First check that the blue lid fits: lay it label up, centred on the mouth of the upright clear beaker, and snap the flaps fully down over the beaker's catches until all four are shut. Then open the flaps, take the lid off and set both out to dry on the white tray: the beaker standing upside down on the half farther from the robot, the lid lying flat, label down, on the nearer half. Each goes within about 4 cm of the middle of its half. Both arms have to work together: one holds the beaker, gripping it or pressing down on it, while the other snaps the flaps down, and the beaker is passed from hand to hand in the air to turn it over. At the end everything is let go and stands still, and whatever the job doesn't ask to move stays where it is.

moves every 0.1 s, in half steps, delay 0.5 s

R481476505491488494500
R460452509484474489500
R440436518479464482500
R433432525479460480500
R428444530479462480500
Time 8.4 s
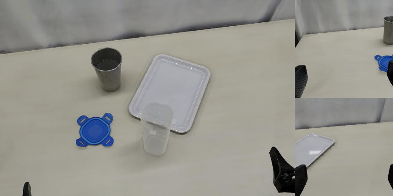C557 R581644311484528595599508515099 L433640288482526595598506517100

R428452532481464481500
R443468525485472483500
R443476525487474484500
R436478528487472482500
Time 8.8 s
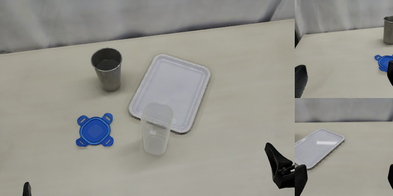C557 R573635314471539588595504530099 L433640288482526595598506517100

R441480526489474484500
R434484527491474482500
R427488526489472482500
R425492524488472486500
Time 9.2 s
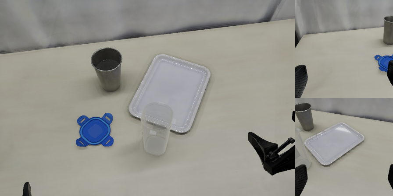C557 R562629318459550577588500547099 L433640288482526595598506517100

R425496524491472484500
R419500521491472484500
R414504518491472484500
R413508514491472484500
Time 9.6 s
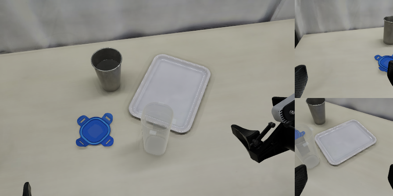C557 R551626322453558566580497560099 L433640288482526595598506517100

R413514512493472483500
R411516509493470483500
R438512506496478487500
R439516502496480489500
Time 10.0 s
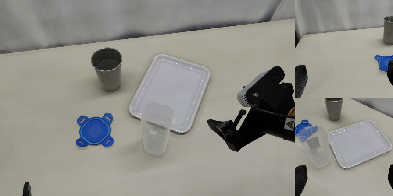C557 R539626325449566555570495571099 L433640288482526595598506517100

R432520497494478489500
R417526496494474487500
R436520497496480489500
R438524498496482489500
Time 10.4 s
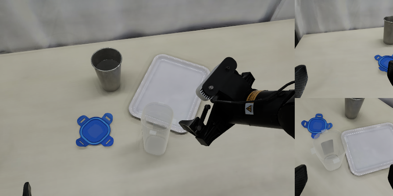C557 R525629327448573544558493581099 L433640288482526595598506517100

R431528498494480489500
R419534498494476487500
R444524497496482489500
R446526509495484491500
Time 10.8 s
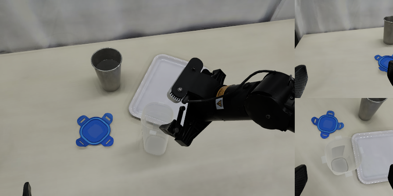C557 R514632327448578535548492588099 L433640288482526595598506517100

R441530523495482491500
R430536531496480489500
R433544537496480489500
R438548542496480489500
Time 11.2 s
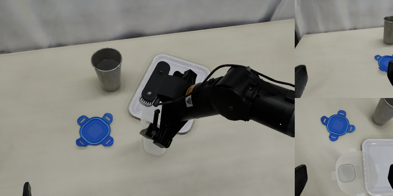C557 R504637327450582527538492592099 L433640288482526595598506517100

R442550545493480491500
R460536534495486493500
R466540533495486495500
R464548534495484495500
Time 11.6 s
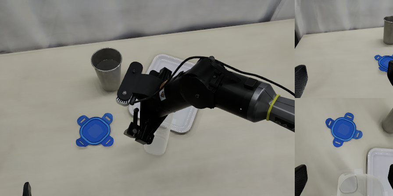C557 R493642331452585521528493596099 L433640288482526595598506517100

R456558541495480495500
R470548531495486495500
R473552528494484497500
R473556530494482499500
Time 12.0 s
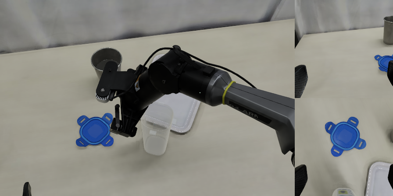C557 R485650337454588514519495598099 L433640288482526595598506517100

R468562533494480499500
R478554525494484497500
R485548518496486499500
R487540514496488499500
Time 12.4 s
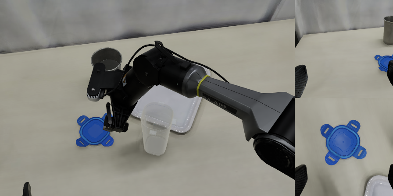C557 R479659342455589507510497599099 L433640288482526595598506517100

R489536514498488502500
R492532513496490499500
R494528511498492500500
R496522510498494500500
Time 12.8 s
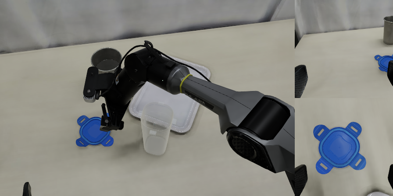C557 R474669346455590500500500600099 L433640288482526595598506517100

R497518508498494502500
R497516508498494502500
R497516508
R497516506498494500500
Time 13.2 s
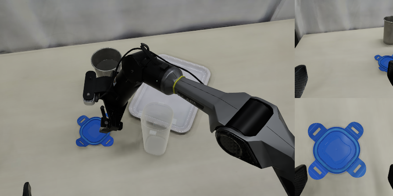C557 R473675348456590497496502600099 L433640288482526595598506517100

R499510504
R502506502
R504500503
R501498504
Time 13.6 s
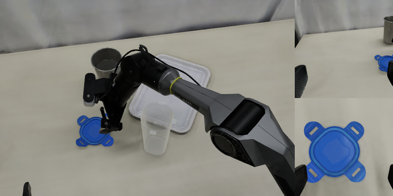C557 R472678349455589495493502600099 L433640288482526595598506517100

R501500504
hold
R504500503
hold
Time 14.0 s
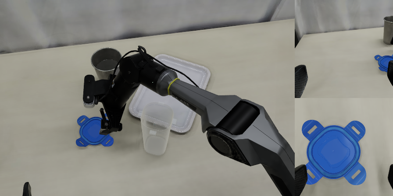C557 R471679349456589494491503600099 L433640288482526595598506517100

hold
hold
hold
R481510483
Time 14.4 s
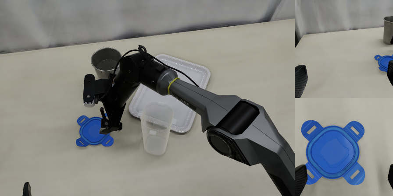C557 R472679349456589494491503600099 L433640288482526595598506517100

R465518470500502502500
R466518472
R462522471
R468524474
R473526479
R480526484
R487524492
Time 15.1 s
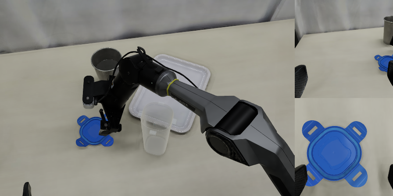C557 R469681347455589493491503600099 L433640288482526595598506517100

R492522497
R494522497
R497524495
R497524495
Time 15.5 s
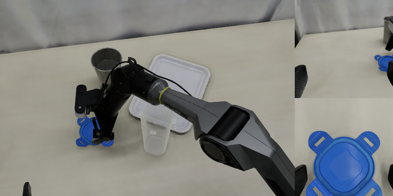C557 R465684343455589492491504600099 L433640288482526595598506517100

R495524495
R495518495
R497512495
R497506495
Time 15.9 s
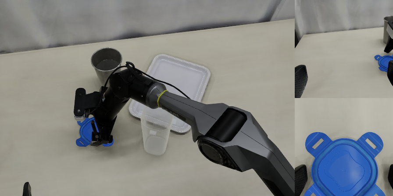C557 R465687344455589494492503600099 L433640288482526595598506517100

R497504495
R497504495
R497504495502502500460
R497502495502502500460
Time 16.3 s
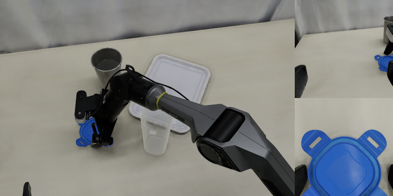C557 R465689344455589493492503600099 L433640288482526595598506517100

R496498497500500500460
R498500498500500500460
R500500498500500500460
hold
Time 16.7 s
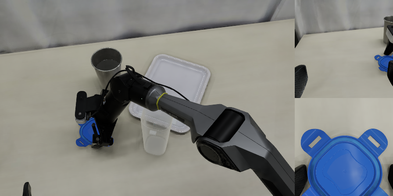C557 R465690343455589494492503600088 L433640288482526595598506517100

hold
hold
hold
R500472502
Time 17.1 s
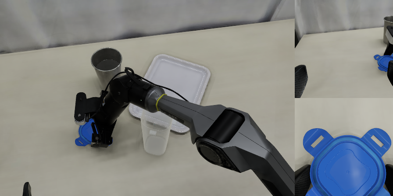C557 R465690343455589494492503600088 L433640288482526595598506517100

R499444504500504500490
R502424511502514502490
R503410519507522505490
R506410527510534510490
R511418532512540512490
R515424533511544516490
R517422533511544520490
R520416528512544524490
R522414526512544526490
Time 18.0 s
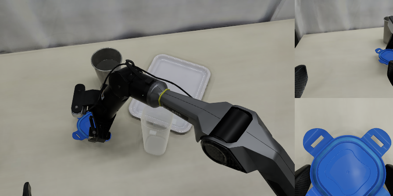C557 R465678344453588499503502600088 L433640288482526595598506517100

R523410520511542528490
R526408517511540532490
R529408509508536534490
R532406505508534536490
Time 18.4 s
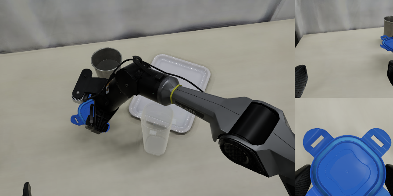C557 R468667348448584515527499596088 L433640288482526595598506517100

R535406498507532540490 L514478511488510502500
R536406492507530542490 L531456519475520504500
R537406484506526546490 L545438532468530507500
R538408478506524546490 L552434541466534508500
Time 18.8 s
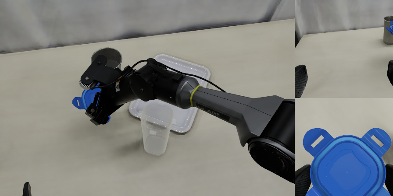C557 R473655349442575531549501587088 L433640288482526595598506517100

R541410472504520547490 L554444550464536508500
R540414466502516547490 L556452552466536508500
R526436476504510535490 L542470538477526504500
R527440472502508535490 L546476540477526504500
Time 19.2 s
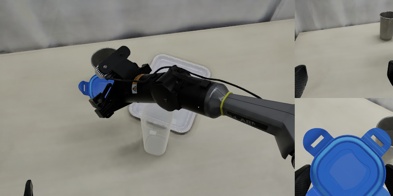C557 R479642347434562544563512577088 L437635290489536593599510508100

R532440465500506538490 L553478547475530506500
R527448470498506534490 L546480542479524505500
R528444464498502536490 L553484544479526505500
R532444457500500536490 L559488547477528504500
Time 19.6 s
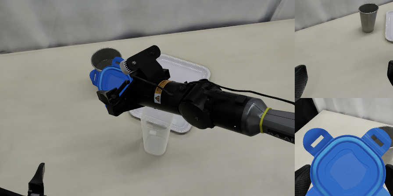C557 R486630342427546551566526571088 L445626297502551586598515488100

R529452460499498532490 L553490544481526505500
R530452456499496532490 L559494545481528507500
R531454450498494534490 L567500546479530507500
R530458452499494532490 L564500541481528505500
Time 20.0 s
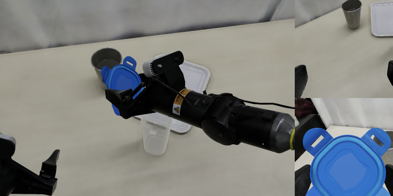C557 R491624336423534553563539567088 L451624304512562578595515473100

R531460448496494534490 L566506542481528505500
R532460445496492534490 L572512541481530505500
R531464446495490532490 L571510538483528505500
R531466446495488532490 L575516535483530505500
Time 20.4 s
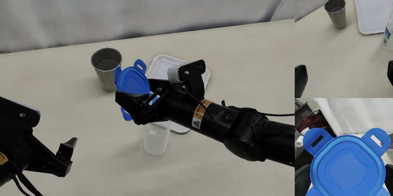C557 R497618329418522552555553565088 L460623311520571568590515458100

R532468443495488532490 L578520533481530505500
R532472443495488532490 L578522531481530503500
R534474443493486529490 L580528528481530503500
R534476441493484529490 L583532524483530503500
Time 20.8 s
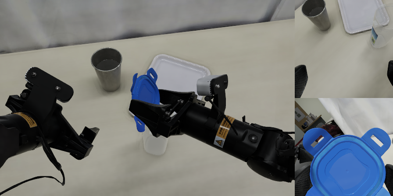C557 R503613320414509550543565563088 L470625319527579555582512443100

R532476443493484527490 L580532520483530503500
R521480459497488520490 L559522512488522502500
R518484467497490518490 L550520506489518502500
R516486468497490516490 L546518504491516503500
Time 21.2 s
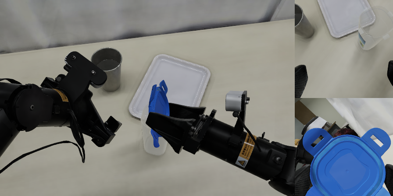C557 R509611311411498545529574561088 L481629325532584543572508431100

R516488468500490514490 L544518503492516501500
R513488472500492512490 L538516500492514501500
R510488475500492510490 L533512499492512501500
R507488481501494508490 L531510499494510499500
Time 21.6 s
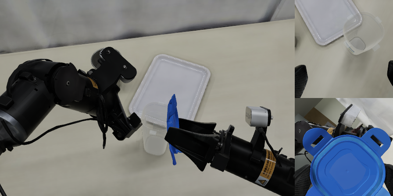C557 R514609304409489539516580558088 L491634328535588532562504422100

R507488483501494508490 L529508499494510499500
R507490485503494507490 L527508498496510499500
R507490483503494507490 L525508498496510499500
R505490483501494506490 L525506498496508499500
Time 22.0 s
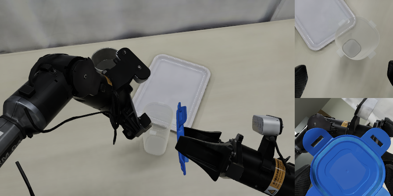C557 R517609300408485536509582556088 L496637329535590527557502418100

R504490489503496507490 L521504497496506499500
R501492494 L515500496
R499490496 L511498496
R498492498 L509498495
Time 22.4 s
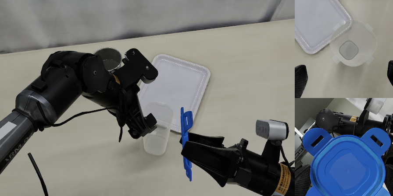C557 R518608297408482534505583555088 L499639329536590524554501416100

R498494500 L509498495
R498494500 L509498495
R498496500 L507500495
L505500497
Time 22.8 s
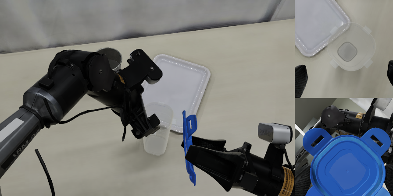C557 R519608296408480533502583555088 L500640330536591522552500415100

hold
hold
hold
hold
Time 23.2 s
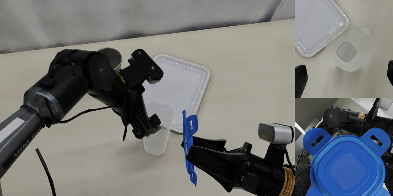C557 R519607296408479532501583556088 L501639329537591521552499414100

hold
hold
hold
hold
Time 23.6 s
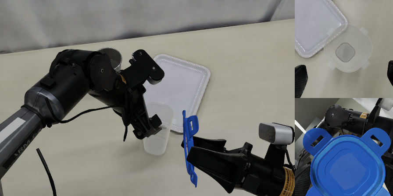C557 R519607296408479532501582557088 L501639329537591521551499414100

hold
L519512509497502504500
L538526517494502509500
L545540520492502513500
L535546518492500513500
L520534514494500509500
L507530509497498506500
L501528506
L497528504
L497528506
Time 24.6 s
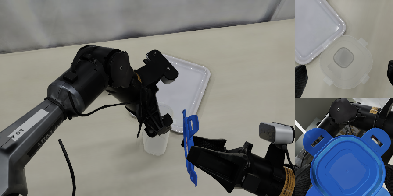C557 R519607296408479532501582557088 L508645332533593517549498413100

L497528504
L497526504
L496526501
L496526501
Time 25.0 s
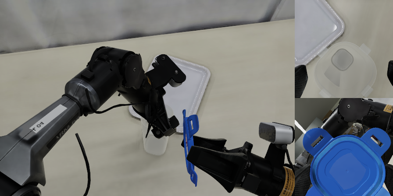C557 R519607296408479532501582557088 L510649332532594515549497413100

L496524501
L498518502
L498512502
L498508502
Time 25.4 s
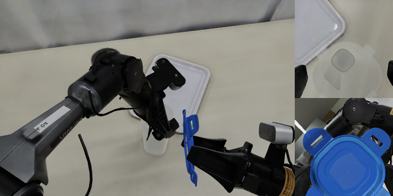C557 R519607296408479532501582557088 L510652333531594515550497413100

L498506502
L498508500502500502460
L498506500502500502460
L498504500500500502460
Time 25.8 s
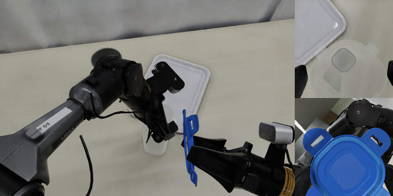C557 R519607296408479532501582557088 L510654333531594515550498413100

L498504502500500502460
L498502500500500502460
L498502500500500502460
hold
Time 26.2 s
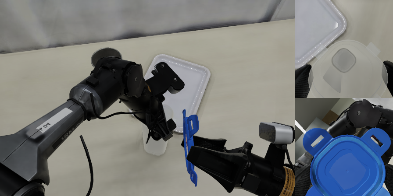C557 R519607296408479532501582557088 L510654333531594516550498413079

hold
hold
hold
L492484501
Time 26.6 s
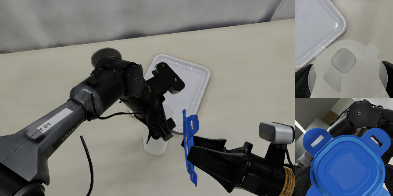C557 R519607296408479532501582557088 L510654333531594516550498413080

L485464504
L470460507500490500490
L459456515500480500490
L441460523502466498490
L431464527502458498490
L423470523505452497490
L421476521505450497490
L421478521505450497490
L423476523507450497490
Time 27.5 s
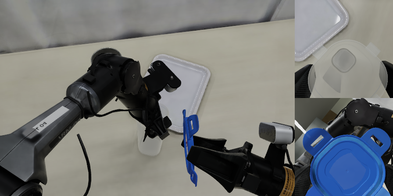C557 R519607296408479532501582557088 L505652333527595516555498417080

L422476519509450495490
L422476517509450495490
L424478516509452495490
L435480515509458495490
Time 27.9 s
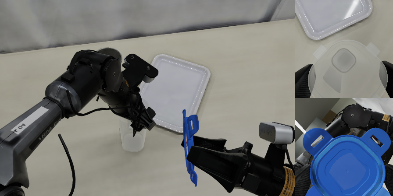C557 R519607296408479532501582557088 L493651336520596521575499433080

L451480512509470495490
L466488510509480495490
L476496510509486495490
L482494509509490495490
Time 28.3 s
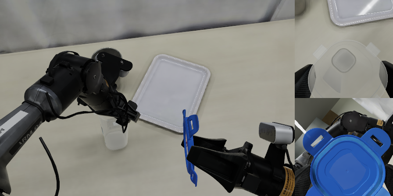C557 R519607296408479532501582557088 L481651337513596526589500455080

L488494510509494495490
L490494509509496497490
L492496509509496497490
L492496509507496497490
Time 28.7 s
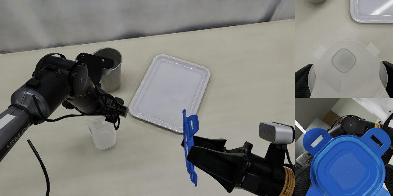C557 R519607296408479532501582557088 L475653338510595528594500467080

L493500507505496497490
L493506505
L493508503
L493508503
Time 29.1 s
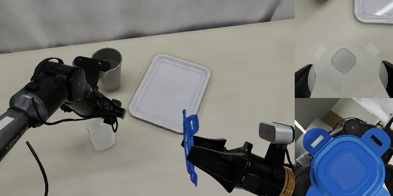C557 R519607296408479532501582557088 L474654338510595530595500468080

L493508503
L493506503
L494508501
L492508501
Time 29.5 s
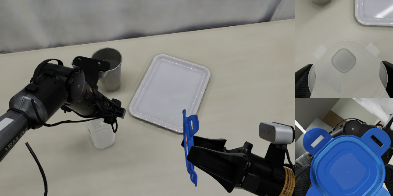C557 R519607296408479532501582557088 L474654339510594532595500468080

L492508501
L492506501
L492508501
L492508501500498500521
L492508501500498500521
L492506501500498498517
L495498503
L499492506
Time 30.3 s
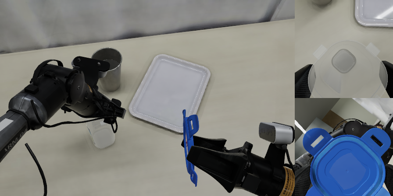C557 R519607296408479532501582557088 L474654339510594532595500468080

L503492505
L504492503
L504470501
L502448498500498498500
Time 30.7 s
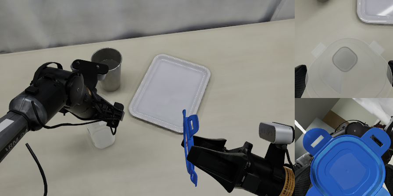C557 R519607296408479532501582557088 L472656338510594532595500470099

L504440489497492493500
L504442476492488486500
L507460461488478478500
L510472451482472473500
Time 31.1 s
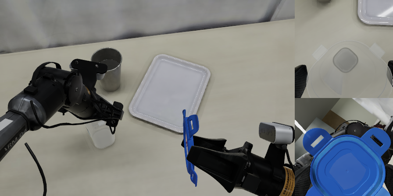C557 R519607296408479532501582557088 L472656339510594532595500470099

L513480445481470468500
L516488440477468466500
L517488438477468466500
L521486439475468465500
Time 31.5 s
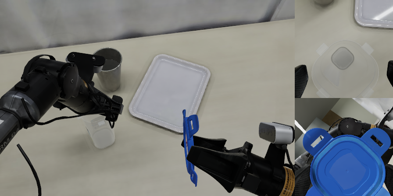C557 R519607296408479532501582557088 L473648337514594530596494474099

L522482441475470465500
L522480441475470465500
L524478443476470463500
L526476444476470463500
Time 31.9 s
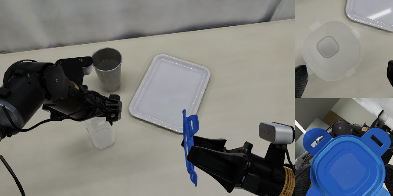C557 R519607296408479532501582557088 L475645329526593525597475493099

L527474446476472463500
L529472446476472463500
L529470448476474463500
L529468450476474463500
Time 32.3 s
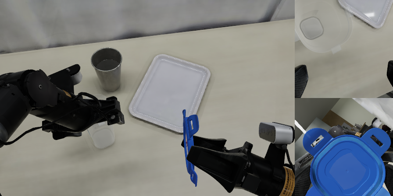C557 R519607296408479532501582557088 L479642321539590521590458513099

L529466450474474461500
L528464452474476461500
L528460454474476459500
L530458456476478459500
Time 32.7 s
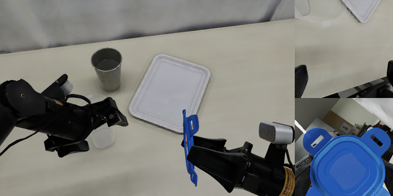C557 R519607296408479532501582557088 L483638315552583519576444532099

L530456456476478459500
L527456458476478459500
L525454460476480459500
L525452462477480458500
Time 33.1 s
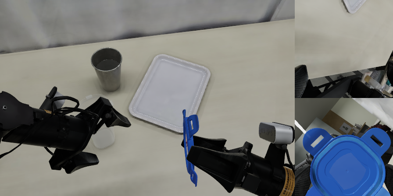C557 R519607296408479532501582557088 L487633309565573519557435550099

L522448465477482458500
L522448465477482456500
L520446467477484456500
L518444468477486454500
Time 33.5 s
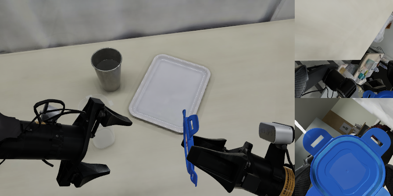C557 R519607296408479532501582557088 L490626304577560523535432564099

L523446473481488456500
L526450476484490461500
L521464481488494474500
R490500500500498500490 L524476488492498485500
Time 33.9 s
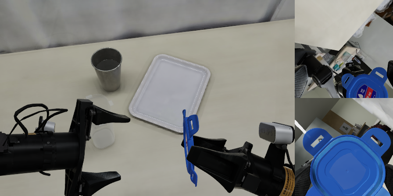C557 R519607296408479532501582557088 L493618300585545527511434575099

R480500501500496500490 L528486491495500491500
R476498500500494500490 L530490493497500493500
R478498498500494500490 L528490493497500493500
R480498497500492500490 L523492494497502493500
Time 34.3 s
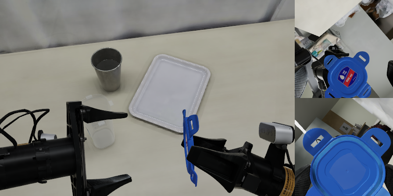C557 R519607296408479532501582557088 L495611298590529532491440580099

R480500497500492500490 L524492492
R478500496500492500490 L524492492
R482502499 L521494493
R490500498 L515496496
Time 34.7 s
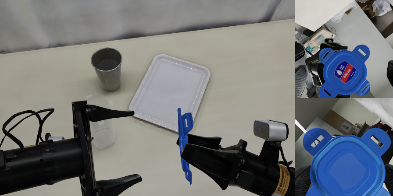C557 R516606297407479531500582557088 L499610298591527533489442580099

R494500497 L511494496
L509494497
L507496497
L507496497
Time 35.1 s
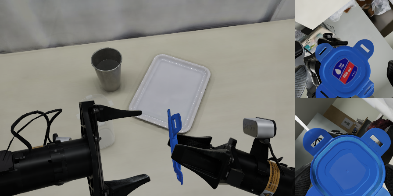C557 R512607297406480527499583556088 L502609297591526532488442581099

L507494495
L507496495
L505496497
L502496498
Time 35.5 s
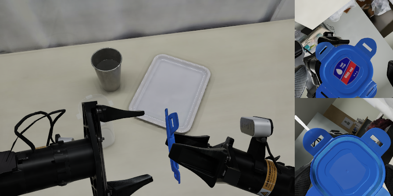C557 R512607297406480527499583556088 L502609297591526533488442581099

hold
hold
hold
hold
hold
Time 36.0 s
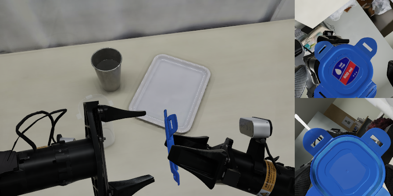C557 R512607296406480526498582557088 L503609297591526532488443581099

hold
hold
L516500501501502494500
L530498501502506490500
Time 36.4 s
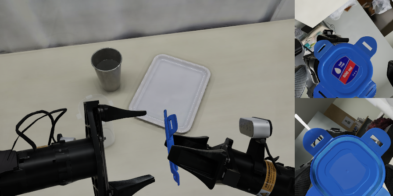C557 R512607296406480526498582557088 L503609297591526531488443581099

L532498503502506490500
L527502507
L523504506
L521502506502500500500
L515500507
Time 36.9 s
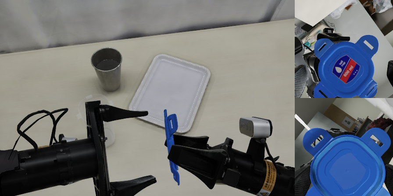C557 R512607296406480527498583556088 L505608296593523529488444582099

L513500508
L513500508
L515500507
L515500507
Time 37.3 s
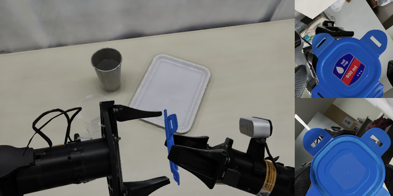C557 R512607296406480527498583556088 L510608296594520527489445582099

L509500508
L503500507
L499502506
L499502506
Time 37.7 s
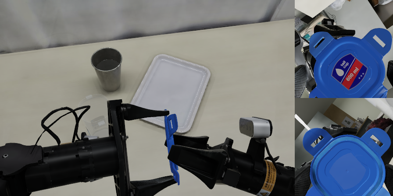C557 R512607296406480527498583556088 L513608296595520526489445583099

L499502506504498503460
L499502506504496503460
L500502502504498503460
L500504502502498502460
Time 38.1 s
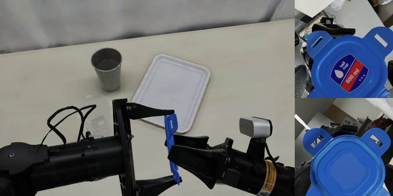C557 R512607296406480527498583556088 L514608297594520526489445583099

L500504502502498502460
hold
hold
hold
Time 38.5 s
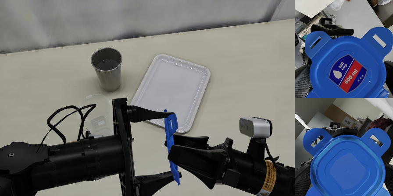C557 R512607296406480527498582557088 L514607297594520527488444582088

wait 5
R500500500500498500514
R500500500500498500512
R500500500500498500511
hold
L499500496
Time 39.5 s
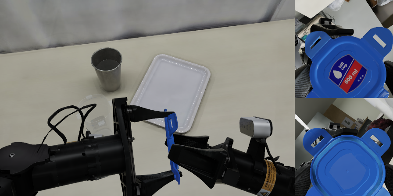C557 R512607297406480527499582557088 L514607297594520527488444582088

hold
hold
hold
hold
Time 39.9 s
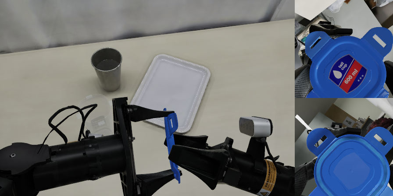C557 R512607296406479526497583556098 L514608298594521528488443581088

R522500504
R542498505502502498500
R541512511510504491500 L476504496502502500490
R528530513515504484500 L452510494505502505490
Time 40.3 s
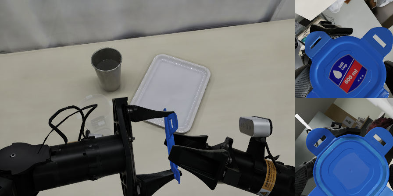C557 R512607296406480526498582557098 L514608298594521528488443581088

R508552524524506476500 L449524489512506514490
R495564530529506470500 L458536487516508523490
R486576534536506466500 L470546487523510532490
R485582538537508464500 L475550490526512537490
R487582538539506464500 L475550494530512540490
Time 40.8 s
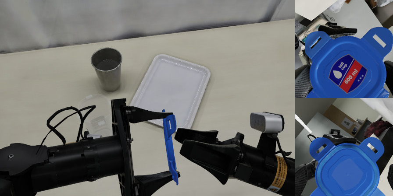C557 R517608299406482528502580560098 L511609297594521528489443581088

R490580537540504466500 L472548497531510542490
R494552523528500476500 L479532505524506528490
R496552522528498476500 L476530508524504528490
R496560526531498475500 L474532510525506531490
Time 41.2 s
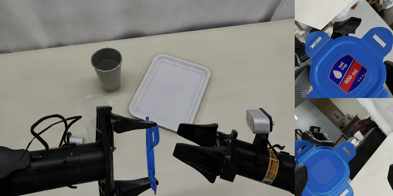C557 R515620305404494529517567572098 L505615295591532525502434575088

R497550520526498480500 L478524510522504524490
R496554524528498478500 L476524512524506526490
R493560529530496477500 L471526513528508529490
R494550525526496480500 L476520512524506526490
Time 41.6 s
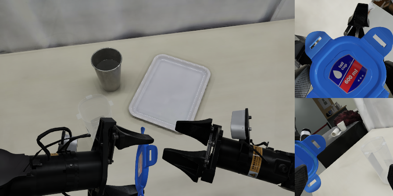C557 R514631310405505530528551581098 L502622293586545524519427566088

R481548531523496484500 L475518514524506524490
R469546539521496483500 L475516516524506524490
R464546543521496483500 L475516516524506524490
R458548546519496485500 L473514518524506526490
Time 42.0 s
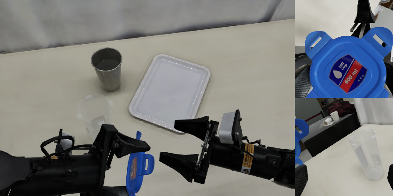C557 R513641314405514530532535588098 L498626293580554525534425557088

R454554545517496485500 L473512518524508526490
R450560546515496482500 L475510518526508525490
R464544532513498486500 L481502519521506518490
R465548529510500488500 L480500521521506518490
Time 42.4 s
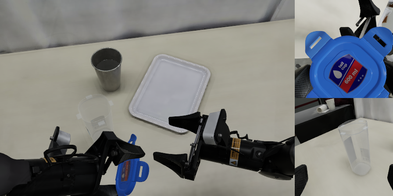C557 R509650321406520528532520593098 L494631293573563527548425546088

R461556528510500490500 L478502521523508520490
R452566530510498488500 L474502524527508523490
R464550522508498489500 L480496523523506518490
R467554517505500493500 L480496523523506518490
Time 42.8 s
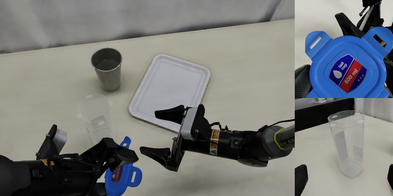C557 R502658327407524527530511595098 L491634294567569529558428537088

R465564514505500495500 L478496523523508520490
R459574513505500495500 L476496524527510523490
R468552511 L480492523521506518490
R481524505 L475490526527510523490
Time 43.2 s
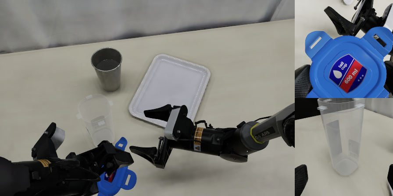C557 R495667332408527526529505596098 L487636295561573532567432529088

R491502503 L468490531532512528490
R496494501 L461490536537516535490
R496494499 L459488538538518537490
R496494499 L459484538538518539490
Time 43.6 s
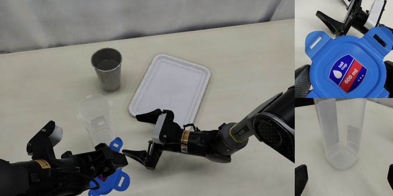C557 R490679334408531526528502596098 L483638296554577535576438519088

R496494499 L461478540538518539490
R496496499 L461474540538518539490
R498496500 L462472542538520537490
L476474534530514525490
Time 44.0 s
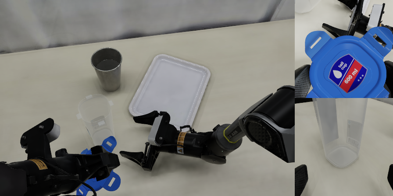C557 R490680334408530526528502596098 L477639299543580541587451503088

L478472533529514523490
L479470531527512523490
L481470531527512523490
L487472528522508516490
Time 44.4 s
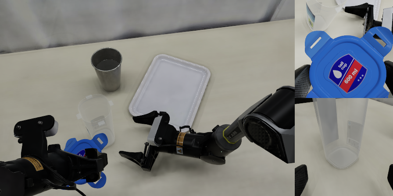C557 R489680334409530527529502596098 L471638302532581549594469489088

L491472527520508512490
L492470525520508512490
L491468527522508514490
L487468526522508516490
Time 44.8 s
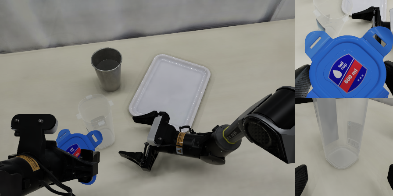C557 R489680334409530527529502596098 L467637304526580554596483480088

L489468527522510514490
L496470524519508509490
L501474520515504505490
L503476519512500500490
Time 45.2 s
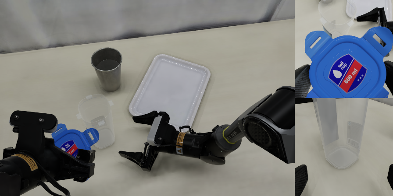C557 R489679334408530527529502596098 L465636306522579557596491475088

L501478516511500498490
L504478515511500498490
L505478517511500498490
L504480513509500497490
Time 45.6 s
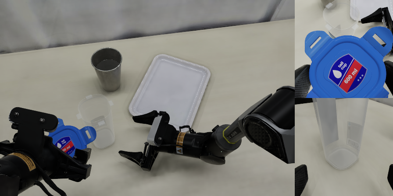C557 R489679334408530527529502596098 L463635307519578560595499470088

L503488509506500499490
L501494504
hold
hold
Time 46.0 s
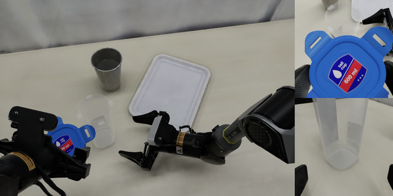C557 R489679334408530527529502596098 L463634308519576562596500470088

hold
hold
R474506498501504508500
R446512497504506515500
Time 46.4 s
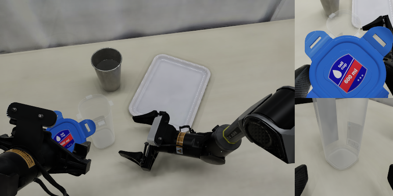C557 R489679334408530527529502596098 L463632309520574564596500470088

R433516503504506513500
R437518512503504507500
R453516516
R462518518
R469522515
R474522512
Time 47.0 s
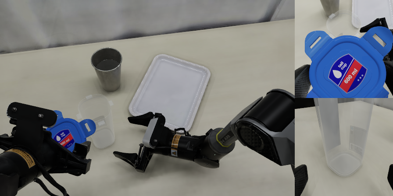C557 R483680333407524529530502595098 L463632309520574564596500470088

R480520509
R483518507
R485518508
R483518507
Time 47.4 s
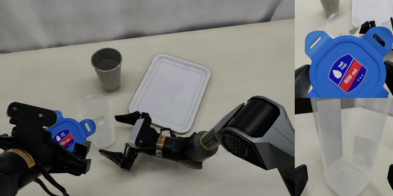C557 R475680336407521530531500595098 L463632310520574564596500470088

R483518507
R487516506
R495516503
R500516502
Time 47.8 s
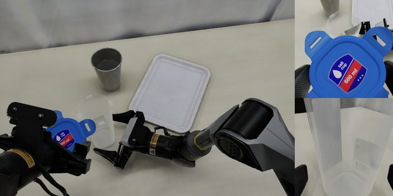C557 R472681337407522530531500595098 L463632310520574564596500470088

R500516502
R500516502
R500516502496502497460
R500512502496500497460
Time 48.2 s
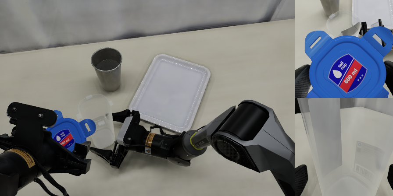C557 R470681338407522530531500595098 L463632310520574564596500470088

R500508500498500500460
R500504500500500500460
R500502500500500500460
R502502498500500500460
R502502498
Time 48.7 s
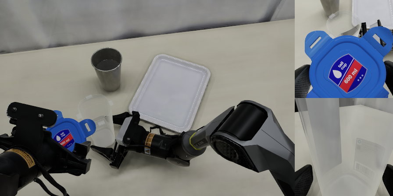C557 R470683338408523530531501595071 L463632310520574564596500470088

R502502500
hold
hold
L507514521485500504490
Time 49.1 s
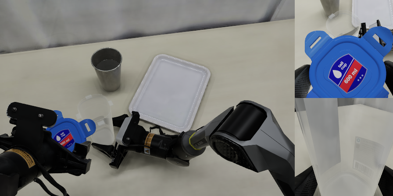C557 R469683338407523530531501595071 L463632310520574564596500470088

L513528545472500509490
L517536558463500512490
L514544551463500514490
L509540540467500513490
L504528523478500508490
L503526517481500507490
L504524515483500505490
L504524515483500505490
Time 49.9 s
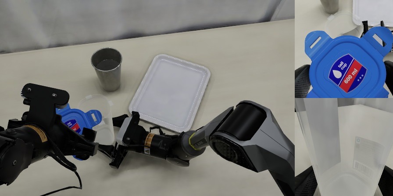C557 R469683338407523530531501595071 L466636318516584552595501470088

L502524512483500505490
L502522511485500506490
L501522508485500506490
L501520508485500506490
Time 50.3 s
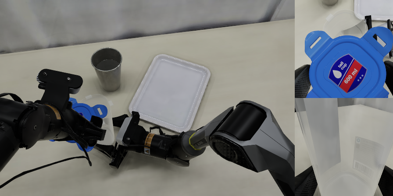C557 R469683338407523530531501595071 L467638323513589544595501470088

L501520508487500506490
L499516504489500504490
L498514498491500503490
L499512494494500501490
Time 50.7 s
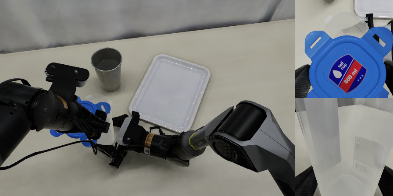C557 R469683338407523530531501595071 L468640325511592539595502470088

L499512494
L499510494
L499510494
L499510496
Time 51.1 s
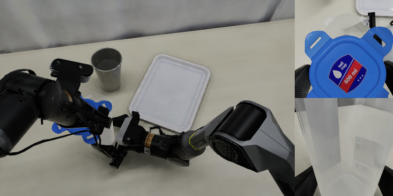C557 R469683338407523530531501595071 L468641327509593535595502470088

L499508496
L498506498
hold
hold
hold
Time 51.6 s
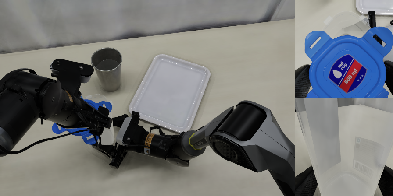C557 R469683338407523530531501595071 L468642327509594534595502470088

L507508521
L515514541498496500490
L515510541
L515508541
L516508537
L516506535
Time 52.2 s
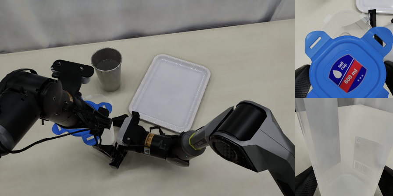C557 R469683338407523530531501595071 L468643327509594533595502470088

L515506533
L513506531506500499490
L510504526508500499490
L509504520508500499490
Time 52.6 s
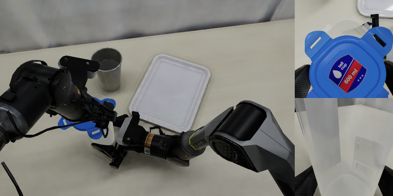C557 R469683338407523530531501595071 L470647332508595530596501471088

L508506515506500499490
L506508513
L504514511
L502518511
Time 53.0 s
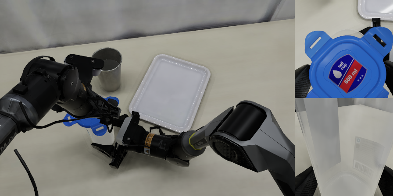C557 R469683338407523530531501595071 L471649336508595530596501471088

L501520506
L500518502
L500512500
L500510498
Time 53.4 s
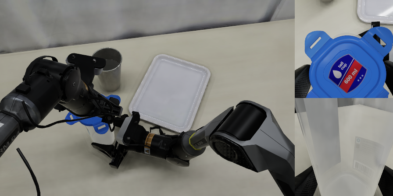C557 R469683338407522531532502595071 L472649337508594532596501471088

L500510498
L500510498
L500510498
L498510498
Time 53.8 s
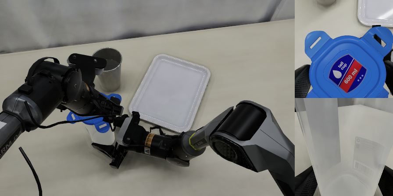C557 R470683338407522531532501595071 L472651338509594533596502471088

L500510498
L500510498500500500514
L498510498498500500513
L498510498498500502511
hold
L500494502
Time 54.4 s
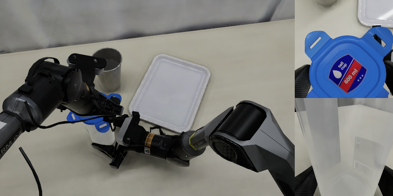C557 R470683338407523531532501595071 L472651338509594533596501471088

L502492502
L502492502
L502474502
L502456500502498498500
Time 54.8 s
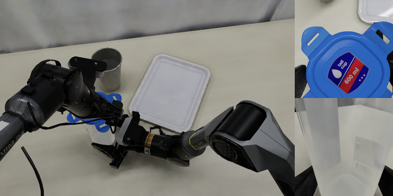C557 R470683338407522531532501595071 L472653337508594532596502471099

L502456498500486500500
L503462494500476500500
L501478492498464502500
L500486490500458502500
L499488492502452502500
L499490494504452503500
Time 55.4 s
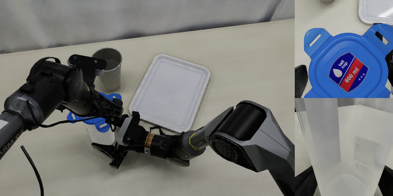C557 R470683338407522531532501595071 L472650338507595532596502473099

L498488498506450501500
L498490500508452501500
L498490502510452502500
L498492502512452502500
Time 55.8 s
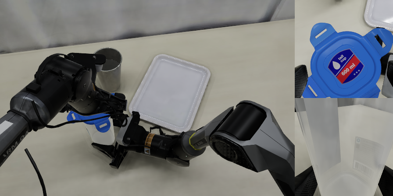C557 R470683338407522531532501595071 L473648336499595532600503494099

L498488502514452502500
L499486504516454501500
L497490504512468502500
L496494501506482501500
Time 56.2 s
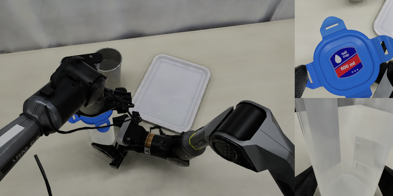C557 R470683338407522531532501595071 L473647336487593535597504524099

L496496501502492502500
L498496502
hold
hold
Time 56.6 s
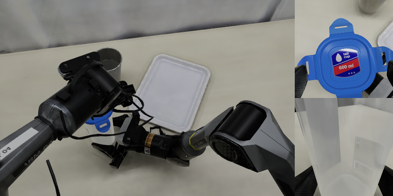C557 R470683338407522531532501595071 L474645337480590539590501544099

hold
hold
hold
hold
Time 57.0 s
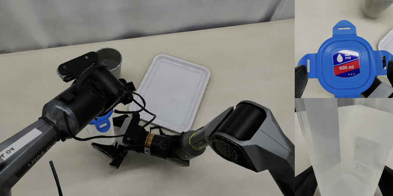C557 R470683338407522531532501595071 L473645337478590539589502546099

hold
L498514500
L498526498502500502500
L498536498
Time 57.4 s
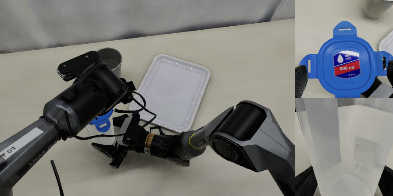C557 R470683338407522531532501595071 L473645337478590539589502546099

L501540496
L502530498
L503528496
L503528492
L502530490
L504530487
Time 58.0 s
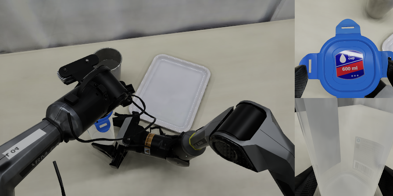C557 R470683338407523531532501595071 L472648336476589539588504547099

L507528483
L507528483
L506522487
L503516492
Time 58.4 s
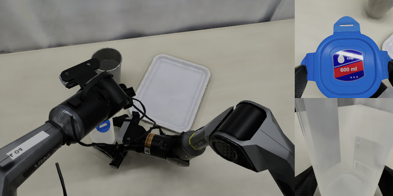C557 R470683338408523531532501595071 L473650336476588540588503547099

L501510496
L501510496
L501508496
L501508496
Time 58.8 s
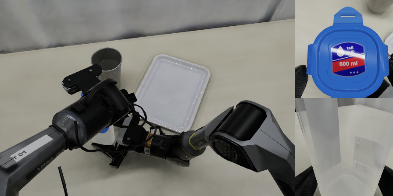C557 R470683338408523531532501595071 L473653334476589539588504547099

L500506498
hold
hold
hold
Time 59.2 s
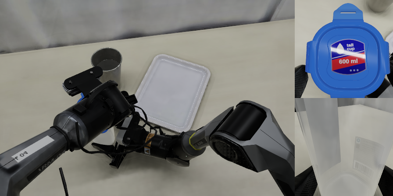C557 R470683338408523531532501595071 L474653334476589539588504547099

hold
L500500500500500500460
L500500500500500500460
L500500500500500500460
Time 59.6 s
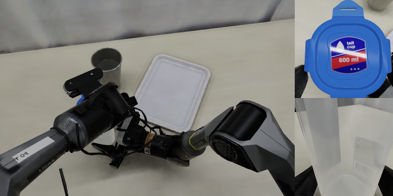C557 R470683338408523531532501595071 L474654334476589539588504547099

L498500500500500500460
L498500500500500500460
hold
hold
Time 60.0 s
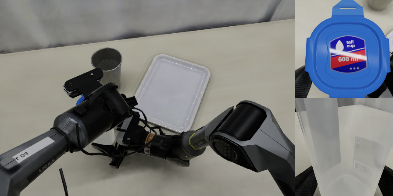C557 R470683338407523531532501595071 L474654334476589539588503546086

hold
hold
L500500500500500500514
L500500500500500500514
L500500500500500500512
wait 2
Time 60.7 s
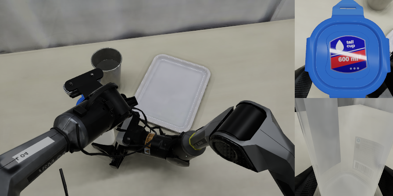C557 R470683338407523531532501595071 L474654334476589539589503546086

hold
hold
L500476500
L500454500
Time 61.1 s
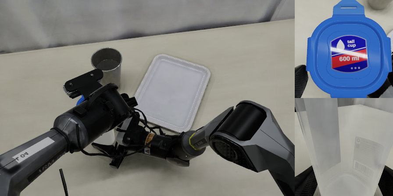C557 R470683338407523531532501595071 L474654334476589539589504546099

L500444500498506500500
L498444498496510499500
L499464496490524498500
L497482495487534496500
L496492497487542496500
L498494500489546494500
L502494502493550493500
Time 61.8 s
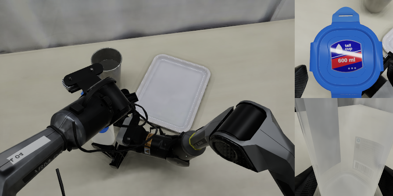C557 R470683338407523531532501595071 L474649334477589540590504543099

L502494502495550493500
L501490504499552494500
L501488508503552494500
L500484510507550495500
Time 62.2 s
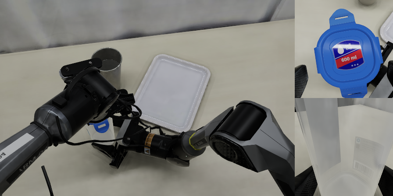C557 R470683338407523531532501595071 L473647333486592536597506524099

L500482512511550494500
L498486510509550495500
L497490508504550499500
L497496504500550500500
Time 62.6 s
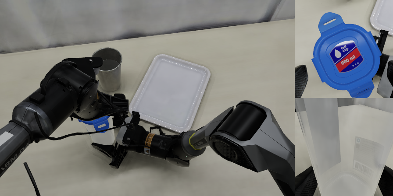C557 R470683338407523531532501595071 L472646334499594535600503495099

L498500502496550499500
L500500500494550499500
L502502500494550497500
L506500499497550495500
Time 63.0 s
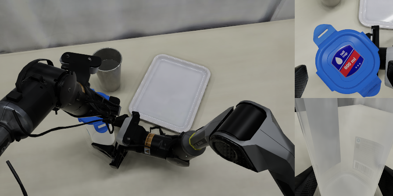C557 R470683338407523531532501595071 L471645335510593536595502468099

L508498501497552491500
L510494504502552490500
L510492504504552489500
L509488506508550487500
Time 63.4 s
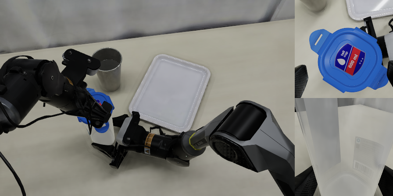C557 R470683338407523531532501595071 L469646335519593530582501443099

L511486506509550485500
L509488506506534489500
L510492502503518492500
L510494500501506494500
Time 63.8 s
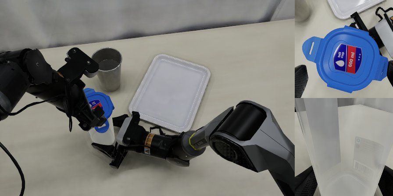C557 R470683338407523531532501595071 L469646336530592524563499423099

L508494501
L508496499
L506496501
L504496501
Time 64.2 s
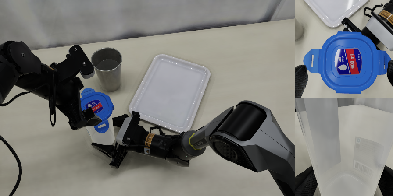C557 R470683338407523531532501595071 L469645337539590521546501411099

hold
hold
hold
hold
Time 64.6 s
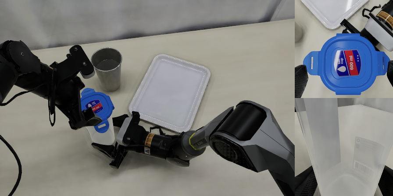C557 R470683338407523531532501595071 L470644337540589521546500411099

hold
L500514500498502500500
L502530498496502499500
L500538498
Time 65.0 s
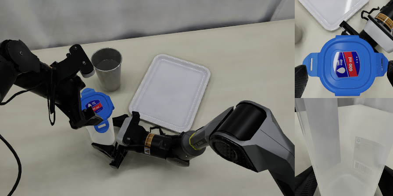C557 R470683338407523531532501595071 L470644337541589520546499411099

L499540496
L498532498
L494528499
L492528497
L493530495
L489528492
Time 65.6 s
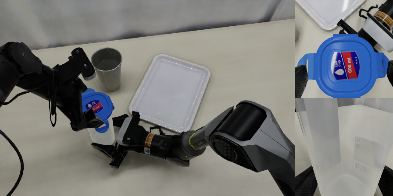C557 R470683338407523531532501595071 L471648336542589517544497410099

L486528489
L484528489
L487522492
L493516495
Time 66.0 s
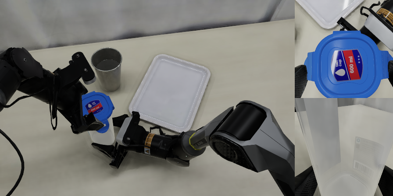C557 R470683338407523531532501595071 L470650337543589519544498410099

L496510497
L496510497
L496508497
L496508497
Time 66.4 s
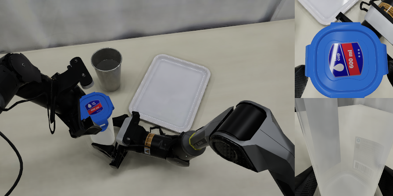C557 R470683338407523531532501595071 L468653335542589518544497410099

L498506500
hold
hold
hold
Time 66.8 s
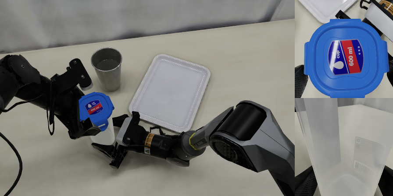C557 R470683338407523531532501595071 L468653335542589518544497410099

L500500500500502500460
L500500500500502500460
L500500498500502500460
L500500498500500500460
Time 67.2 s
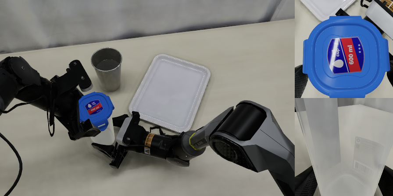C557 R470683338407523531532501595071 L468654335542589518545497411099

L500500498498500500460
hold
hold
hold
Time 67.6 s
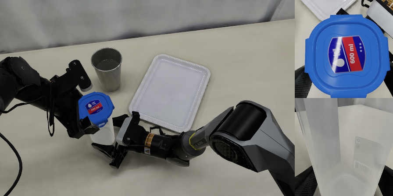C557 R470683338407523531532501595071 L468654335542589518544497410086

hold
L500500500500500500514
L500500500500500500514
L500500500500500500512
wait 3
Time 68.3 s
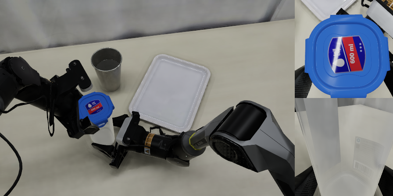C557 R470683338407523531532501595071 L468654335542589518544497410087

hold
L502478502
L504458503
L504440503
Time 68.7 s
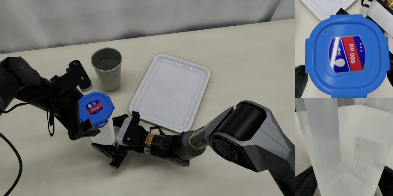C557 R470683338407523531532501595071 L468654335542589518544497410099

L504432501
R500492500 L497438495501502504460
R500482500 L491450490501500508460
R500478502507500497490 L485462483507500509467
R501474504515500494490 L482470477511500508486
R499470506525498494490 L479476468519500505500
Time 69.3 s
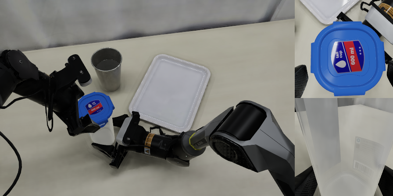C557 R470683338407523531532501595071 L468648336542589517545496411099

R499466508534496494490 L478486462524500504500
R496462510539498495490 L473492465528498503500
R498460512539498495490 L473492467530496501500
R496458513541498495490 L475494469532496501500
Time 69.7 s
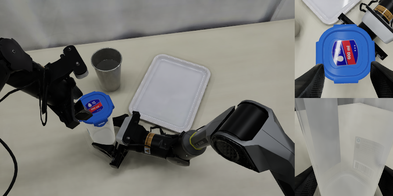C557 R470683338408525531532501595071 L466642334539590519545499411053

R496454513541498497490 L477496470532496501500
R494458509531498499490 L485496483524496500500
R494456509528498501490 L486498485522496500500
R492454509526498502490 L486500487520496499500
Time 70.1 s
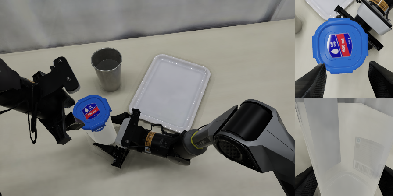C557 R471682339409526533529484594071 L463642327538588528545509411052

R492454509528498503490 L484500485520496501500
R493456507524498504490 L490498490516496501500
R493456507521500506490 L491496492514496500500
R491454507519500505490 L491498494514496500500
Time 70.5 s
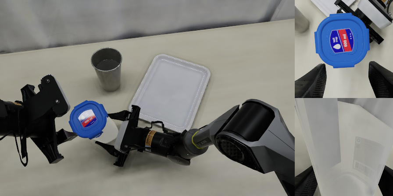C557 R471681340410527535526468591071 L459642322537583540546521414052

R490452509519500505490 L489500492514496500500
R491452507521498506490 L489502492514496500500
R491452507521498506490 L490502490514496500500
R491456507519498507490 L493498495512496502500
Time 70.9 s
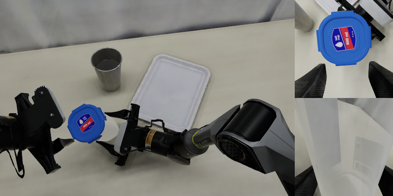C557 R472681341411527536524460588071 L458643319537581546547526416052

R491456505515500509490 L494496499508498501500
R491456505510500510490 L496494501506498501500
R491458505508500512490 L498494502
R489456504508500512490 L498494502
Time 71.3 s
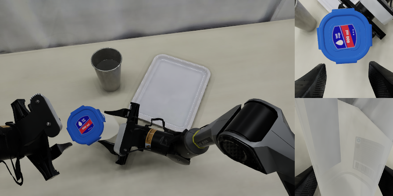C557 R472680341411527537522454586071 L457644318537578551549531418052

R489462502509500510490 L498496502
R491472503507498507490
R496484501503498505490
R498494502
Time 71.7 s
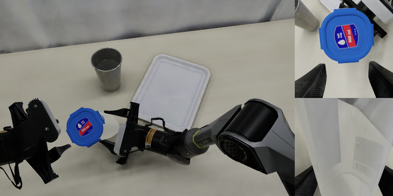C557 R472679342411525538522451584071 L456644317536577553548533419052

R498496502
hold
hold
hold
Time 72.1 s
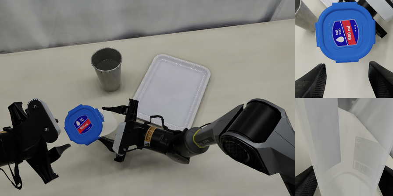C557 R471675342410522539524450583071 L456644317536576554549534420052

hold
hold
hold
hold
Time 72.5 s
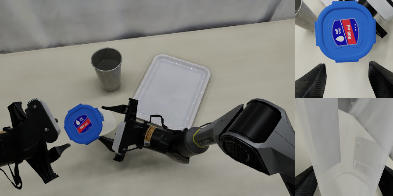C557 R471674342410521539524450583071 L456644318536576554549534420052

hold
L497518506500498502500
L494534509499496504500
L494538511
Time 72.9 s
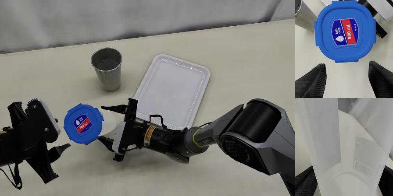C557 R470674342410521538524450583071 L456644318536576554549534420052

L500538514
L508532514
L512530514
L511522508
L511520508
L511518508
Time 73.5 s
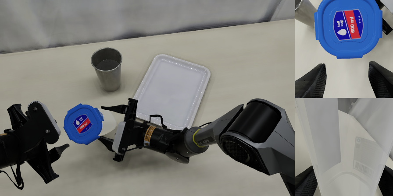C557 R470674342410521538524450583071 L454648319533576556551536422052

L513520508
L517514507
L519510507
L515508505
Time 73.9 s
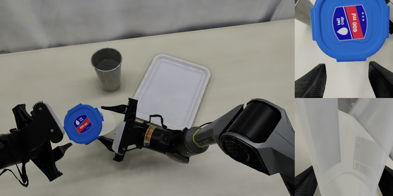C557 R470674342410521538524450583071 L455651321533576556550536422052

L510506504
L506504503
L506504503
L506504503498502500470
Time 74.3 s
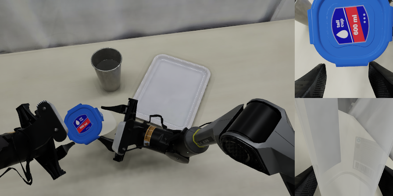C557 R470674342410521538524450583071 L457652322533576556550536421052

L506504503498502502470
L506502503500502502483
L504500503500500500490
L502500502500502500490
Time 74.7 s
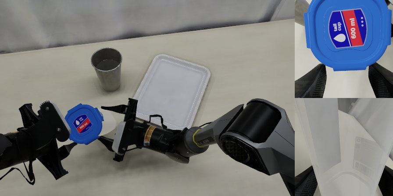C557 R470674342410521538524450583071 L457652322533576556550536421052

L502498500500502500490
hold
hold
hold
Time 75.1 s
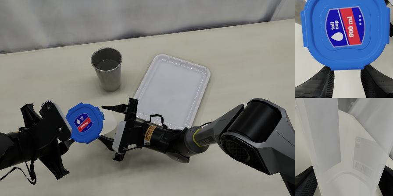C557 R471674342410521538524450583071 L458653322533577555550536421033

hold
L498500500495496507490
L498502498489494516490
L497502495484490522490
L497502493484488524490
L495502491482486525490
L495504491479486527490
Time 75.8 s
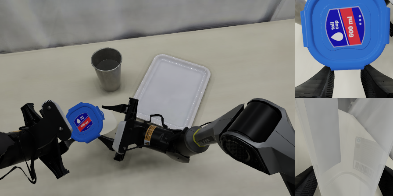C557 R471674342410521539524450583071 L458653323532577555550535421033

L493504491479484531490
L491504490476482534490
L489504492476482536490
L487504492476480536490
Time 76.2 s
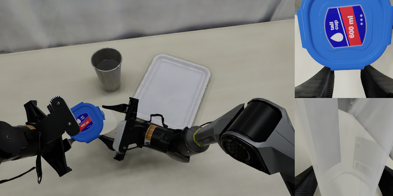C557 R471674343410521539524450583071 L457653322518585549549536420033

L487502492478480537490
L487500492478480537490
L489502494485486526490
L491504494491492515490
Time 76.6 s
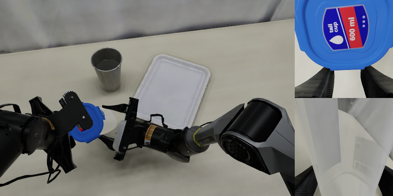C557 R471674343410521539524450583071 L456653322498592539549535420033

L490506496497496508520
L492506497497496504520
L494504497497498504513
R503500505 L496502497
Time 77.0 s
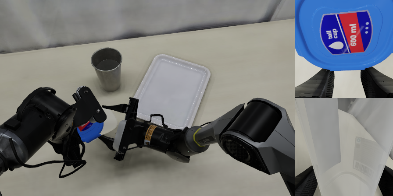C557 R471675343410521539524451583071 L456652321478594527549535420033

R503500505
R503500505
R503500505
R503502505 L499482492502500498500
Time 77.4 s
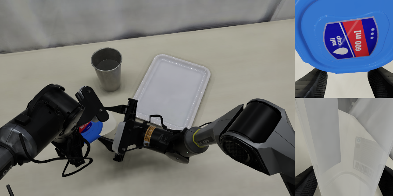C557 R470674342410521538523450583071 L455652321475593526550535421051

R503502505 L499464484
L520450491505502493500
L542442501508506489500
L564448515509508483500
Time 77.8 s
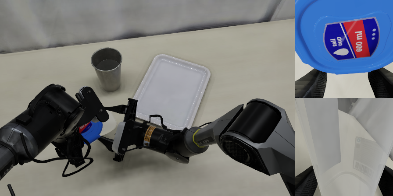C557 R470674342410521538523450583071 L455652321475593526550535421051

L573456523509510481500
L569462524509508483500
L546480514504506489500
L539488509504504490500
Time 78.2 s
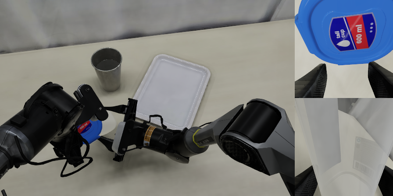C557 R470674342410521538524450583071 L456647320476593528550536421051

L535490508501504492500
L535488508501504492500
L533490510501502492500
L527492507501502492500
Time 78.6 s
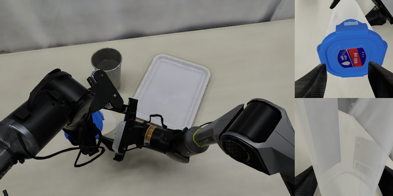C557 R471674342410521538524450583071 L467640324485593534549537421051

L524494504501502492500
L522494504501502494500
L522494504501502494500
L521494506501502494500
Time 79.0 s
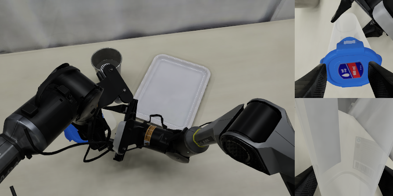C557 R471674342410521538524450583071 L472638326488593536549537421051

L518496503501500494500
L512496500
L508498499
L506500499
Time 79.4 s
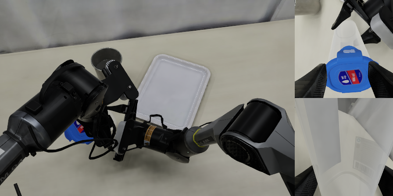C557 R471674342410521538524450583071 L474637327490592537548537421051

L506500499
L506500499
L504500499
hold
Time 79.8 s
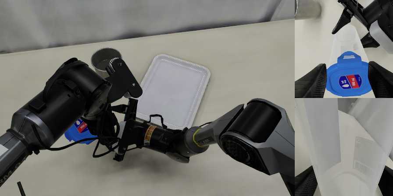C557 R471674342410521538524450583071 L476637328491592538549537421051

hold
hold
hold
L511506508500498498500
L520510516500494498500
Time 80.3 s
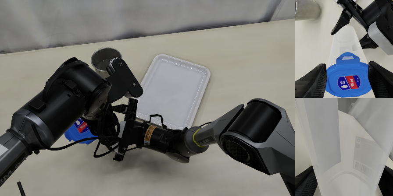C557 R471674342410521538524450583071 L476637327492593537549536421051

L519520519500494498500
L513524520
L505524517
L500520514
L496518511
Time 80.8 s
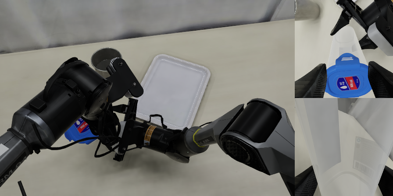C557 R470674342410521538524450583071 L477637328492593537551535421051

L493518507
L488520502
L480520499
L478516496
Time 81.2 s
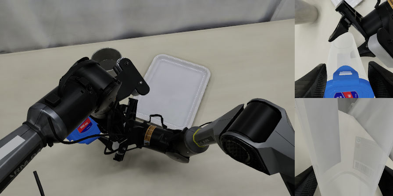C557 R470674342410521538524450583071 L480641331493593536552535422051

L482512497
L488504498
L490500500
L490500500
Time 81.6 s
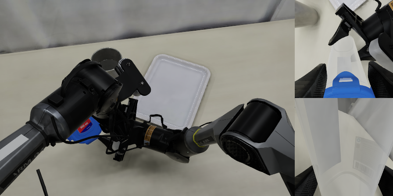C557 R470674342410521538524450583071 L480643331493593537552535422051

L490500500502500500471
L492500499502500500471
L494498499502500500483
L496498499500500502490
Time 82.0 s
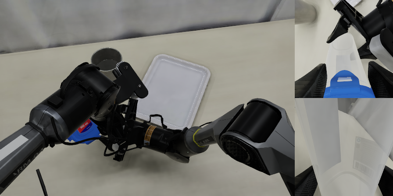C557 R470674342410521538524450583071 L479644331493593536552534422051

L496498499500500502490
L496498499500500502490
hold
hold
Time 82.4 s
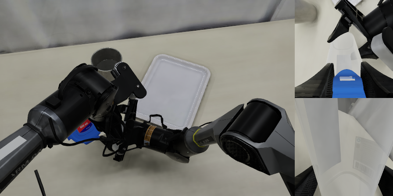C557 R470674342410521538524450583071 L478644331493593537552535422033

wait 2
L502498500508506489490
L504498503516512478490
L508498503519516469490
L511498504522518465490
L511498504522518463490
L512498502524518464490
L511496504524516466490
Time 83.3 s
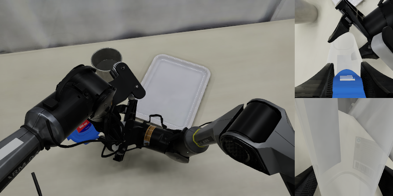C557 R470674342410521538523449583071 L478644331497592540553535423033

L511494504524514468490
L509494506521512471490
R500496500 L509494506518510475490
R500496500 L509494506516508476490
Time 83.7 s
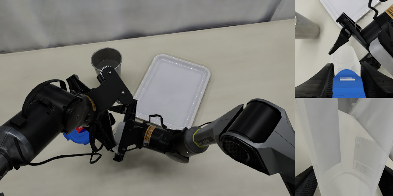C557 R470674342410521538523449583071 L479644331519585549552534422033

R498494498 L507496505516506478490
R498496498 L505496505516504478490
R498496498 L505494505516504476490
R498496498 L503494507511500484490
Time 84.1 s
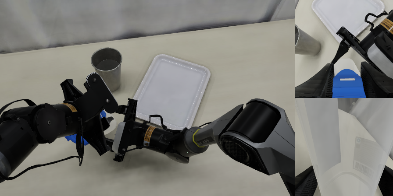C557 R471675342410521538523449583071 L479643331536575556550535421033

R498496498 L503496505506498489490
R498496498 L501498504501498494520
L501500504499498496520
L502500502499496496514
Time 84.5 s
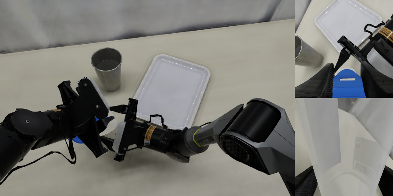C557 R471675342410522538523449583071 L480642331546565560550537421033

L504500501499496494500
hold
hold
L500504500
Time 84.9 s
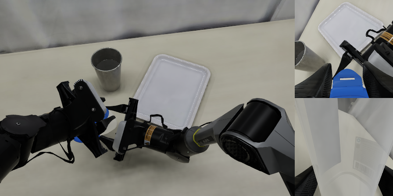C557 R471674342410521538525451584071 L480642332548562562550538422050

L498486489
L495468479498496498500
L494466473495488493500
L495474471492480488500
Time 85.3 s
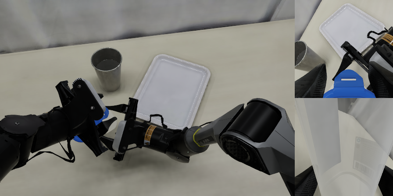C557 R471674342410521538524450583071 L480641332549561562553536423052

L496492473487472484500
L495504479485464481500
L492508485487460482500
L490508486489460482500
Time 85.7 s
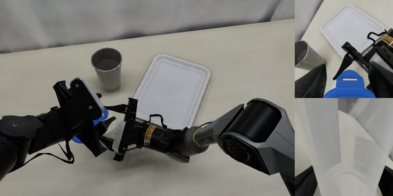C557 R471674342410521538524450583071 L479638330548561564556535425052

L491504490491464482500
L493502493494468485500
L495500493496474487500
L495498495498476489500
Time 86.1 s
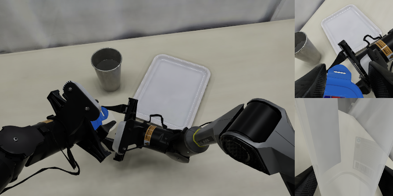C557 R471674342410521538524450583071 L480638326543562566570522433052

L495496495498480489500
L496494497497480491500
L498494498499482492500
L499494496499480492500
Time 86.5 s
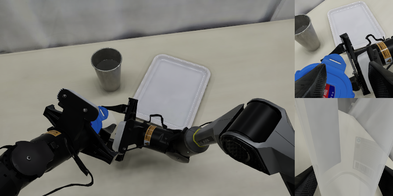C557 R471674342410521538524450583071 L479639323536563569583512446052

L501496494498478489500
L501496494498474488500
L499500492494470485500
L496502489493464483500
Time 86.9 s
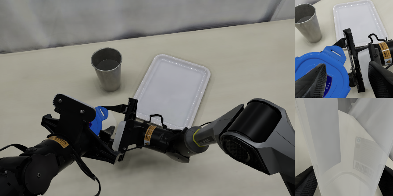C557 R471674342410521538524450583071 L478641322531565570589505455052

L494502487492460478500
L492502486492458476500
L492504485490458476500
L492504485490458478500
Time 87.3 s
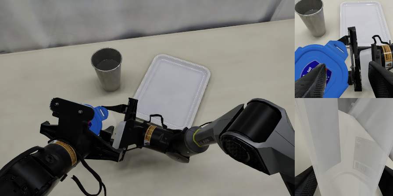C557 R471674342410521538524450583071 L477641321525565572595499468052

L492504485490458478500
L492504485490458478500
L494502489489458480500
L497502491491460480500
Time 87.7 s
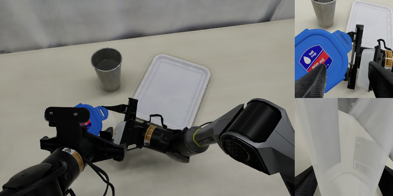C557 R471674342410521538524450583071 L477642319516567573599485491052

L499500494492470485500
L499502494492470485500
L501502492491470484500
L503502494492474485500
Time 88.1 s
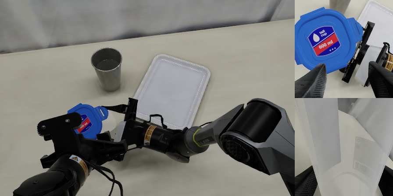C557 R471674342410521538524450583071 L475644315508570571595474515052

L502500498495484491500
L504498503501492496500
L505496505
L505496505
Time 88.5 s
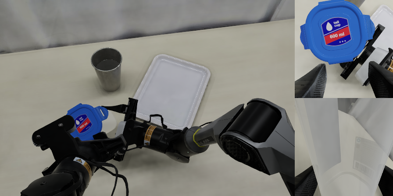C557 R471674342410521538524450583071 L475645313501574567587466535052

L503494507
L503494507
L503494507
L503496505
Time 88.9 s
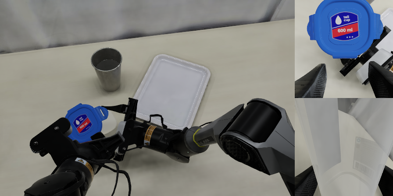C557 R471674342410521538524450583071 L475645312500575566584464541052

L502498502
hold
hold
hold
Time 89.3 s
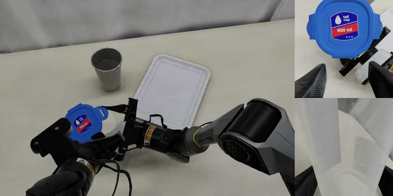C557 R471674342410521538524450583071 L475645313500575566584464541052

L498512502492508497500
L495526505487514494500
L498534510489514494500
L506532511495510495500
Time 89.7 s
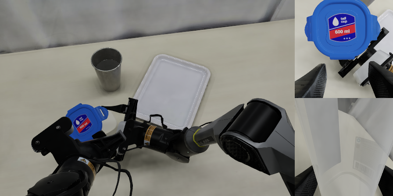C557 R471674342410521538524450583071 L475645313500574567584464540052

L505532509496504497500
L503524505
L499518506
L499518508
L496518510
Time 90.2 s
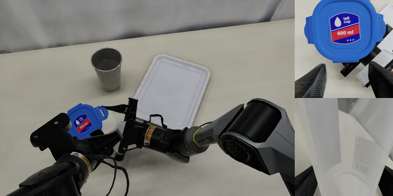C557 R471674342410521538524450583071 L474648315504577563585464538052

L496514510
L494508511
L495506507
L497504504
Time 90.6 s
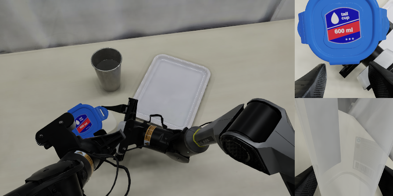C557 R471674342410521538524450583071 L475651316505578563586465538052

hold
hold
L502502500500502498470
L502502500500502498470
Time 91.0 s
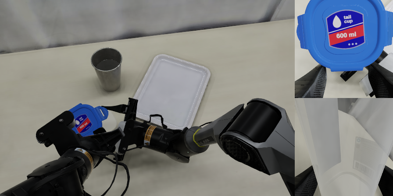C557 R471674342410521538524450583071 L474652318504578562586465538052

L498502500500500498482
L498502500500500500490
L498502500500500500490
L498502498500500500490
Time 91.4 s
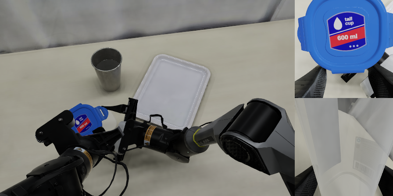C557 R471674342410521538524450583071 L474652318505578562586464538040

hold
hold
hold
hold
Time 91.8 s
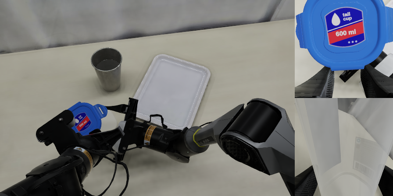C557 R471674342410521538524450583071 L474652318506578563585464537033

hold
L498500498490504496490
L499502496483506493490
L499500496475510490490
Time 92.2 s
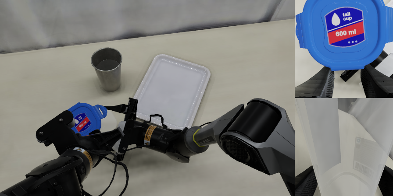C557 R471674342410521538524450583071 L474652318506578562585464537033

L501498494472510487490
R500496502 L501498494468512486490
L503500492466514486490
L506500491462516483490
L508500489458518483490
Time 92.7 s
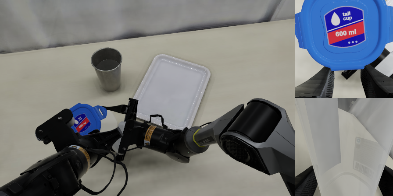C557 R471675342410522538523450583071 L474653317510582557586465537033

L510500488457518480490
L510500488457520480490
L510498488457520479490
L510496488457520479490
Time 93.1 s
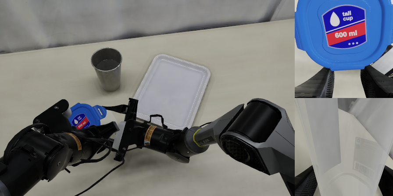C557 R471675342410522538524450583071 L474652316520589541586464537033

L510498490468514482490
R498496500 L510500491482508489490
R496494497 L509502493491504494520
R498496498 L509502495494502497520
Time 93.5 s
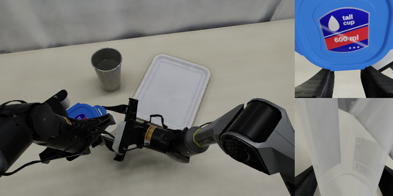C557 R471675342410522538524450583071 L474652315531593518586464537033

L509500495494502497514
R500504498 L509496497
R500508498 L508496499
R500508498 L508494503
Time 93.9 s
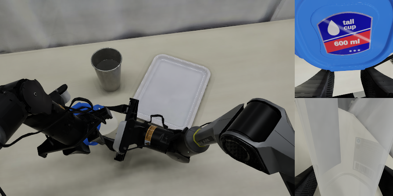C557 R471675342410521539524451583071 L475651315537593506586463536038

R500508500 L506496503
R502508500 L497480495
R502506500 L490464486502498500500
R500502502 L477452504508496501500
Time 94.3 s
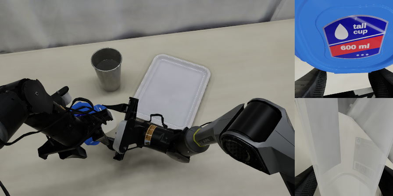C557 R471673342410519539525450583071 L475652314538593503586464537052

R500502502 L463444528515494505500
L453450553521492510500
L449458560520492512500
L454466557518492511500
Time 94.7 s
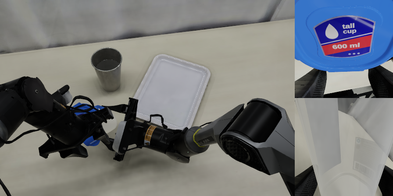C557 R471674342410521538524450583071 L475650314539592502585463537052

L467480539513494508500
L470488531509496508500
L473490530507496505500
L473490530507496505500
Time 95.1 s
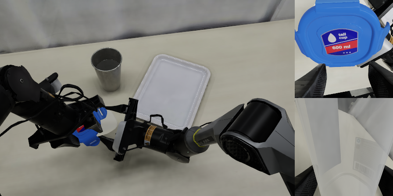C557 R471674342410521538524450583071 L469641321536592514585461536052

L475490526507496505500
L478492523507498507500
L481494519507498507500
L481494517505498507500
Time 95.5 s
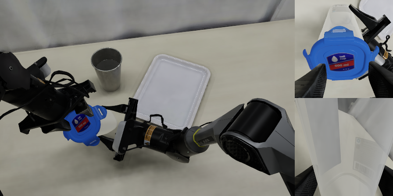C557 R471674342410521538524450583071 L466639326534592519585462537052

L481494517505498505500
L481494519505498505500
L483496515505498505500
L488498510503498505500
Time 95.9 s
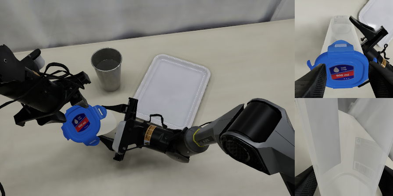C557 R471674342410521538524450583071 L464637330532592522585462537052

L491500507
L491500507
L491500507
L491500505
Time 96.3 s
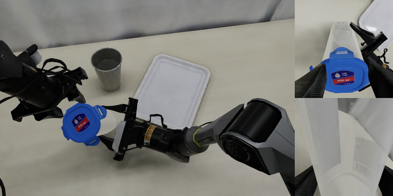C557 R471674342410521538524450583071 L462636332531592524585462537052

L493500505
L495500503
L497500504
L497498504
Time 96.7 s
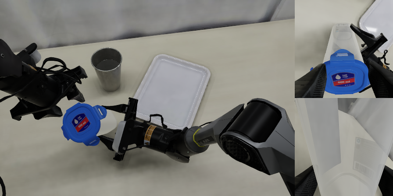C557 R471674342410521538524450583071 L462636332531592524585462537052

hold
hold
hold
hold
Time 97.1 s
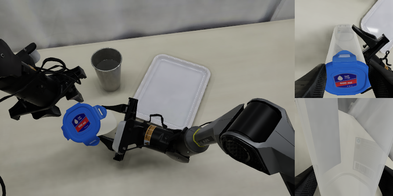C557 R471674342410521538524450583071 L461637332529593524585463537052

L496508513504500499500
L490516525505498497500
L492514521
L501520516
L510522512
L512524510
L513524506
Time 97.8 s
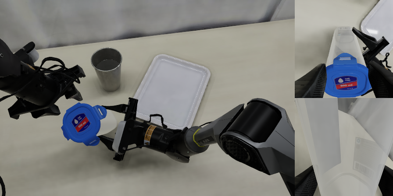C557 R471674342410521538524450583071 L460637334529592526585463537052

L514524500
L515524496
L518522489
L521520483
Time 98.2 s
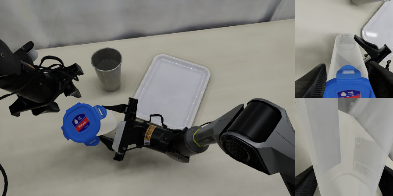C557 R471674342410521538524450583071 L459640338529592528584462538052

L521516483
L519510485
L514504488
L512500490
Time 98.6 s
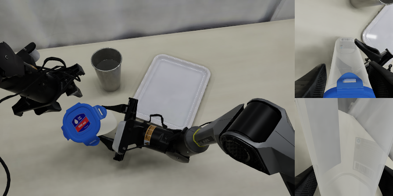C557 R471674342410521538524450583071 L459642339529591528584462538052

L512500490
L512500490500502498470
L510498491500502498470
L507498497500502498482
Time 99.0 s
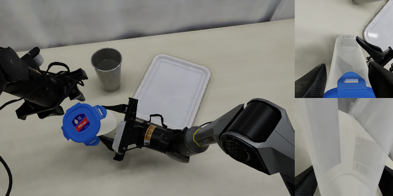C557 R471674342410521538524450583071 L460645338529592527584462538052

L505500497500502500490
L503500496500502500490
L503500496500500500490
hold
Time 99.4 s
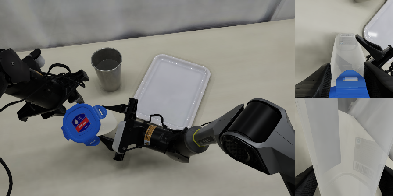C557 R471674342410521538524450583071 L461645337529592527584462538033

hold
hold
hold
L500500502511494506490
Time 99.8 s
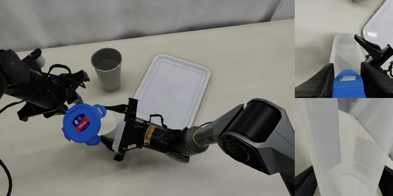C557 R471674342410521538524450583071 L461644337529591528584462537033

L497500504522488512490
L495498505532484516490
L493498507536482516490
L491498507537480519490
L490498509537480519490
L490496509536482516490
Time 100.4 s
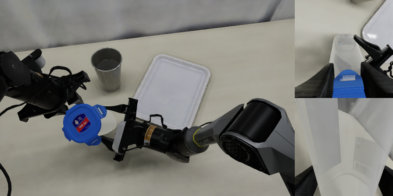C557 R471674342410521538524450583071 L461644337527590533585462537033

L493496507534484514490
L493494507530486513490
R500496500 L495494507526488513490
L495496507523490510490
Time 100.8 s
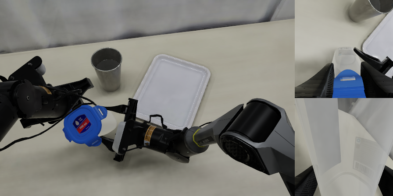C557 R471675342410521538523450583071 L461644337513584553585462538033

L495496507523492510490
L495494507523492510490
L496492510523492510490
R500496500 L494492509517494507490
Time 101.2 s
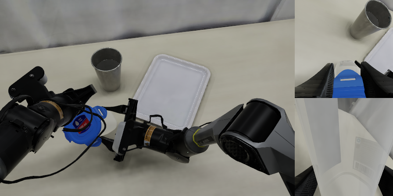C557 R471675342410521538523450583071 L460643337502574567585463538033

R498496498 L495494507511496504490
R499496496 L495498505506498503520
R499496496 L495500505504498503520
R499498496 L493500505504498503514
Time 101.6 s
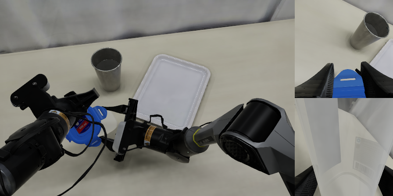C557 R471675342410522538523450583071 L460643338495566575585462538033

R500504498 L493500505
R500508498 L493502503
R502508498 L493502503
R502506500 L495502503
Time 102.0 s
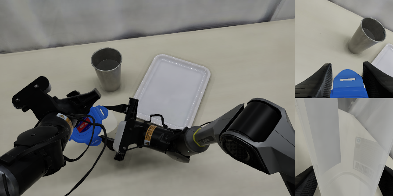C557 R471674342410520538524450583071 L461642338495563577584461537050

R502506500 L493484493502500502500
R502506500 L489464482504502503500
R502506500 L493462472503512507540
R502506500 L497468467500522510540
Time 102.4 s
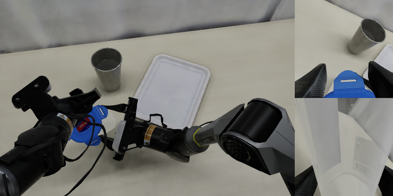C557 R470674342410520538524450583071 L460642338494563578585462537051

R502506500 L504486464500532514534
R502506500 L512496466499540518515
R502504500 L520500467499544516505
R500504500 L521500469501544518500
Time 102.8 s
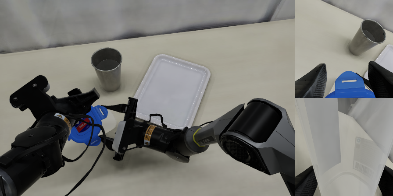C557 R470674342410520538524450583071 L459638337494562578586463535065

R500504500 L521498471504540515500
L518496475504538513500
L516492478506536513500
L516492480506534511500
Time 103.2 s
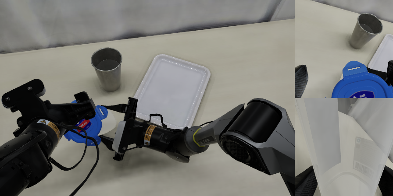C557 R470674342410520538524450583071 L459638331501564577595475520099

L516490480506532511500
L513490484507528509500
L508490487507522507500
L506492487505520507500
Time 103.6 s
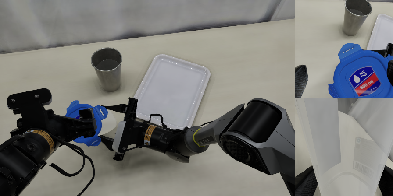C557 R470674342410520538524450583071 L461640326511567573599484499099

L507494485505520509500
L507494485505522509500
L504494487505516507500
L501492492506510503500
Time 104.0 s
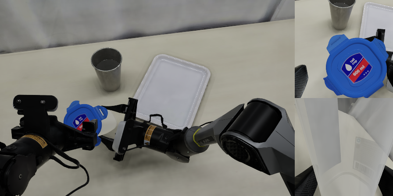C557 R471674342410521538524450583071 L463640323520567571598490481099

L500492498
L498492500
L498492500
L496492501
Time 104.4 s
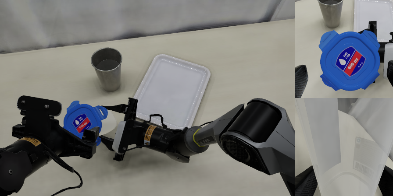C557 R471674342410521538524450583071 L465640321525568568595496469099

L498494502
L498494502
L498496502
L498496502
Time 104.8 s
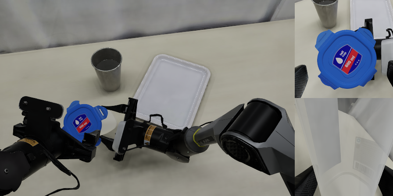C557 R471674342410521538524450583071 L465640320527568568594496467099

hold
hold
hold
hold
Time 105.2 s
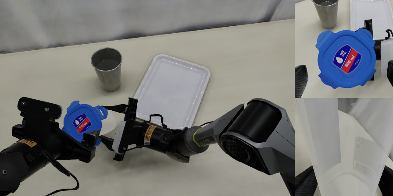C557 R471674342410521538524450583071 L465640320527567569594495468099

hold
L506508513500496502500
L510516524499492504500
L512518526499492504500
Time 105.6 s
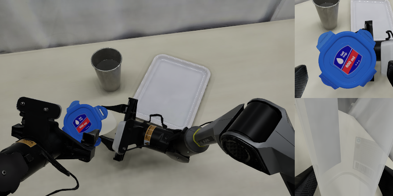C557 R471674342410521538524450583071 L465639320527567570595496468099

L514520527
L514514525
L514512523
L513506518
L511506516
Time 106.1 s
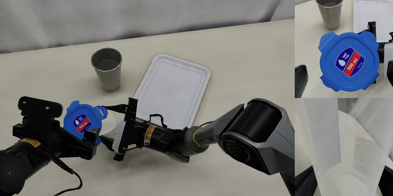C557 R471674342410521538524450583071 L465641322523567570596497472099

L511508516
L511512516
L512512514
L510508510
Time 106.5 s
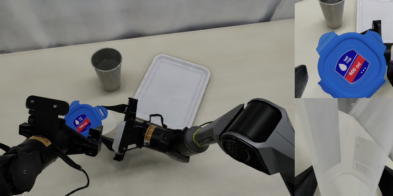C557 R471674342410521538524450583071 L466644324521568570596498473099

L509506508
L507504505
L508504503
L508504503498502500460
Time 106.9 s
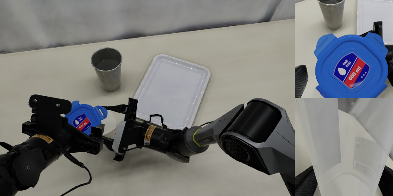C557 R471674342410521538523450583071 L466646326521567571596497473099

L508504503498500500460
L506504503500500500460
L501502504500500500460
R500496500 L502500502500502502460
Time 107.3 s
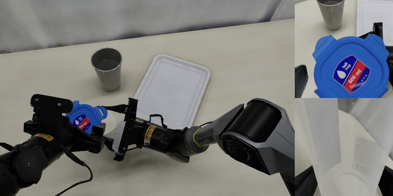C557 R471674342410521538523450583071 L467646327522567571596497473099

R498496498
R498494498
R498496498
R498496498
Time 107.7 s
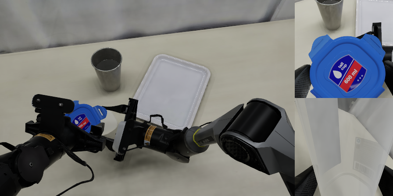C557 R471675342410522538524450583071 L467646327522567571596497473087

R498496498
R498496498
R498496498
R498496498
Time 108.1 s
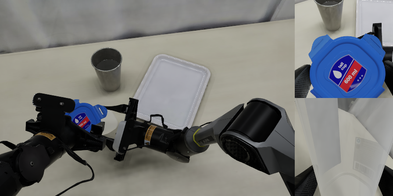C557 R471675343410522539524450583071 L467646327522567571596498472087

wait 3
L501502496
L501502492497500504490
L500490486
L497476481
L493456472502502502490
R503500505 L489436470
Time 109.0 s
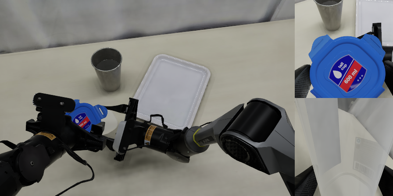C557 R471675342410522539524450583071 L467646327522567571596497472087

R505514505483504503490 L490420466509506493490
R504524499466504506490 L492412466512512490490
R503530494458504509490 L505402470521520485490
R503534492454502508490 L518398475527524482490
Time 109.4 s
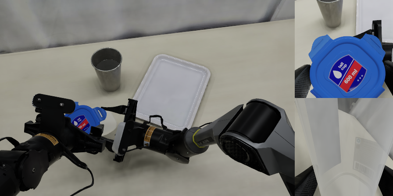C557 R470674341409520537523449583071 L467645324520570569596499472087

R503534492465502504490 L519416483525520486490
R503538492463502504490 L525424486523516484490
R503542492459502505490 L529426487520514479490
R502544490456502507490 L535440488509506469490
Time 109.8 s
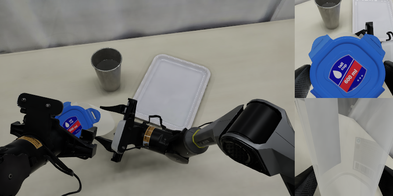C557 R469673341409519537527461588071 L465634318527567569594496467087

R502544490456502507490 L539454488500500462490
R503542494469500503490 L539468488489494458490
R504542499482500501490 L540476489481492454490
R504542503492500499490 L543482485477492454490
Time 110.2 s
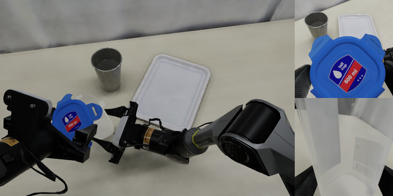C557 R469675339408520534530481593071 L469623316540557572590492456087

R506542503 L545484485475492455490
R506534503 L543486487473492455490
R505526505 L543488487471492455490
R505522505 L543486487469492456490
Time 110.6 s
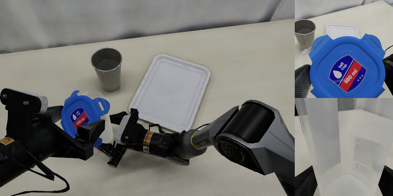C557 R469679337407522530531501595071 L475619314550552570587473459087

R505520505 L543486485469494456490
R505520505499502496529 L543486485469494458490
R507520505499502496529 L543484485469494458490
R505516505499500496525 L541484485467494458490
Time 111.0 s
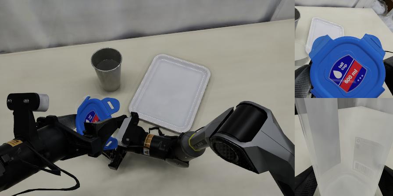C557 R469682337407522530531502595071 L481618312558549565579448469087

R506516503499500496506 L541482485467492458490
R527500494 L541482483466494460490
R550486482 L541482483466494462490
R566468479 L540482482464494461490
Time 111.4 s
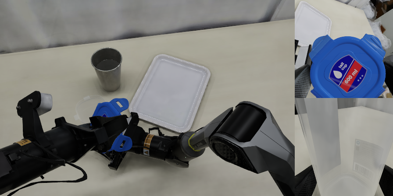C557 R469682337407521530531502595093 L487617310565548559567428483087

R570452479498500502500 L540480482464494461490
R562436492494502509500 L535478484466496464490
R557428501490502512500 L533480483467496466490
R544434505487502514500 L527482486474498473490
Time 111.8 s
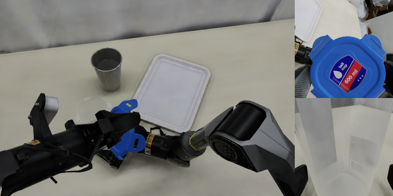C557 R472683337408523531532503595098 L493616307572544553552414502087

R541432507483502515500 L527482486476498476490
R543430507481502515500 L524482488476498476490
R545426508479502517500 L527480486474498475490
R550424506479502517500 L525480486474498475490
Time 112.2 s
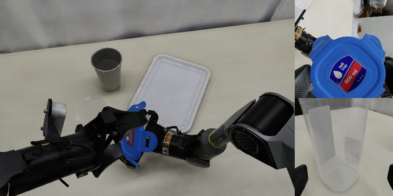C557 R483674336408521532533505594098 L498615304578541547535409521087

R550426504479502517500 L527478486474498475490
R553426501479502517500 L525480486474498475490
R555430497479502515500 L525478486473498477490
R558430494477502514500 L525478486473500477490
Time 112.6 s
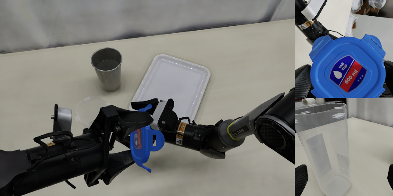C557 R489662339407515533535515592098 L502614303582538543524409535087

R558432492477502514500 L525480486471500477490
R561436486478502512500 L525480486471500477490
R562442480476502512500 L525478484471500477490
R563444478476500510500 L523476484473500477490
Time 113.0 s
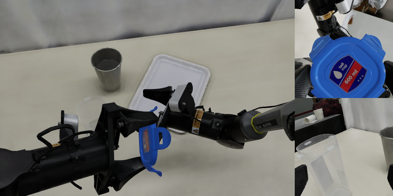C557 R498650342406509534535528589098 L505613301585535539514413548087

R566448473476502510500 L523476484473500477490
R567452467474502508500 L523476486471500477490
R567456463474502508500 L523478486471500477490
R566462456470504507500 L523478484469500479490
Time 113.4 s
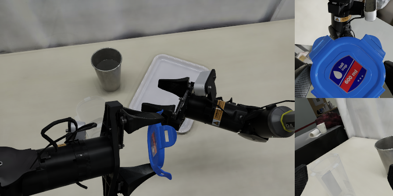C557 R507637341406504535534541585098 L508611299588532535505422562087

R567468451470506507500 L523476484469500479490
R563474450469506505500 L521476483471502479490
R549476439469504505500 L514480488480502484490
R537476427468504507500 L509482493490502488490
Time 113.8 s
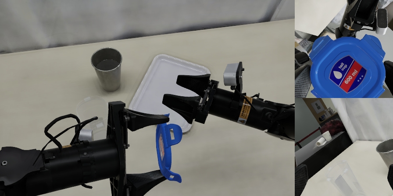C557 R518627337407502536532552579098 L511610297591529531497432573087

R522488441475502506500 L507486495497500493490
R500488443480498509500 L505486497
R482482440486494512500 L504486499
R474478437488492512500 L502488500
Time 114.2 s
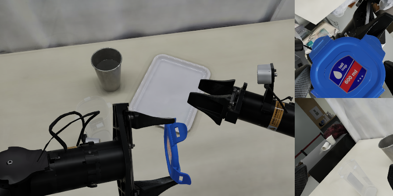C557 R529620330408503538531565570098 L514608295593525527491445583087

R473472433487490516500 L502488500
R475470433487490518500 L500492500
R477472433487490518500 L500494502
R486480453487494514500 L500496502
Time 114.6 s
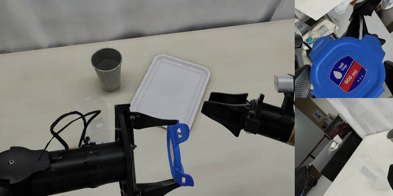C557 R530615320407502536526572564098 L514608294593524526491446584087

R492486462488496512500
R495490467488496510500
R495492467488494508500
R497494471490496509500
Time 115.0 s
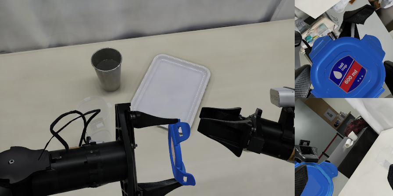C557 R525609308404494528514577562098 L515607294594523526490446584087

R498496477491496507500
R499498484491498505500
R500498486491498505500
R500500486493500505500
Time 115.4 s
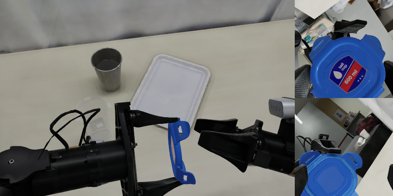C557 R523606301404489524506580560098 L515607294594523526490446584087

R498500486493500505500
R500502488493500503500
R501504494
R502506498
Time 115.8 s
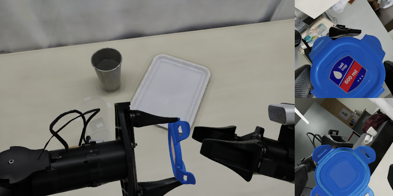C557 R523604297403486521501581558098 L515607294594523526490446584087

R502508500
R502508502
R502508502
R502508502
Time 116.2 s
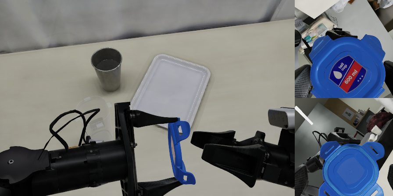C557 R522603295403484520498582557098 L515607294594523526490446583087

R500508502
R500504500
hold
hold
hold
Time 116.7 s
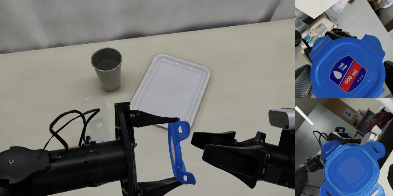C557 R523603295403484520498583556098 L515607294594523526490446583087

hold
R484504501499498506500
R469506501498496510500
R469504503500496510500
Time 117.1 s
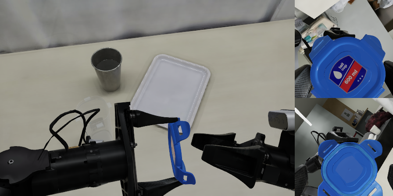C557 R523604295403485521499583555098 L515607294594523526490446583087

R471504505501498508500
R473500502501498506500
R476500498
R484498499
R484498499
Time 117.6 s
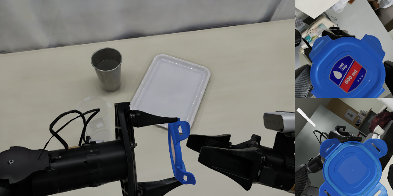C557 R519604295404481520495583555098 L515607294594523526490446583087

R482498501
R480498501
R479498503
R483496503
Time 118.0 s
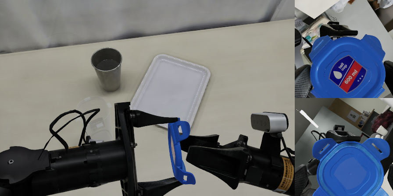C557 R516604295404479519492583555098 L515607294594523526490446583087

R489496504
R493494503
R495494503
R495496503502500500460
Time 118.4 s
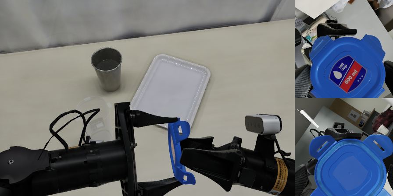C557 R514605294404479519493584554098 L515607294594523526490446583087

R495494503502500500460
R495496503502500500460
R496496501502500500460
R498496502502500500460
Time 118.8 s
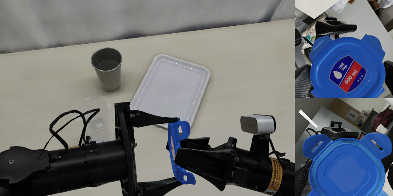C557 R513606294404480519493584553098 L515607294594523526490446583087

hold
hold
hold
hold
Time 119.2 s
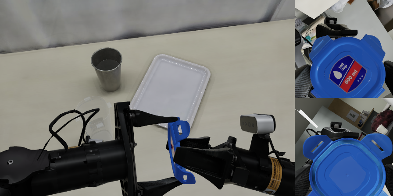C557 R512605294404479519493584554087 L515606294594523527489446583087

L500504498
L500504498
L500504498
L501504496
L501504496498502500514
L503504496498502500513
L503504496498502500511
L500504498
R502504498 L500504498
R500504498 L500504500
R501504496 L500504502
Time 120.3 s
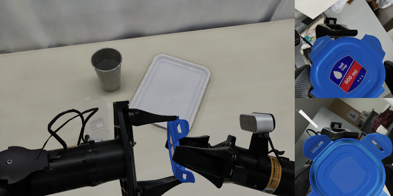C557 R512605295404479520493583555087 L514606295594522527489445583098

R501502496 L500504502
L500504502
L478504500502500502500
L455504501
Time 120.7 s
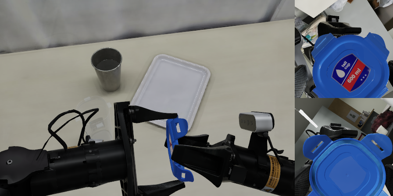C557 R512605295404479520493583555087 L515606294594522526489446583099

L448512505510502512500
L452516508519506519500
R506502527507514495490 L462524520528510527500
R511504555516528491490 L466526531533512532500
R516508574521538483490 L469530541536512537500
R520508585521544481490 L466534547538512539500
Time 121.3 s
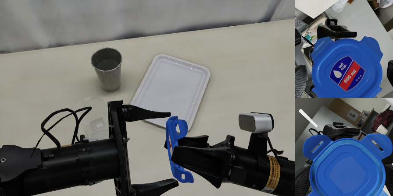C557 R512605295404480519493584555087 L510607295594523526490446583099

R524508585522544477490 L461536548538514541500
R528508584520544475490 L457538548536516541500
R533512583519542473490 L451538549533518542500
R537512579517540470490 L449540548533518542500
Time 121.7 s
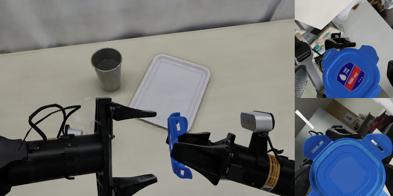C557 R513607300405482527502580560087 L504611299591533525503435576099

R540516576516538468490 L443540549531520542500
R541518570514536464490 L439542548531520544500
R544522564513534462490 L433542547529522543500
R547526561511532459490 L430542545527522545500
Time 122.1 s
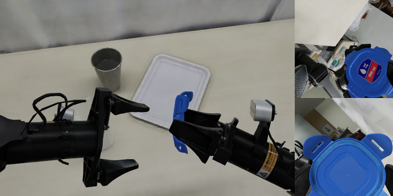C557 R517610312412491547527572564087 L498618306585547525523425562099

R548530553507526457490 L431542539525524545500
R547532546504522454490 L435540534523524544500
R545536534500516453490 L449538526523524544500
R540538525498512451490 L458536521521524544500
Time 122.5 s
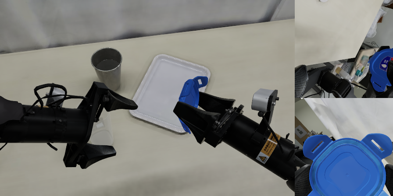C557 R523614323422504563552559562087 L490625313575561524546425547099

R532538516494502452490 L466532523523524544500
R525536508492494452490 L472528524525526545500
R504528513491486456490 L473520530527526543500
R484522522491480456490 L474516532529526543500
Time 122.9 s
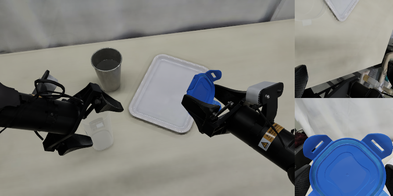C557 R530622330434521572573541555087 L480632318563574521567433532099

R464520543491476456490 L476510536529526542500
R456522557489472456490 L477508539529526542500
R468516545491480470490 L482500533524518528500
R468520547490480474490 L484496534524518528500
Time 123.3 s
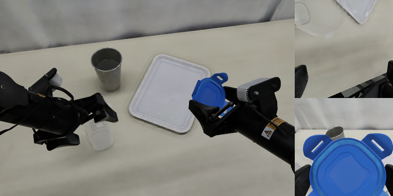C557 R534628332441540570580525554087 L476638318549585519584448516099

R467526553488478474490 L485494538526522529500
R474520546492482478490 L490492535524518524500
R474528548490478476490 L489490539526520525500
R473536552488476476490 L491488541528522527500
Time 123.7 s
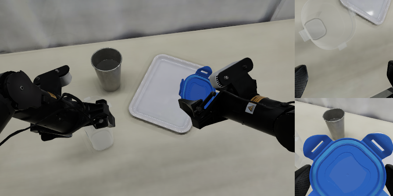C557 R527632339443557559576509565087 L473641321534591523594465499099

R478530545490480478490 L494486537524520524500
R482538546489476480490 L495482540526522525500
R481544550488474478490 L497480544528524527500
R488538545491476480490 L497480540525520522500
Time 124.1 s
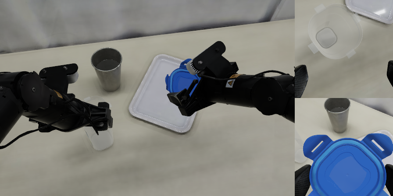C557 R522636346445567550569503572087 L471642324525593527597477488099

R491548541487476482490 L499482532520512514500
R493556541487472480490 L500484522515506507500
R496548536489476482490 L503484519512504502500
R499556528489480484490 L503486517510504502500
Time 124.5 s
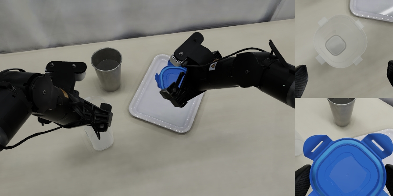C557 R518643354448576538559500581087 L470642328517593533596491475099

R502564527489482484490 L501486516510504502500
R504558523491484484490 L502488514508502501500
R505568517492490485490 L500490510506502501500
R504570511494494485490 L501494504
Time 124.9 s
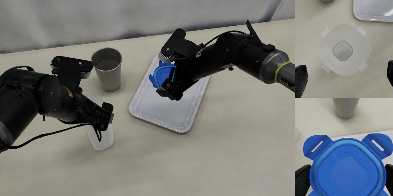C557 R515652361451584525547501588087 L470642330513592536595498470099

R503568509494498487490
R502544511497498491490
R498532510499500492490
R496526510501500494490
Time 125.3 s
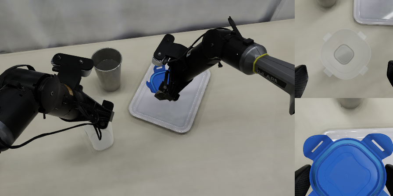C557 R514663364455588516539503592087 L470641331513591539595500469099

R496526510501500494490
R499526508
R499520508501502494490
R499516508
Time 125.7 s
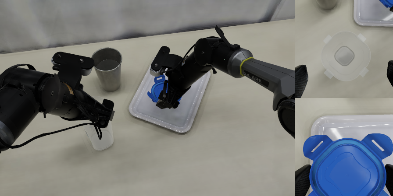C557 R515673364461591512538505592087 L470640332513591540595500469099

R499512508
R499512508501500496490
R499512508
R499510506
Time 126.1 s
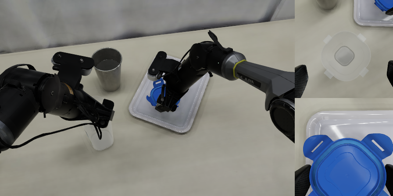C557 R514678364463592511538504592087 L470640332513591540595500469099

R501504504
R501498506
R501496506
R501496506
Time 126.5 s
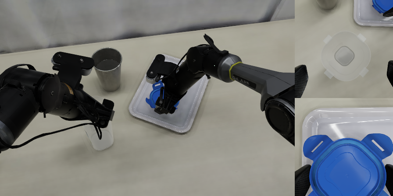C557 R514681365465593511538504592087 L470640332513591540595500469099

R501496506
R501496504
hold
hold
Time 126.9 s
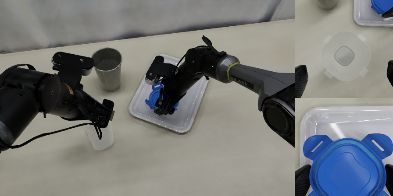C557 R514682365465593511538504592087 L470640332513591540595500469099

hold
hold
hold
R506514501 L504514515494498501500
R511528504502502500490 L507528530489498504500
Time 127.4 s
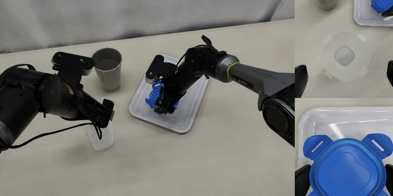C557 R514682365465593511538503592087 L470640332513591540595500469099

R511534504 L509544532485498506500
R510534504 L506554523485498506500
R508526501 L504544513487498504500
R508520501 L501538506492498501500
R506516501 L499534504
R506516501 L500534502
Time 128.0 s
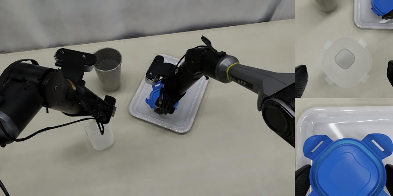C557 R514684366466593512538502592087 L471642336512592538595501468099

R506516499 L498536500
R506514499 L498536498
R506510499 L498536498
R506508499 L498536498
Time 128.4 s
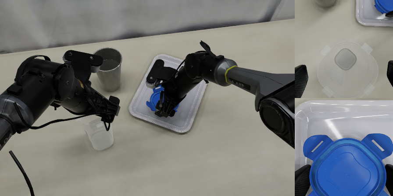C557 R514687366466593513538501593087 L471647337511593534595501468099

R506508499 L499536496
R506508501 L499530496
R506506501 L499524496
R504504501 L499520496
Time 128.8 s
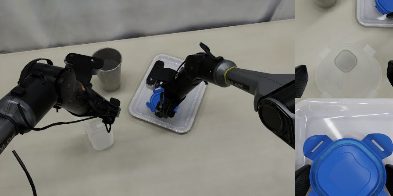C557 R514688366466593513538501593087 L471650338511593535595501468099

L499518496
R500500500500500500514 L499518496494498501460
R498500500500500500512 L499518496494498501460
R500500500500500500511 L499514496496498499460
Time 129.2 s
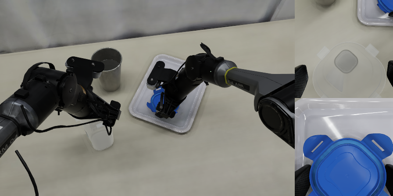C557 R515689366465593513538502592087 L471652338511593535595501469099

L499512496496498499460
L499512496496500499460
L499512496496500499460
L499510496
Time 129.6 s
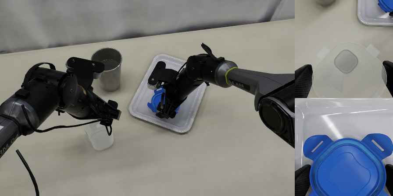C557 R515689366465593513539502592097 L471653338511593534595501469080

L501510496
L501510496
L501510496
L501510496
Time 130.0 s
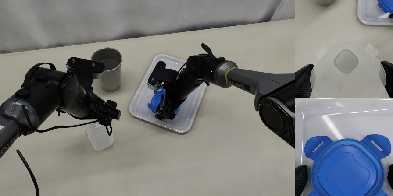C557 R515689366465593513539502592098 L471653338511593534595501468080

L501510496
L501510496
L501510496
L499510496
R500472500 L501490496
R500444498 L501472496
R505428497493506503500 L501456496
R509422497491512505500 L503442496
R519436495486522508500 L508440499499496494490
R526452492482530511500 L514444502500494486490
R528462491477536514500 L521456497497494479490
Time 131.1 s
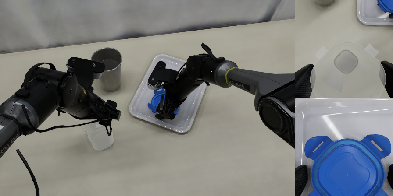C557 R515687366465593513539502592098 L471653338511593534595501468080

R527470484473540516500 L527466496496492473490
R526472480471540517500 L529472497497492471490
R524470480471540517500 L533474499497492471490
R522466479471538517500 L533476499495494471490
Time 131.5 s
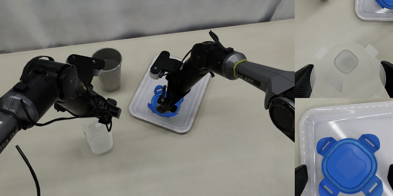C557 R517677365463592510547509588098 L472650336512595528595497469080

R521464481472538520500 L533478499495494469490
R519464481472538520500 L530478501495492469490
R519464481470538519500 L530476501495492469490
R517464481470538519500 L530474503495492469490
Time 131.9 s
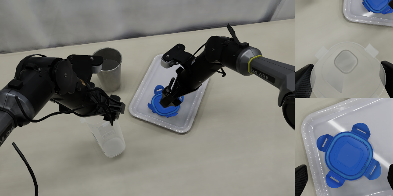C557 R521674364457590507564525573098 L477648334524594524595482475080

R517462481470538519500 L528472505497492469490
R516460480470536521500 L527470507497492469490
R515460482470536521500 L527468507497490469490
R515458482470536521500 L525464510499490469490
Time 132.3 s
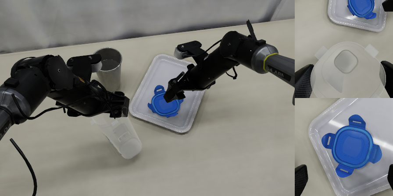C557 R525669362449586505575541552098 L483648334538590521592465482080

R515458482470536521500 L524462512499490469490
R515456482472534524500 L522460516501490468490
R513454484472534524500 L521458518501490468490
R513454486471534526500 L519456519501488468490
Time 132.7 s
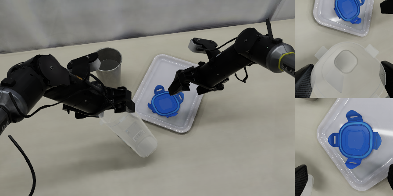C557 R528664361441581504578555528098 L487647335551584520586450489080

R513452486469534525500 L517454521503488470490
R513450486469532525500 L512452522503488470490
R513450486469532525500 L510450526505488470490
R513450486471530528500 L507448530505486468490
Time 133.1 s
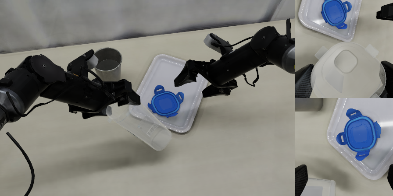C557 R531658359433574506575567503098 L491644337562575522577436497080

R513448486471530528500 L505448529505486468490
R512446488471530530500 L503446529507484469490
R512446488471530530500 L499446530507484471490
R506444489472530532500 L497444532507484471490
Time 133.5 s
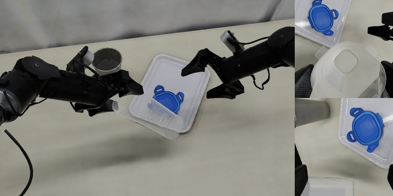C557 R534651359425565510562574475098 L493640341572564528565424505080

R500444490472528532500 L492442535509484471490
R486444489472528532500 L488442536509484471490
R476442488470526533500 L486442536509482471490
R470444487470526533500 L484442536509482471490
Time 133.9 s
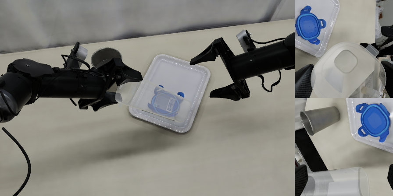C557 R537644358419557515546577455098 L493636345578553534553416511080

R469444491470526533500 L482440533511482471490
R473454491477520527500 L486450524511488482490
R477464492482514521500 L492458511510496490490
R483472493487510516500 L497466504509500495490
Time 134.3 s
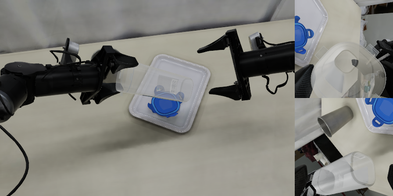C557 R536637358414546522524574438098 L492631351580542543539409516080

R483476491487508514500 L500470500509502497490
R485476491487508514500 L500468500509502497490
R487480492492506511500 L502468498509502497490
R489484492495502507500 L502470498509502497490
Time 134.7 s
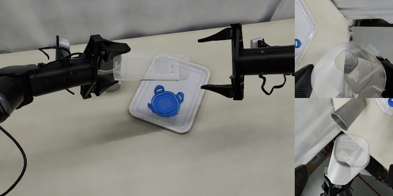C557 R533630358411537528504567426098 L489628356580533551527405518080

R491488492 L502472498509502497490
R493490493 L502474498506502499490
R493490493 L502482498
R493490493 L502490498
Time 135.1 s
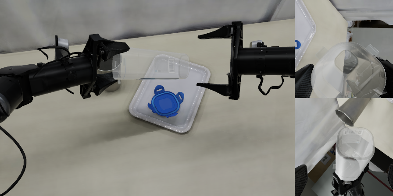C557 R532628358411533531496562422098 L489628356580533551527405518080

R495492493
R497494495
R497496495
R496498497
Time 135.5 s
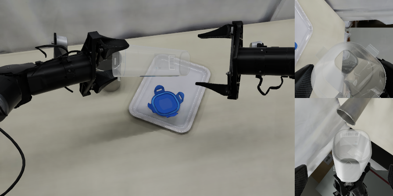C557 R532628357411533532494561421098 L489624356580530552526405515080

R498498498
hold
hold
hold
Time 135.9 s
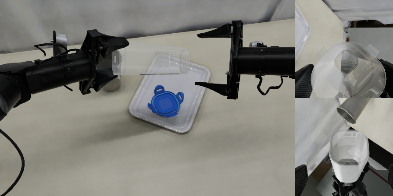C557 R531627357411532531494561421098 L489624356580530552526405515080

hold
R482510509
R465520516
R467520517
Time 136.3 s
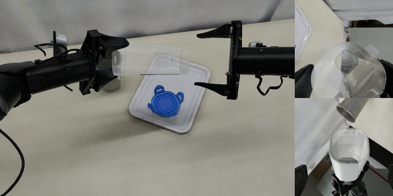C557 R531627357410532531495561421098 L489624356580530551526405515080

R468526521
R470524523
R474522522
R476518520
R479516519
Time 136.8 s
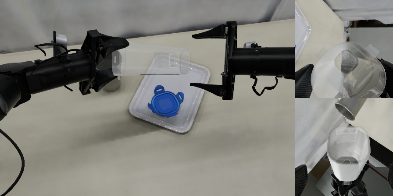C557 R526628357410531529495561421098 L489624356580530551526405515080

R481514517
R487512514
R490512512
R487512514
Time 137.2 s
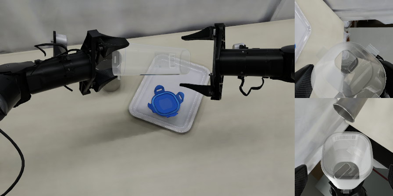C557 R522631359410531529495560420098 L489624356580530551526405515080

R485512514
R483512515
R490512512
R494510511
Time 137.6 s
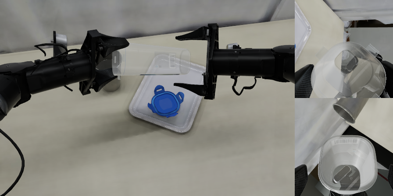C557 R519632360410531529495560421098 L489624356580530551526405515080

R498508510
R500508510
R501508508
R501508508503500496460
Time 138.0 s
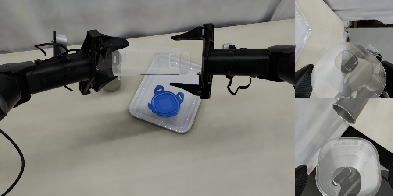C557 R517632361410531529495560421098 L489624356580530551526405515080

R501506506502500498460
R499504504500500498460
R500502502500500498460
R502500502500500498460
R502502502500500498460
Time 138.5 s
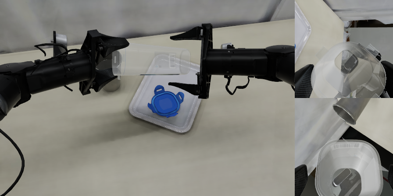C557 R517633361410532530495561421086 L489624356580530551526405515080

R502502502500500500460
hold
hold
hold
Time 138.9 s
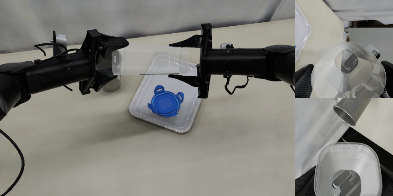C557 R516633362410532530495561421063 L489624356580530552526405515080

hold
L500500500500502500520
L500500500500502500520
L500500500500502500517
R499496496
R499494496
R499494496
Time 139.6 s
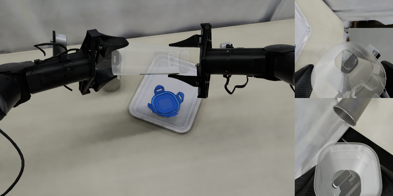C557 R516633362410532530495561421063 L489624356580530552526405515082

R499494496
R499494496
R500494498
R500496498 L476496496
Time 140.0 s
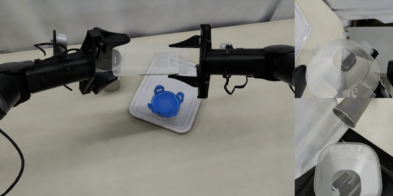C557 R516634362410532530496561421063 L489624356581530551526405514099

R500496498 L455490490
R498496498 L449488477501498508500
R498496498 L455484466501498516500
R494500497510492491490 L472488449504496527500
R490504496519484481490 L482496438502494535500
R488508498529478474490 L482502436505488541500
R486510500533474471490 L478502439509486544500
R488516502534474469490 L476498441513484543500
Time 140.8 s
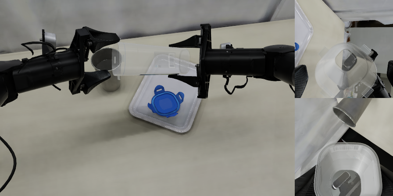C557 R516634362410532530496561421063 L482622354579532551529405514099

R489520506534474469490 L471492444517484541500
R492522509534474467490 L466488450522482540500
R494522511534476467490 L461482453526480539500
R498522514534476469490 L470488471518486525500
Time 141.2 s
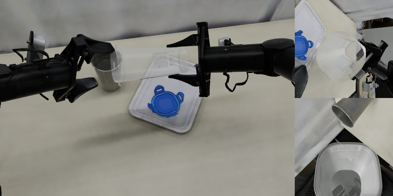C557 R515633361411538525510570429063 L479619344570546555548413512099

R497520516536478470490 L480496486510490514500
R500518522536478470490 L490504498503494505500
R502516525536478468490 L494506499
R503514529538480468490 L496504499
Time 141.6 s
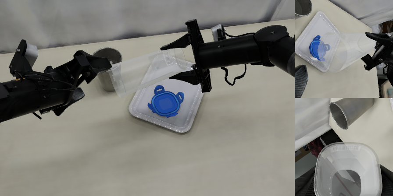C557 R514634361414548520531578446063 L475617334555553564565424507099

R505514531538480468490 L496502499
R506512534538480468490
R508510538538480468490
R509506540540482468490
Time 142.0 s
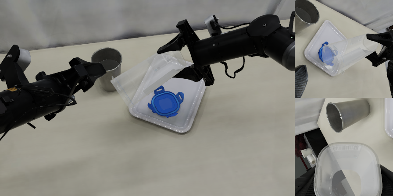C557 R514636363420557518550580466063 L474616333551554567569428506099

R509504540540482468490
R509500544540482468490
R510496548542482469490
R509498552542484471490
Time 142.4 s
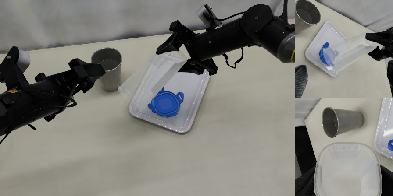C557 R515637366428567520566574488063 L473616332549553569569428506099

R509500554542484471490
R509504556542484469490
R509504556544482469490
R507502556544482469490
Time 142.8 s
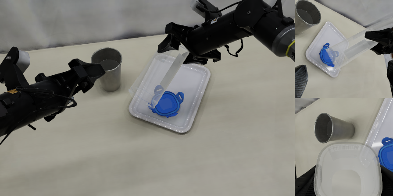C557 R516636371437574525577563509063 L473616332549553569569428506099

R504500558543482471490
R502498557543482471490
R500494557543480471490
R500494557543482471490
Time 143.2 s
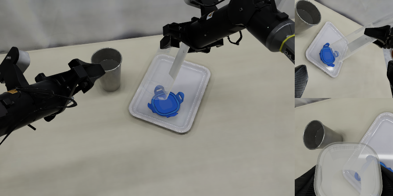C557 R519637377447578534584546528063 L473616332549553569569428506099

R500494557541484472490
R505514554534492477490
R510528548527500484490
R508528538520504491490
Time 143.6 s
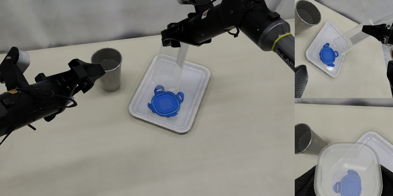C557 R520638383455578543586525544063 L473616332549553569569428506099

R507532528513506494490
R504530523509508497490
R503528521508506499490
R501526518508506501490
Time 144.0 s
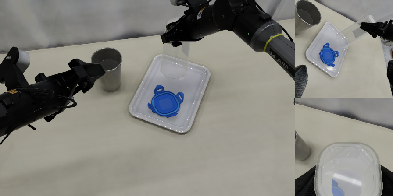C557 R522639389463576553585506552063 L473616332549553569569428506099

R501522516508504501490
R501518516508504501490
R501516516508504501490
R501518516508504499490
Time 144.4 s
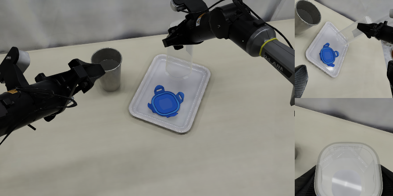C557 R524644392467576556588503548063 L473616332549553569569428506099

R501514516508504499490
R497510516506502501490
R496506513506500501490
R494502511508498501490
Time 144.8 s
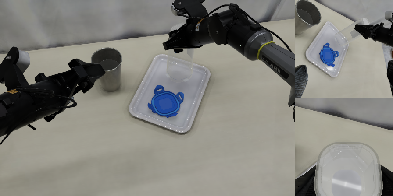C557 R525647392469576557589502545063 L473616332549553569569428506099

R494500513508498501490
R494498511508498501490
R494498511508498501490
R494500509
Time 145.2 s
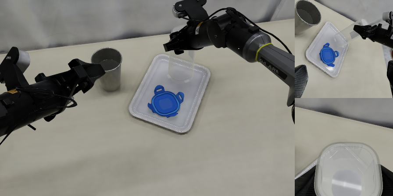C557 R526650393471576558590502543063 L473616332549553569569428506099

R497502506
R500502502
hold
hold
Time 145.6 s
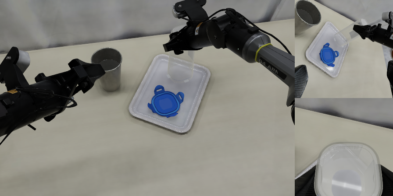C557 R525649393470575559590502543063 L473616332549553569569428506099

hold
R498512500
R498520498
R498526498
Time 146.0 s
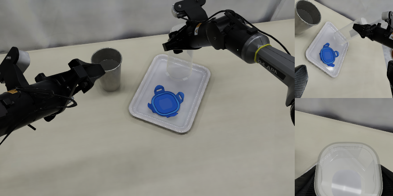C557 R525649394470574560590501544063 L473616332549553569569428506099

R496524497
R496520497
R496514499
R496514499
R496516499
R496512497
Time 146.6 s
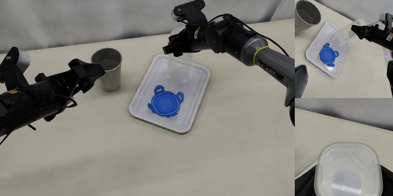C557 R525653394470574560590500544063 L473616332549553569569428506099

R496508497
R498504498
R498504498
R498504498
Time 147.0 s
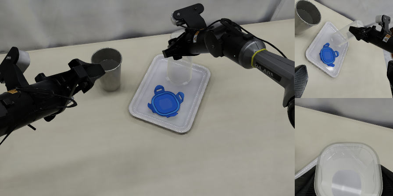C557 R525656394470574560590500544063 L473616332549553569569428506099

R498504498
R498502498
hold
hold
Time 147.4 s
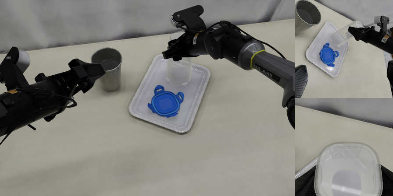C557 R525656394470573561590500544063 L473616332549553569569428506099

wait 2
R498502498498500500537
R498502498498500500537
R498502498498500500531
R502502500498500500512
R504500501
R504500503
R504498503
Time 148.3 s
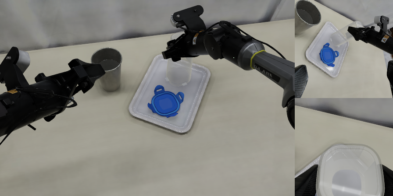C557 R525656394469573561590501544087 L473616332549553569569428506099

R501496504
R505484493
R509472483
R515458472
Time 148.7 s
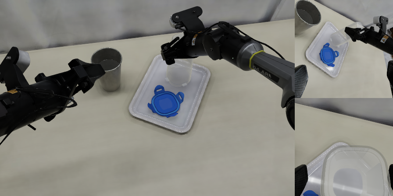C557 R525657393470574560590501544098 L473616332549553569569428506099

R518446465
R524438453
R527432446
R530428440
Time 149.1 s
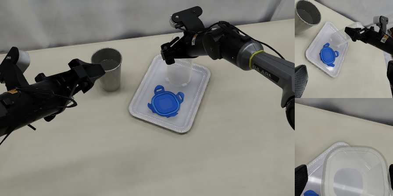C557 R525656393470574560590501544098 L473616332549553569569428506099

R531424438
R521450457
R510476475
R504498489
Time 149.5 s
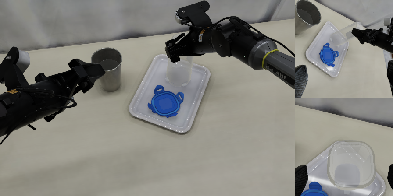C557 R528646387470574560590501544098 L473616332549553569569428506099

R502504490
R501504492
R501502492
R501500494
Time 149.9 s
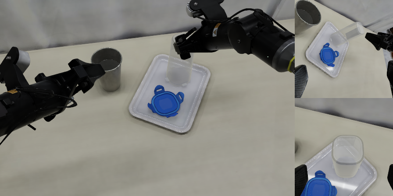C557 R532636380469573561590501544098 L473616332549553569569428506099

R501498496
hold
hold
hold
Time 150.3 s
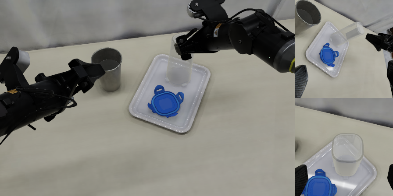C557 R532637380470574560590501544098 L473616332549553569569428506099

hold
hold
hold
hold
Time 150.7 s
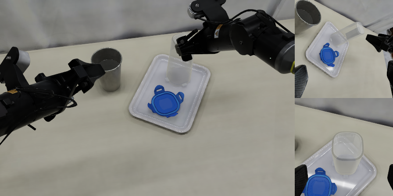C557 R532636379470574560590501544098 L473616332549553569569428506099

hold
hold
hold
hold
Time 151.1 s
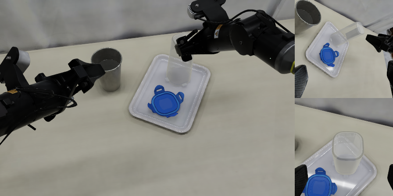C557 R532637379470574560590501544098 L473616332549553569569428506099

hold
hold
hold
hold
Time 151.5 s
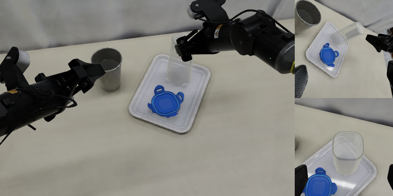C557 R532637379470574560590501544098 L473616332549553569569428506099

done
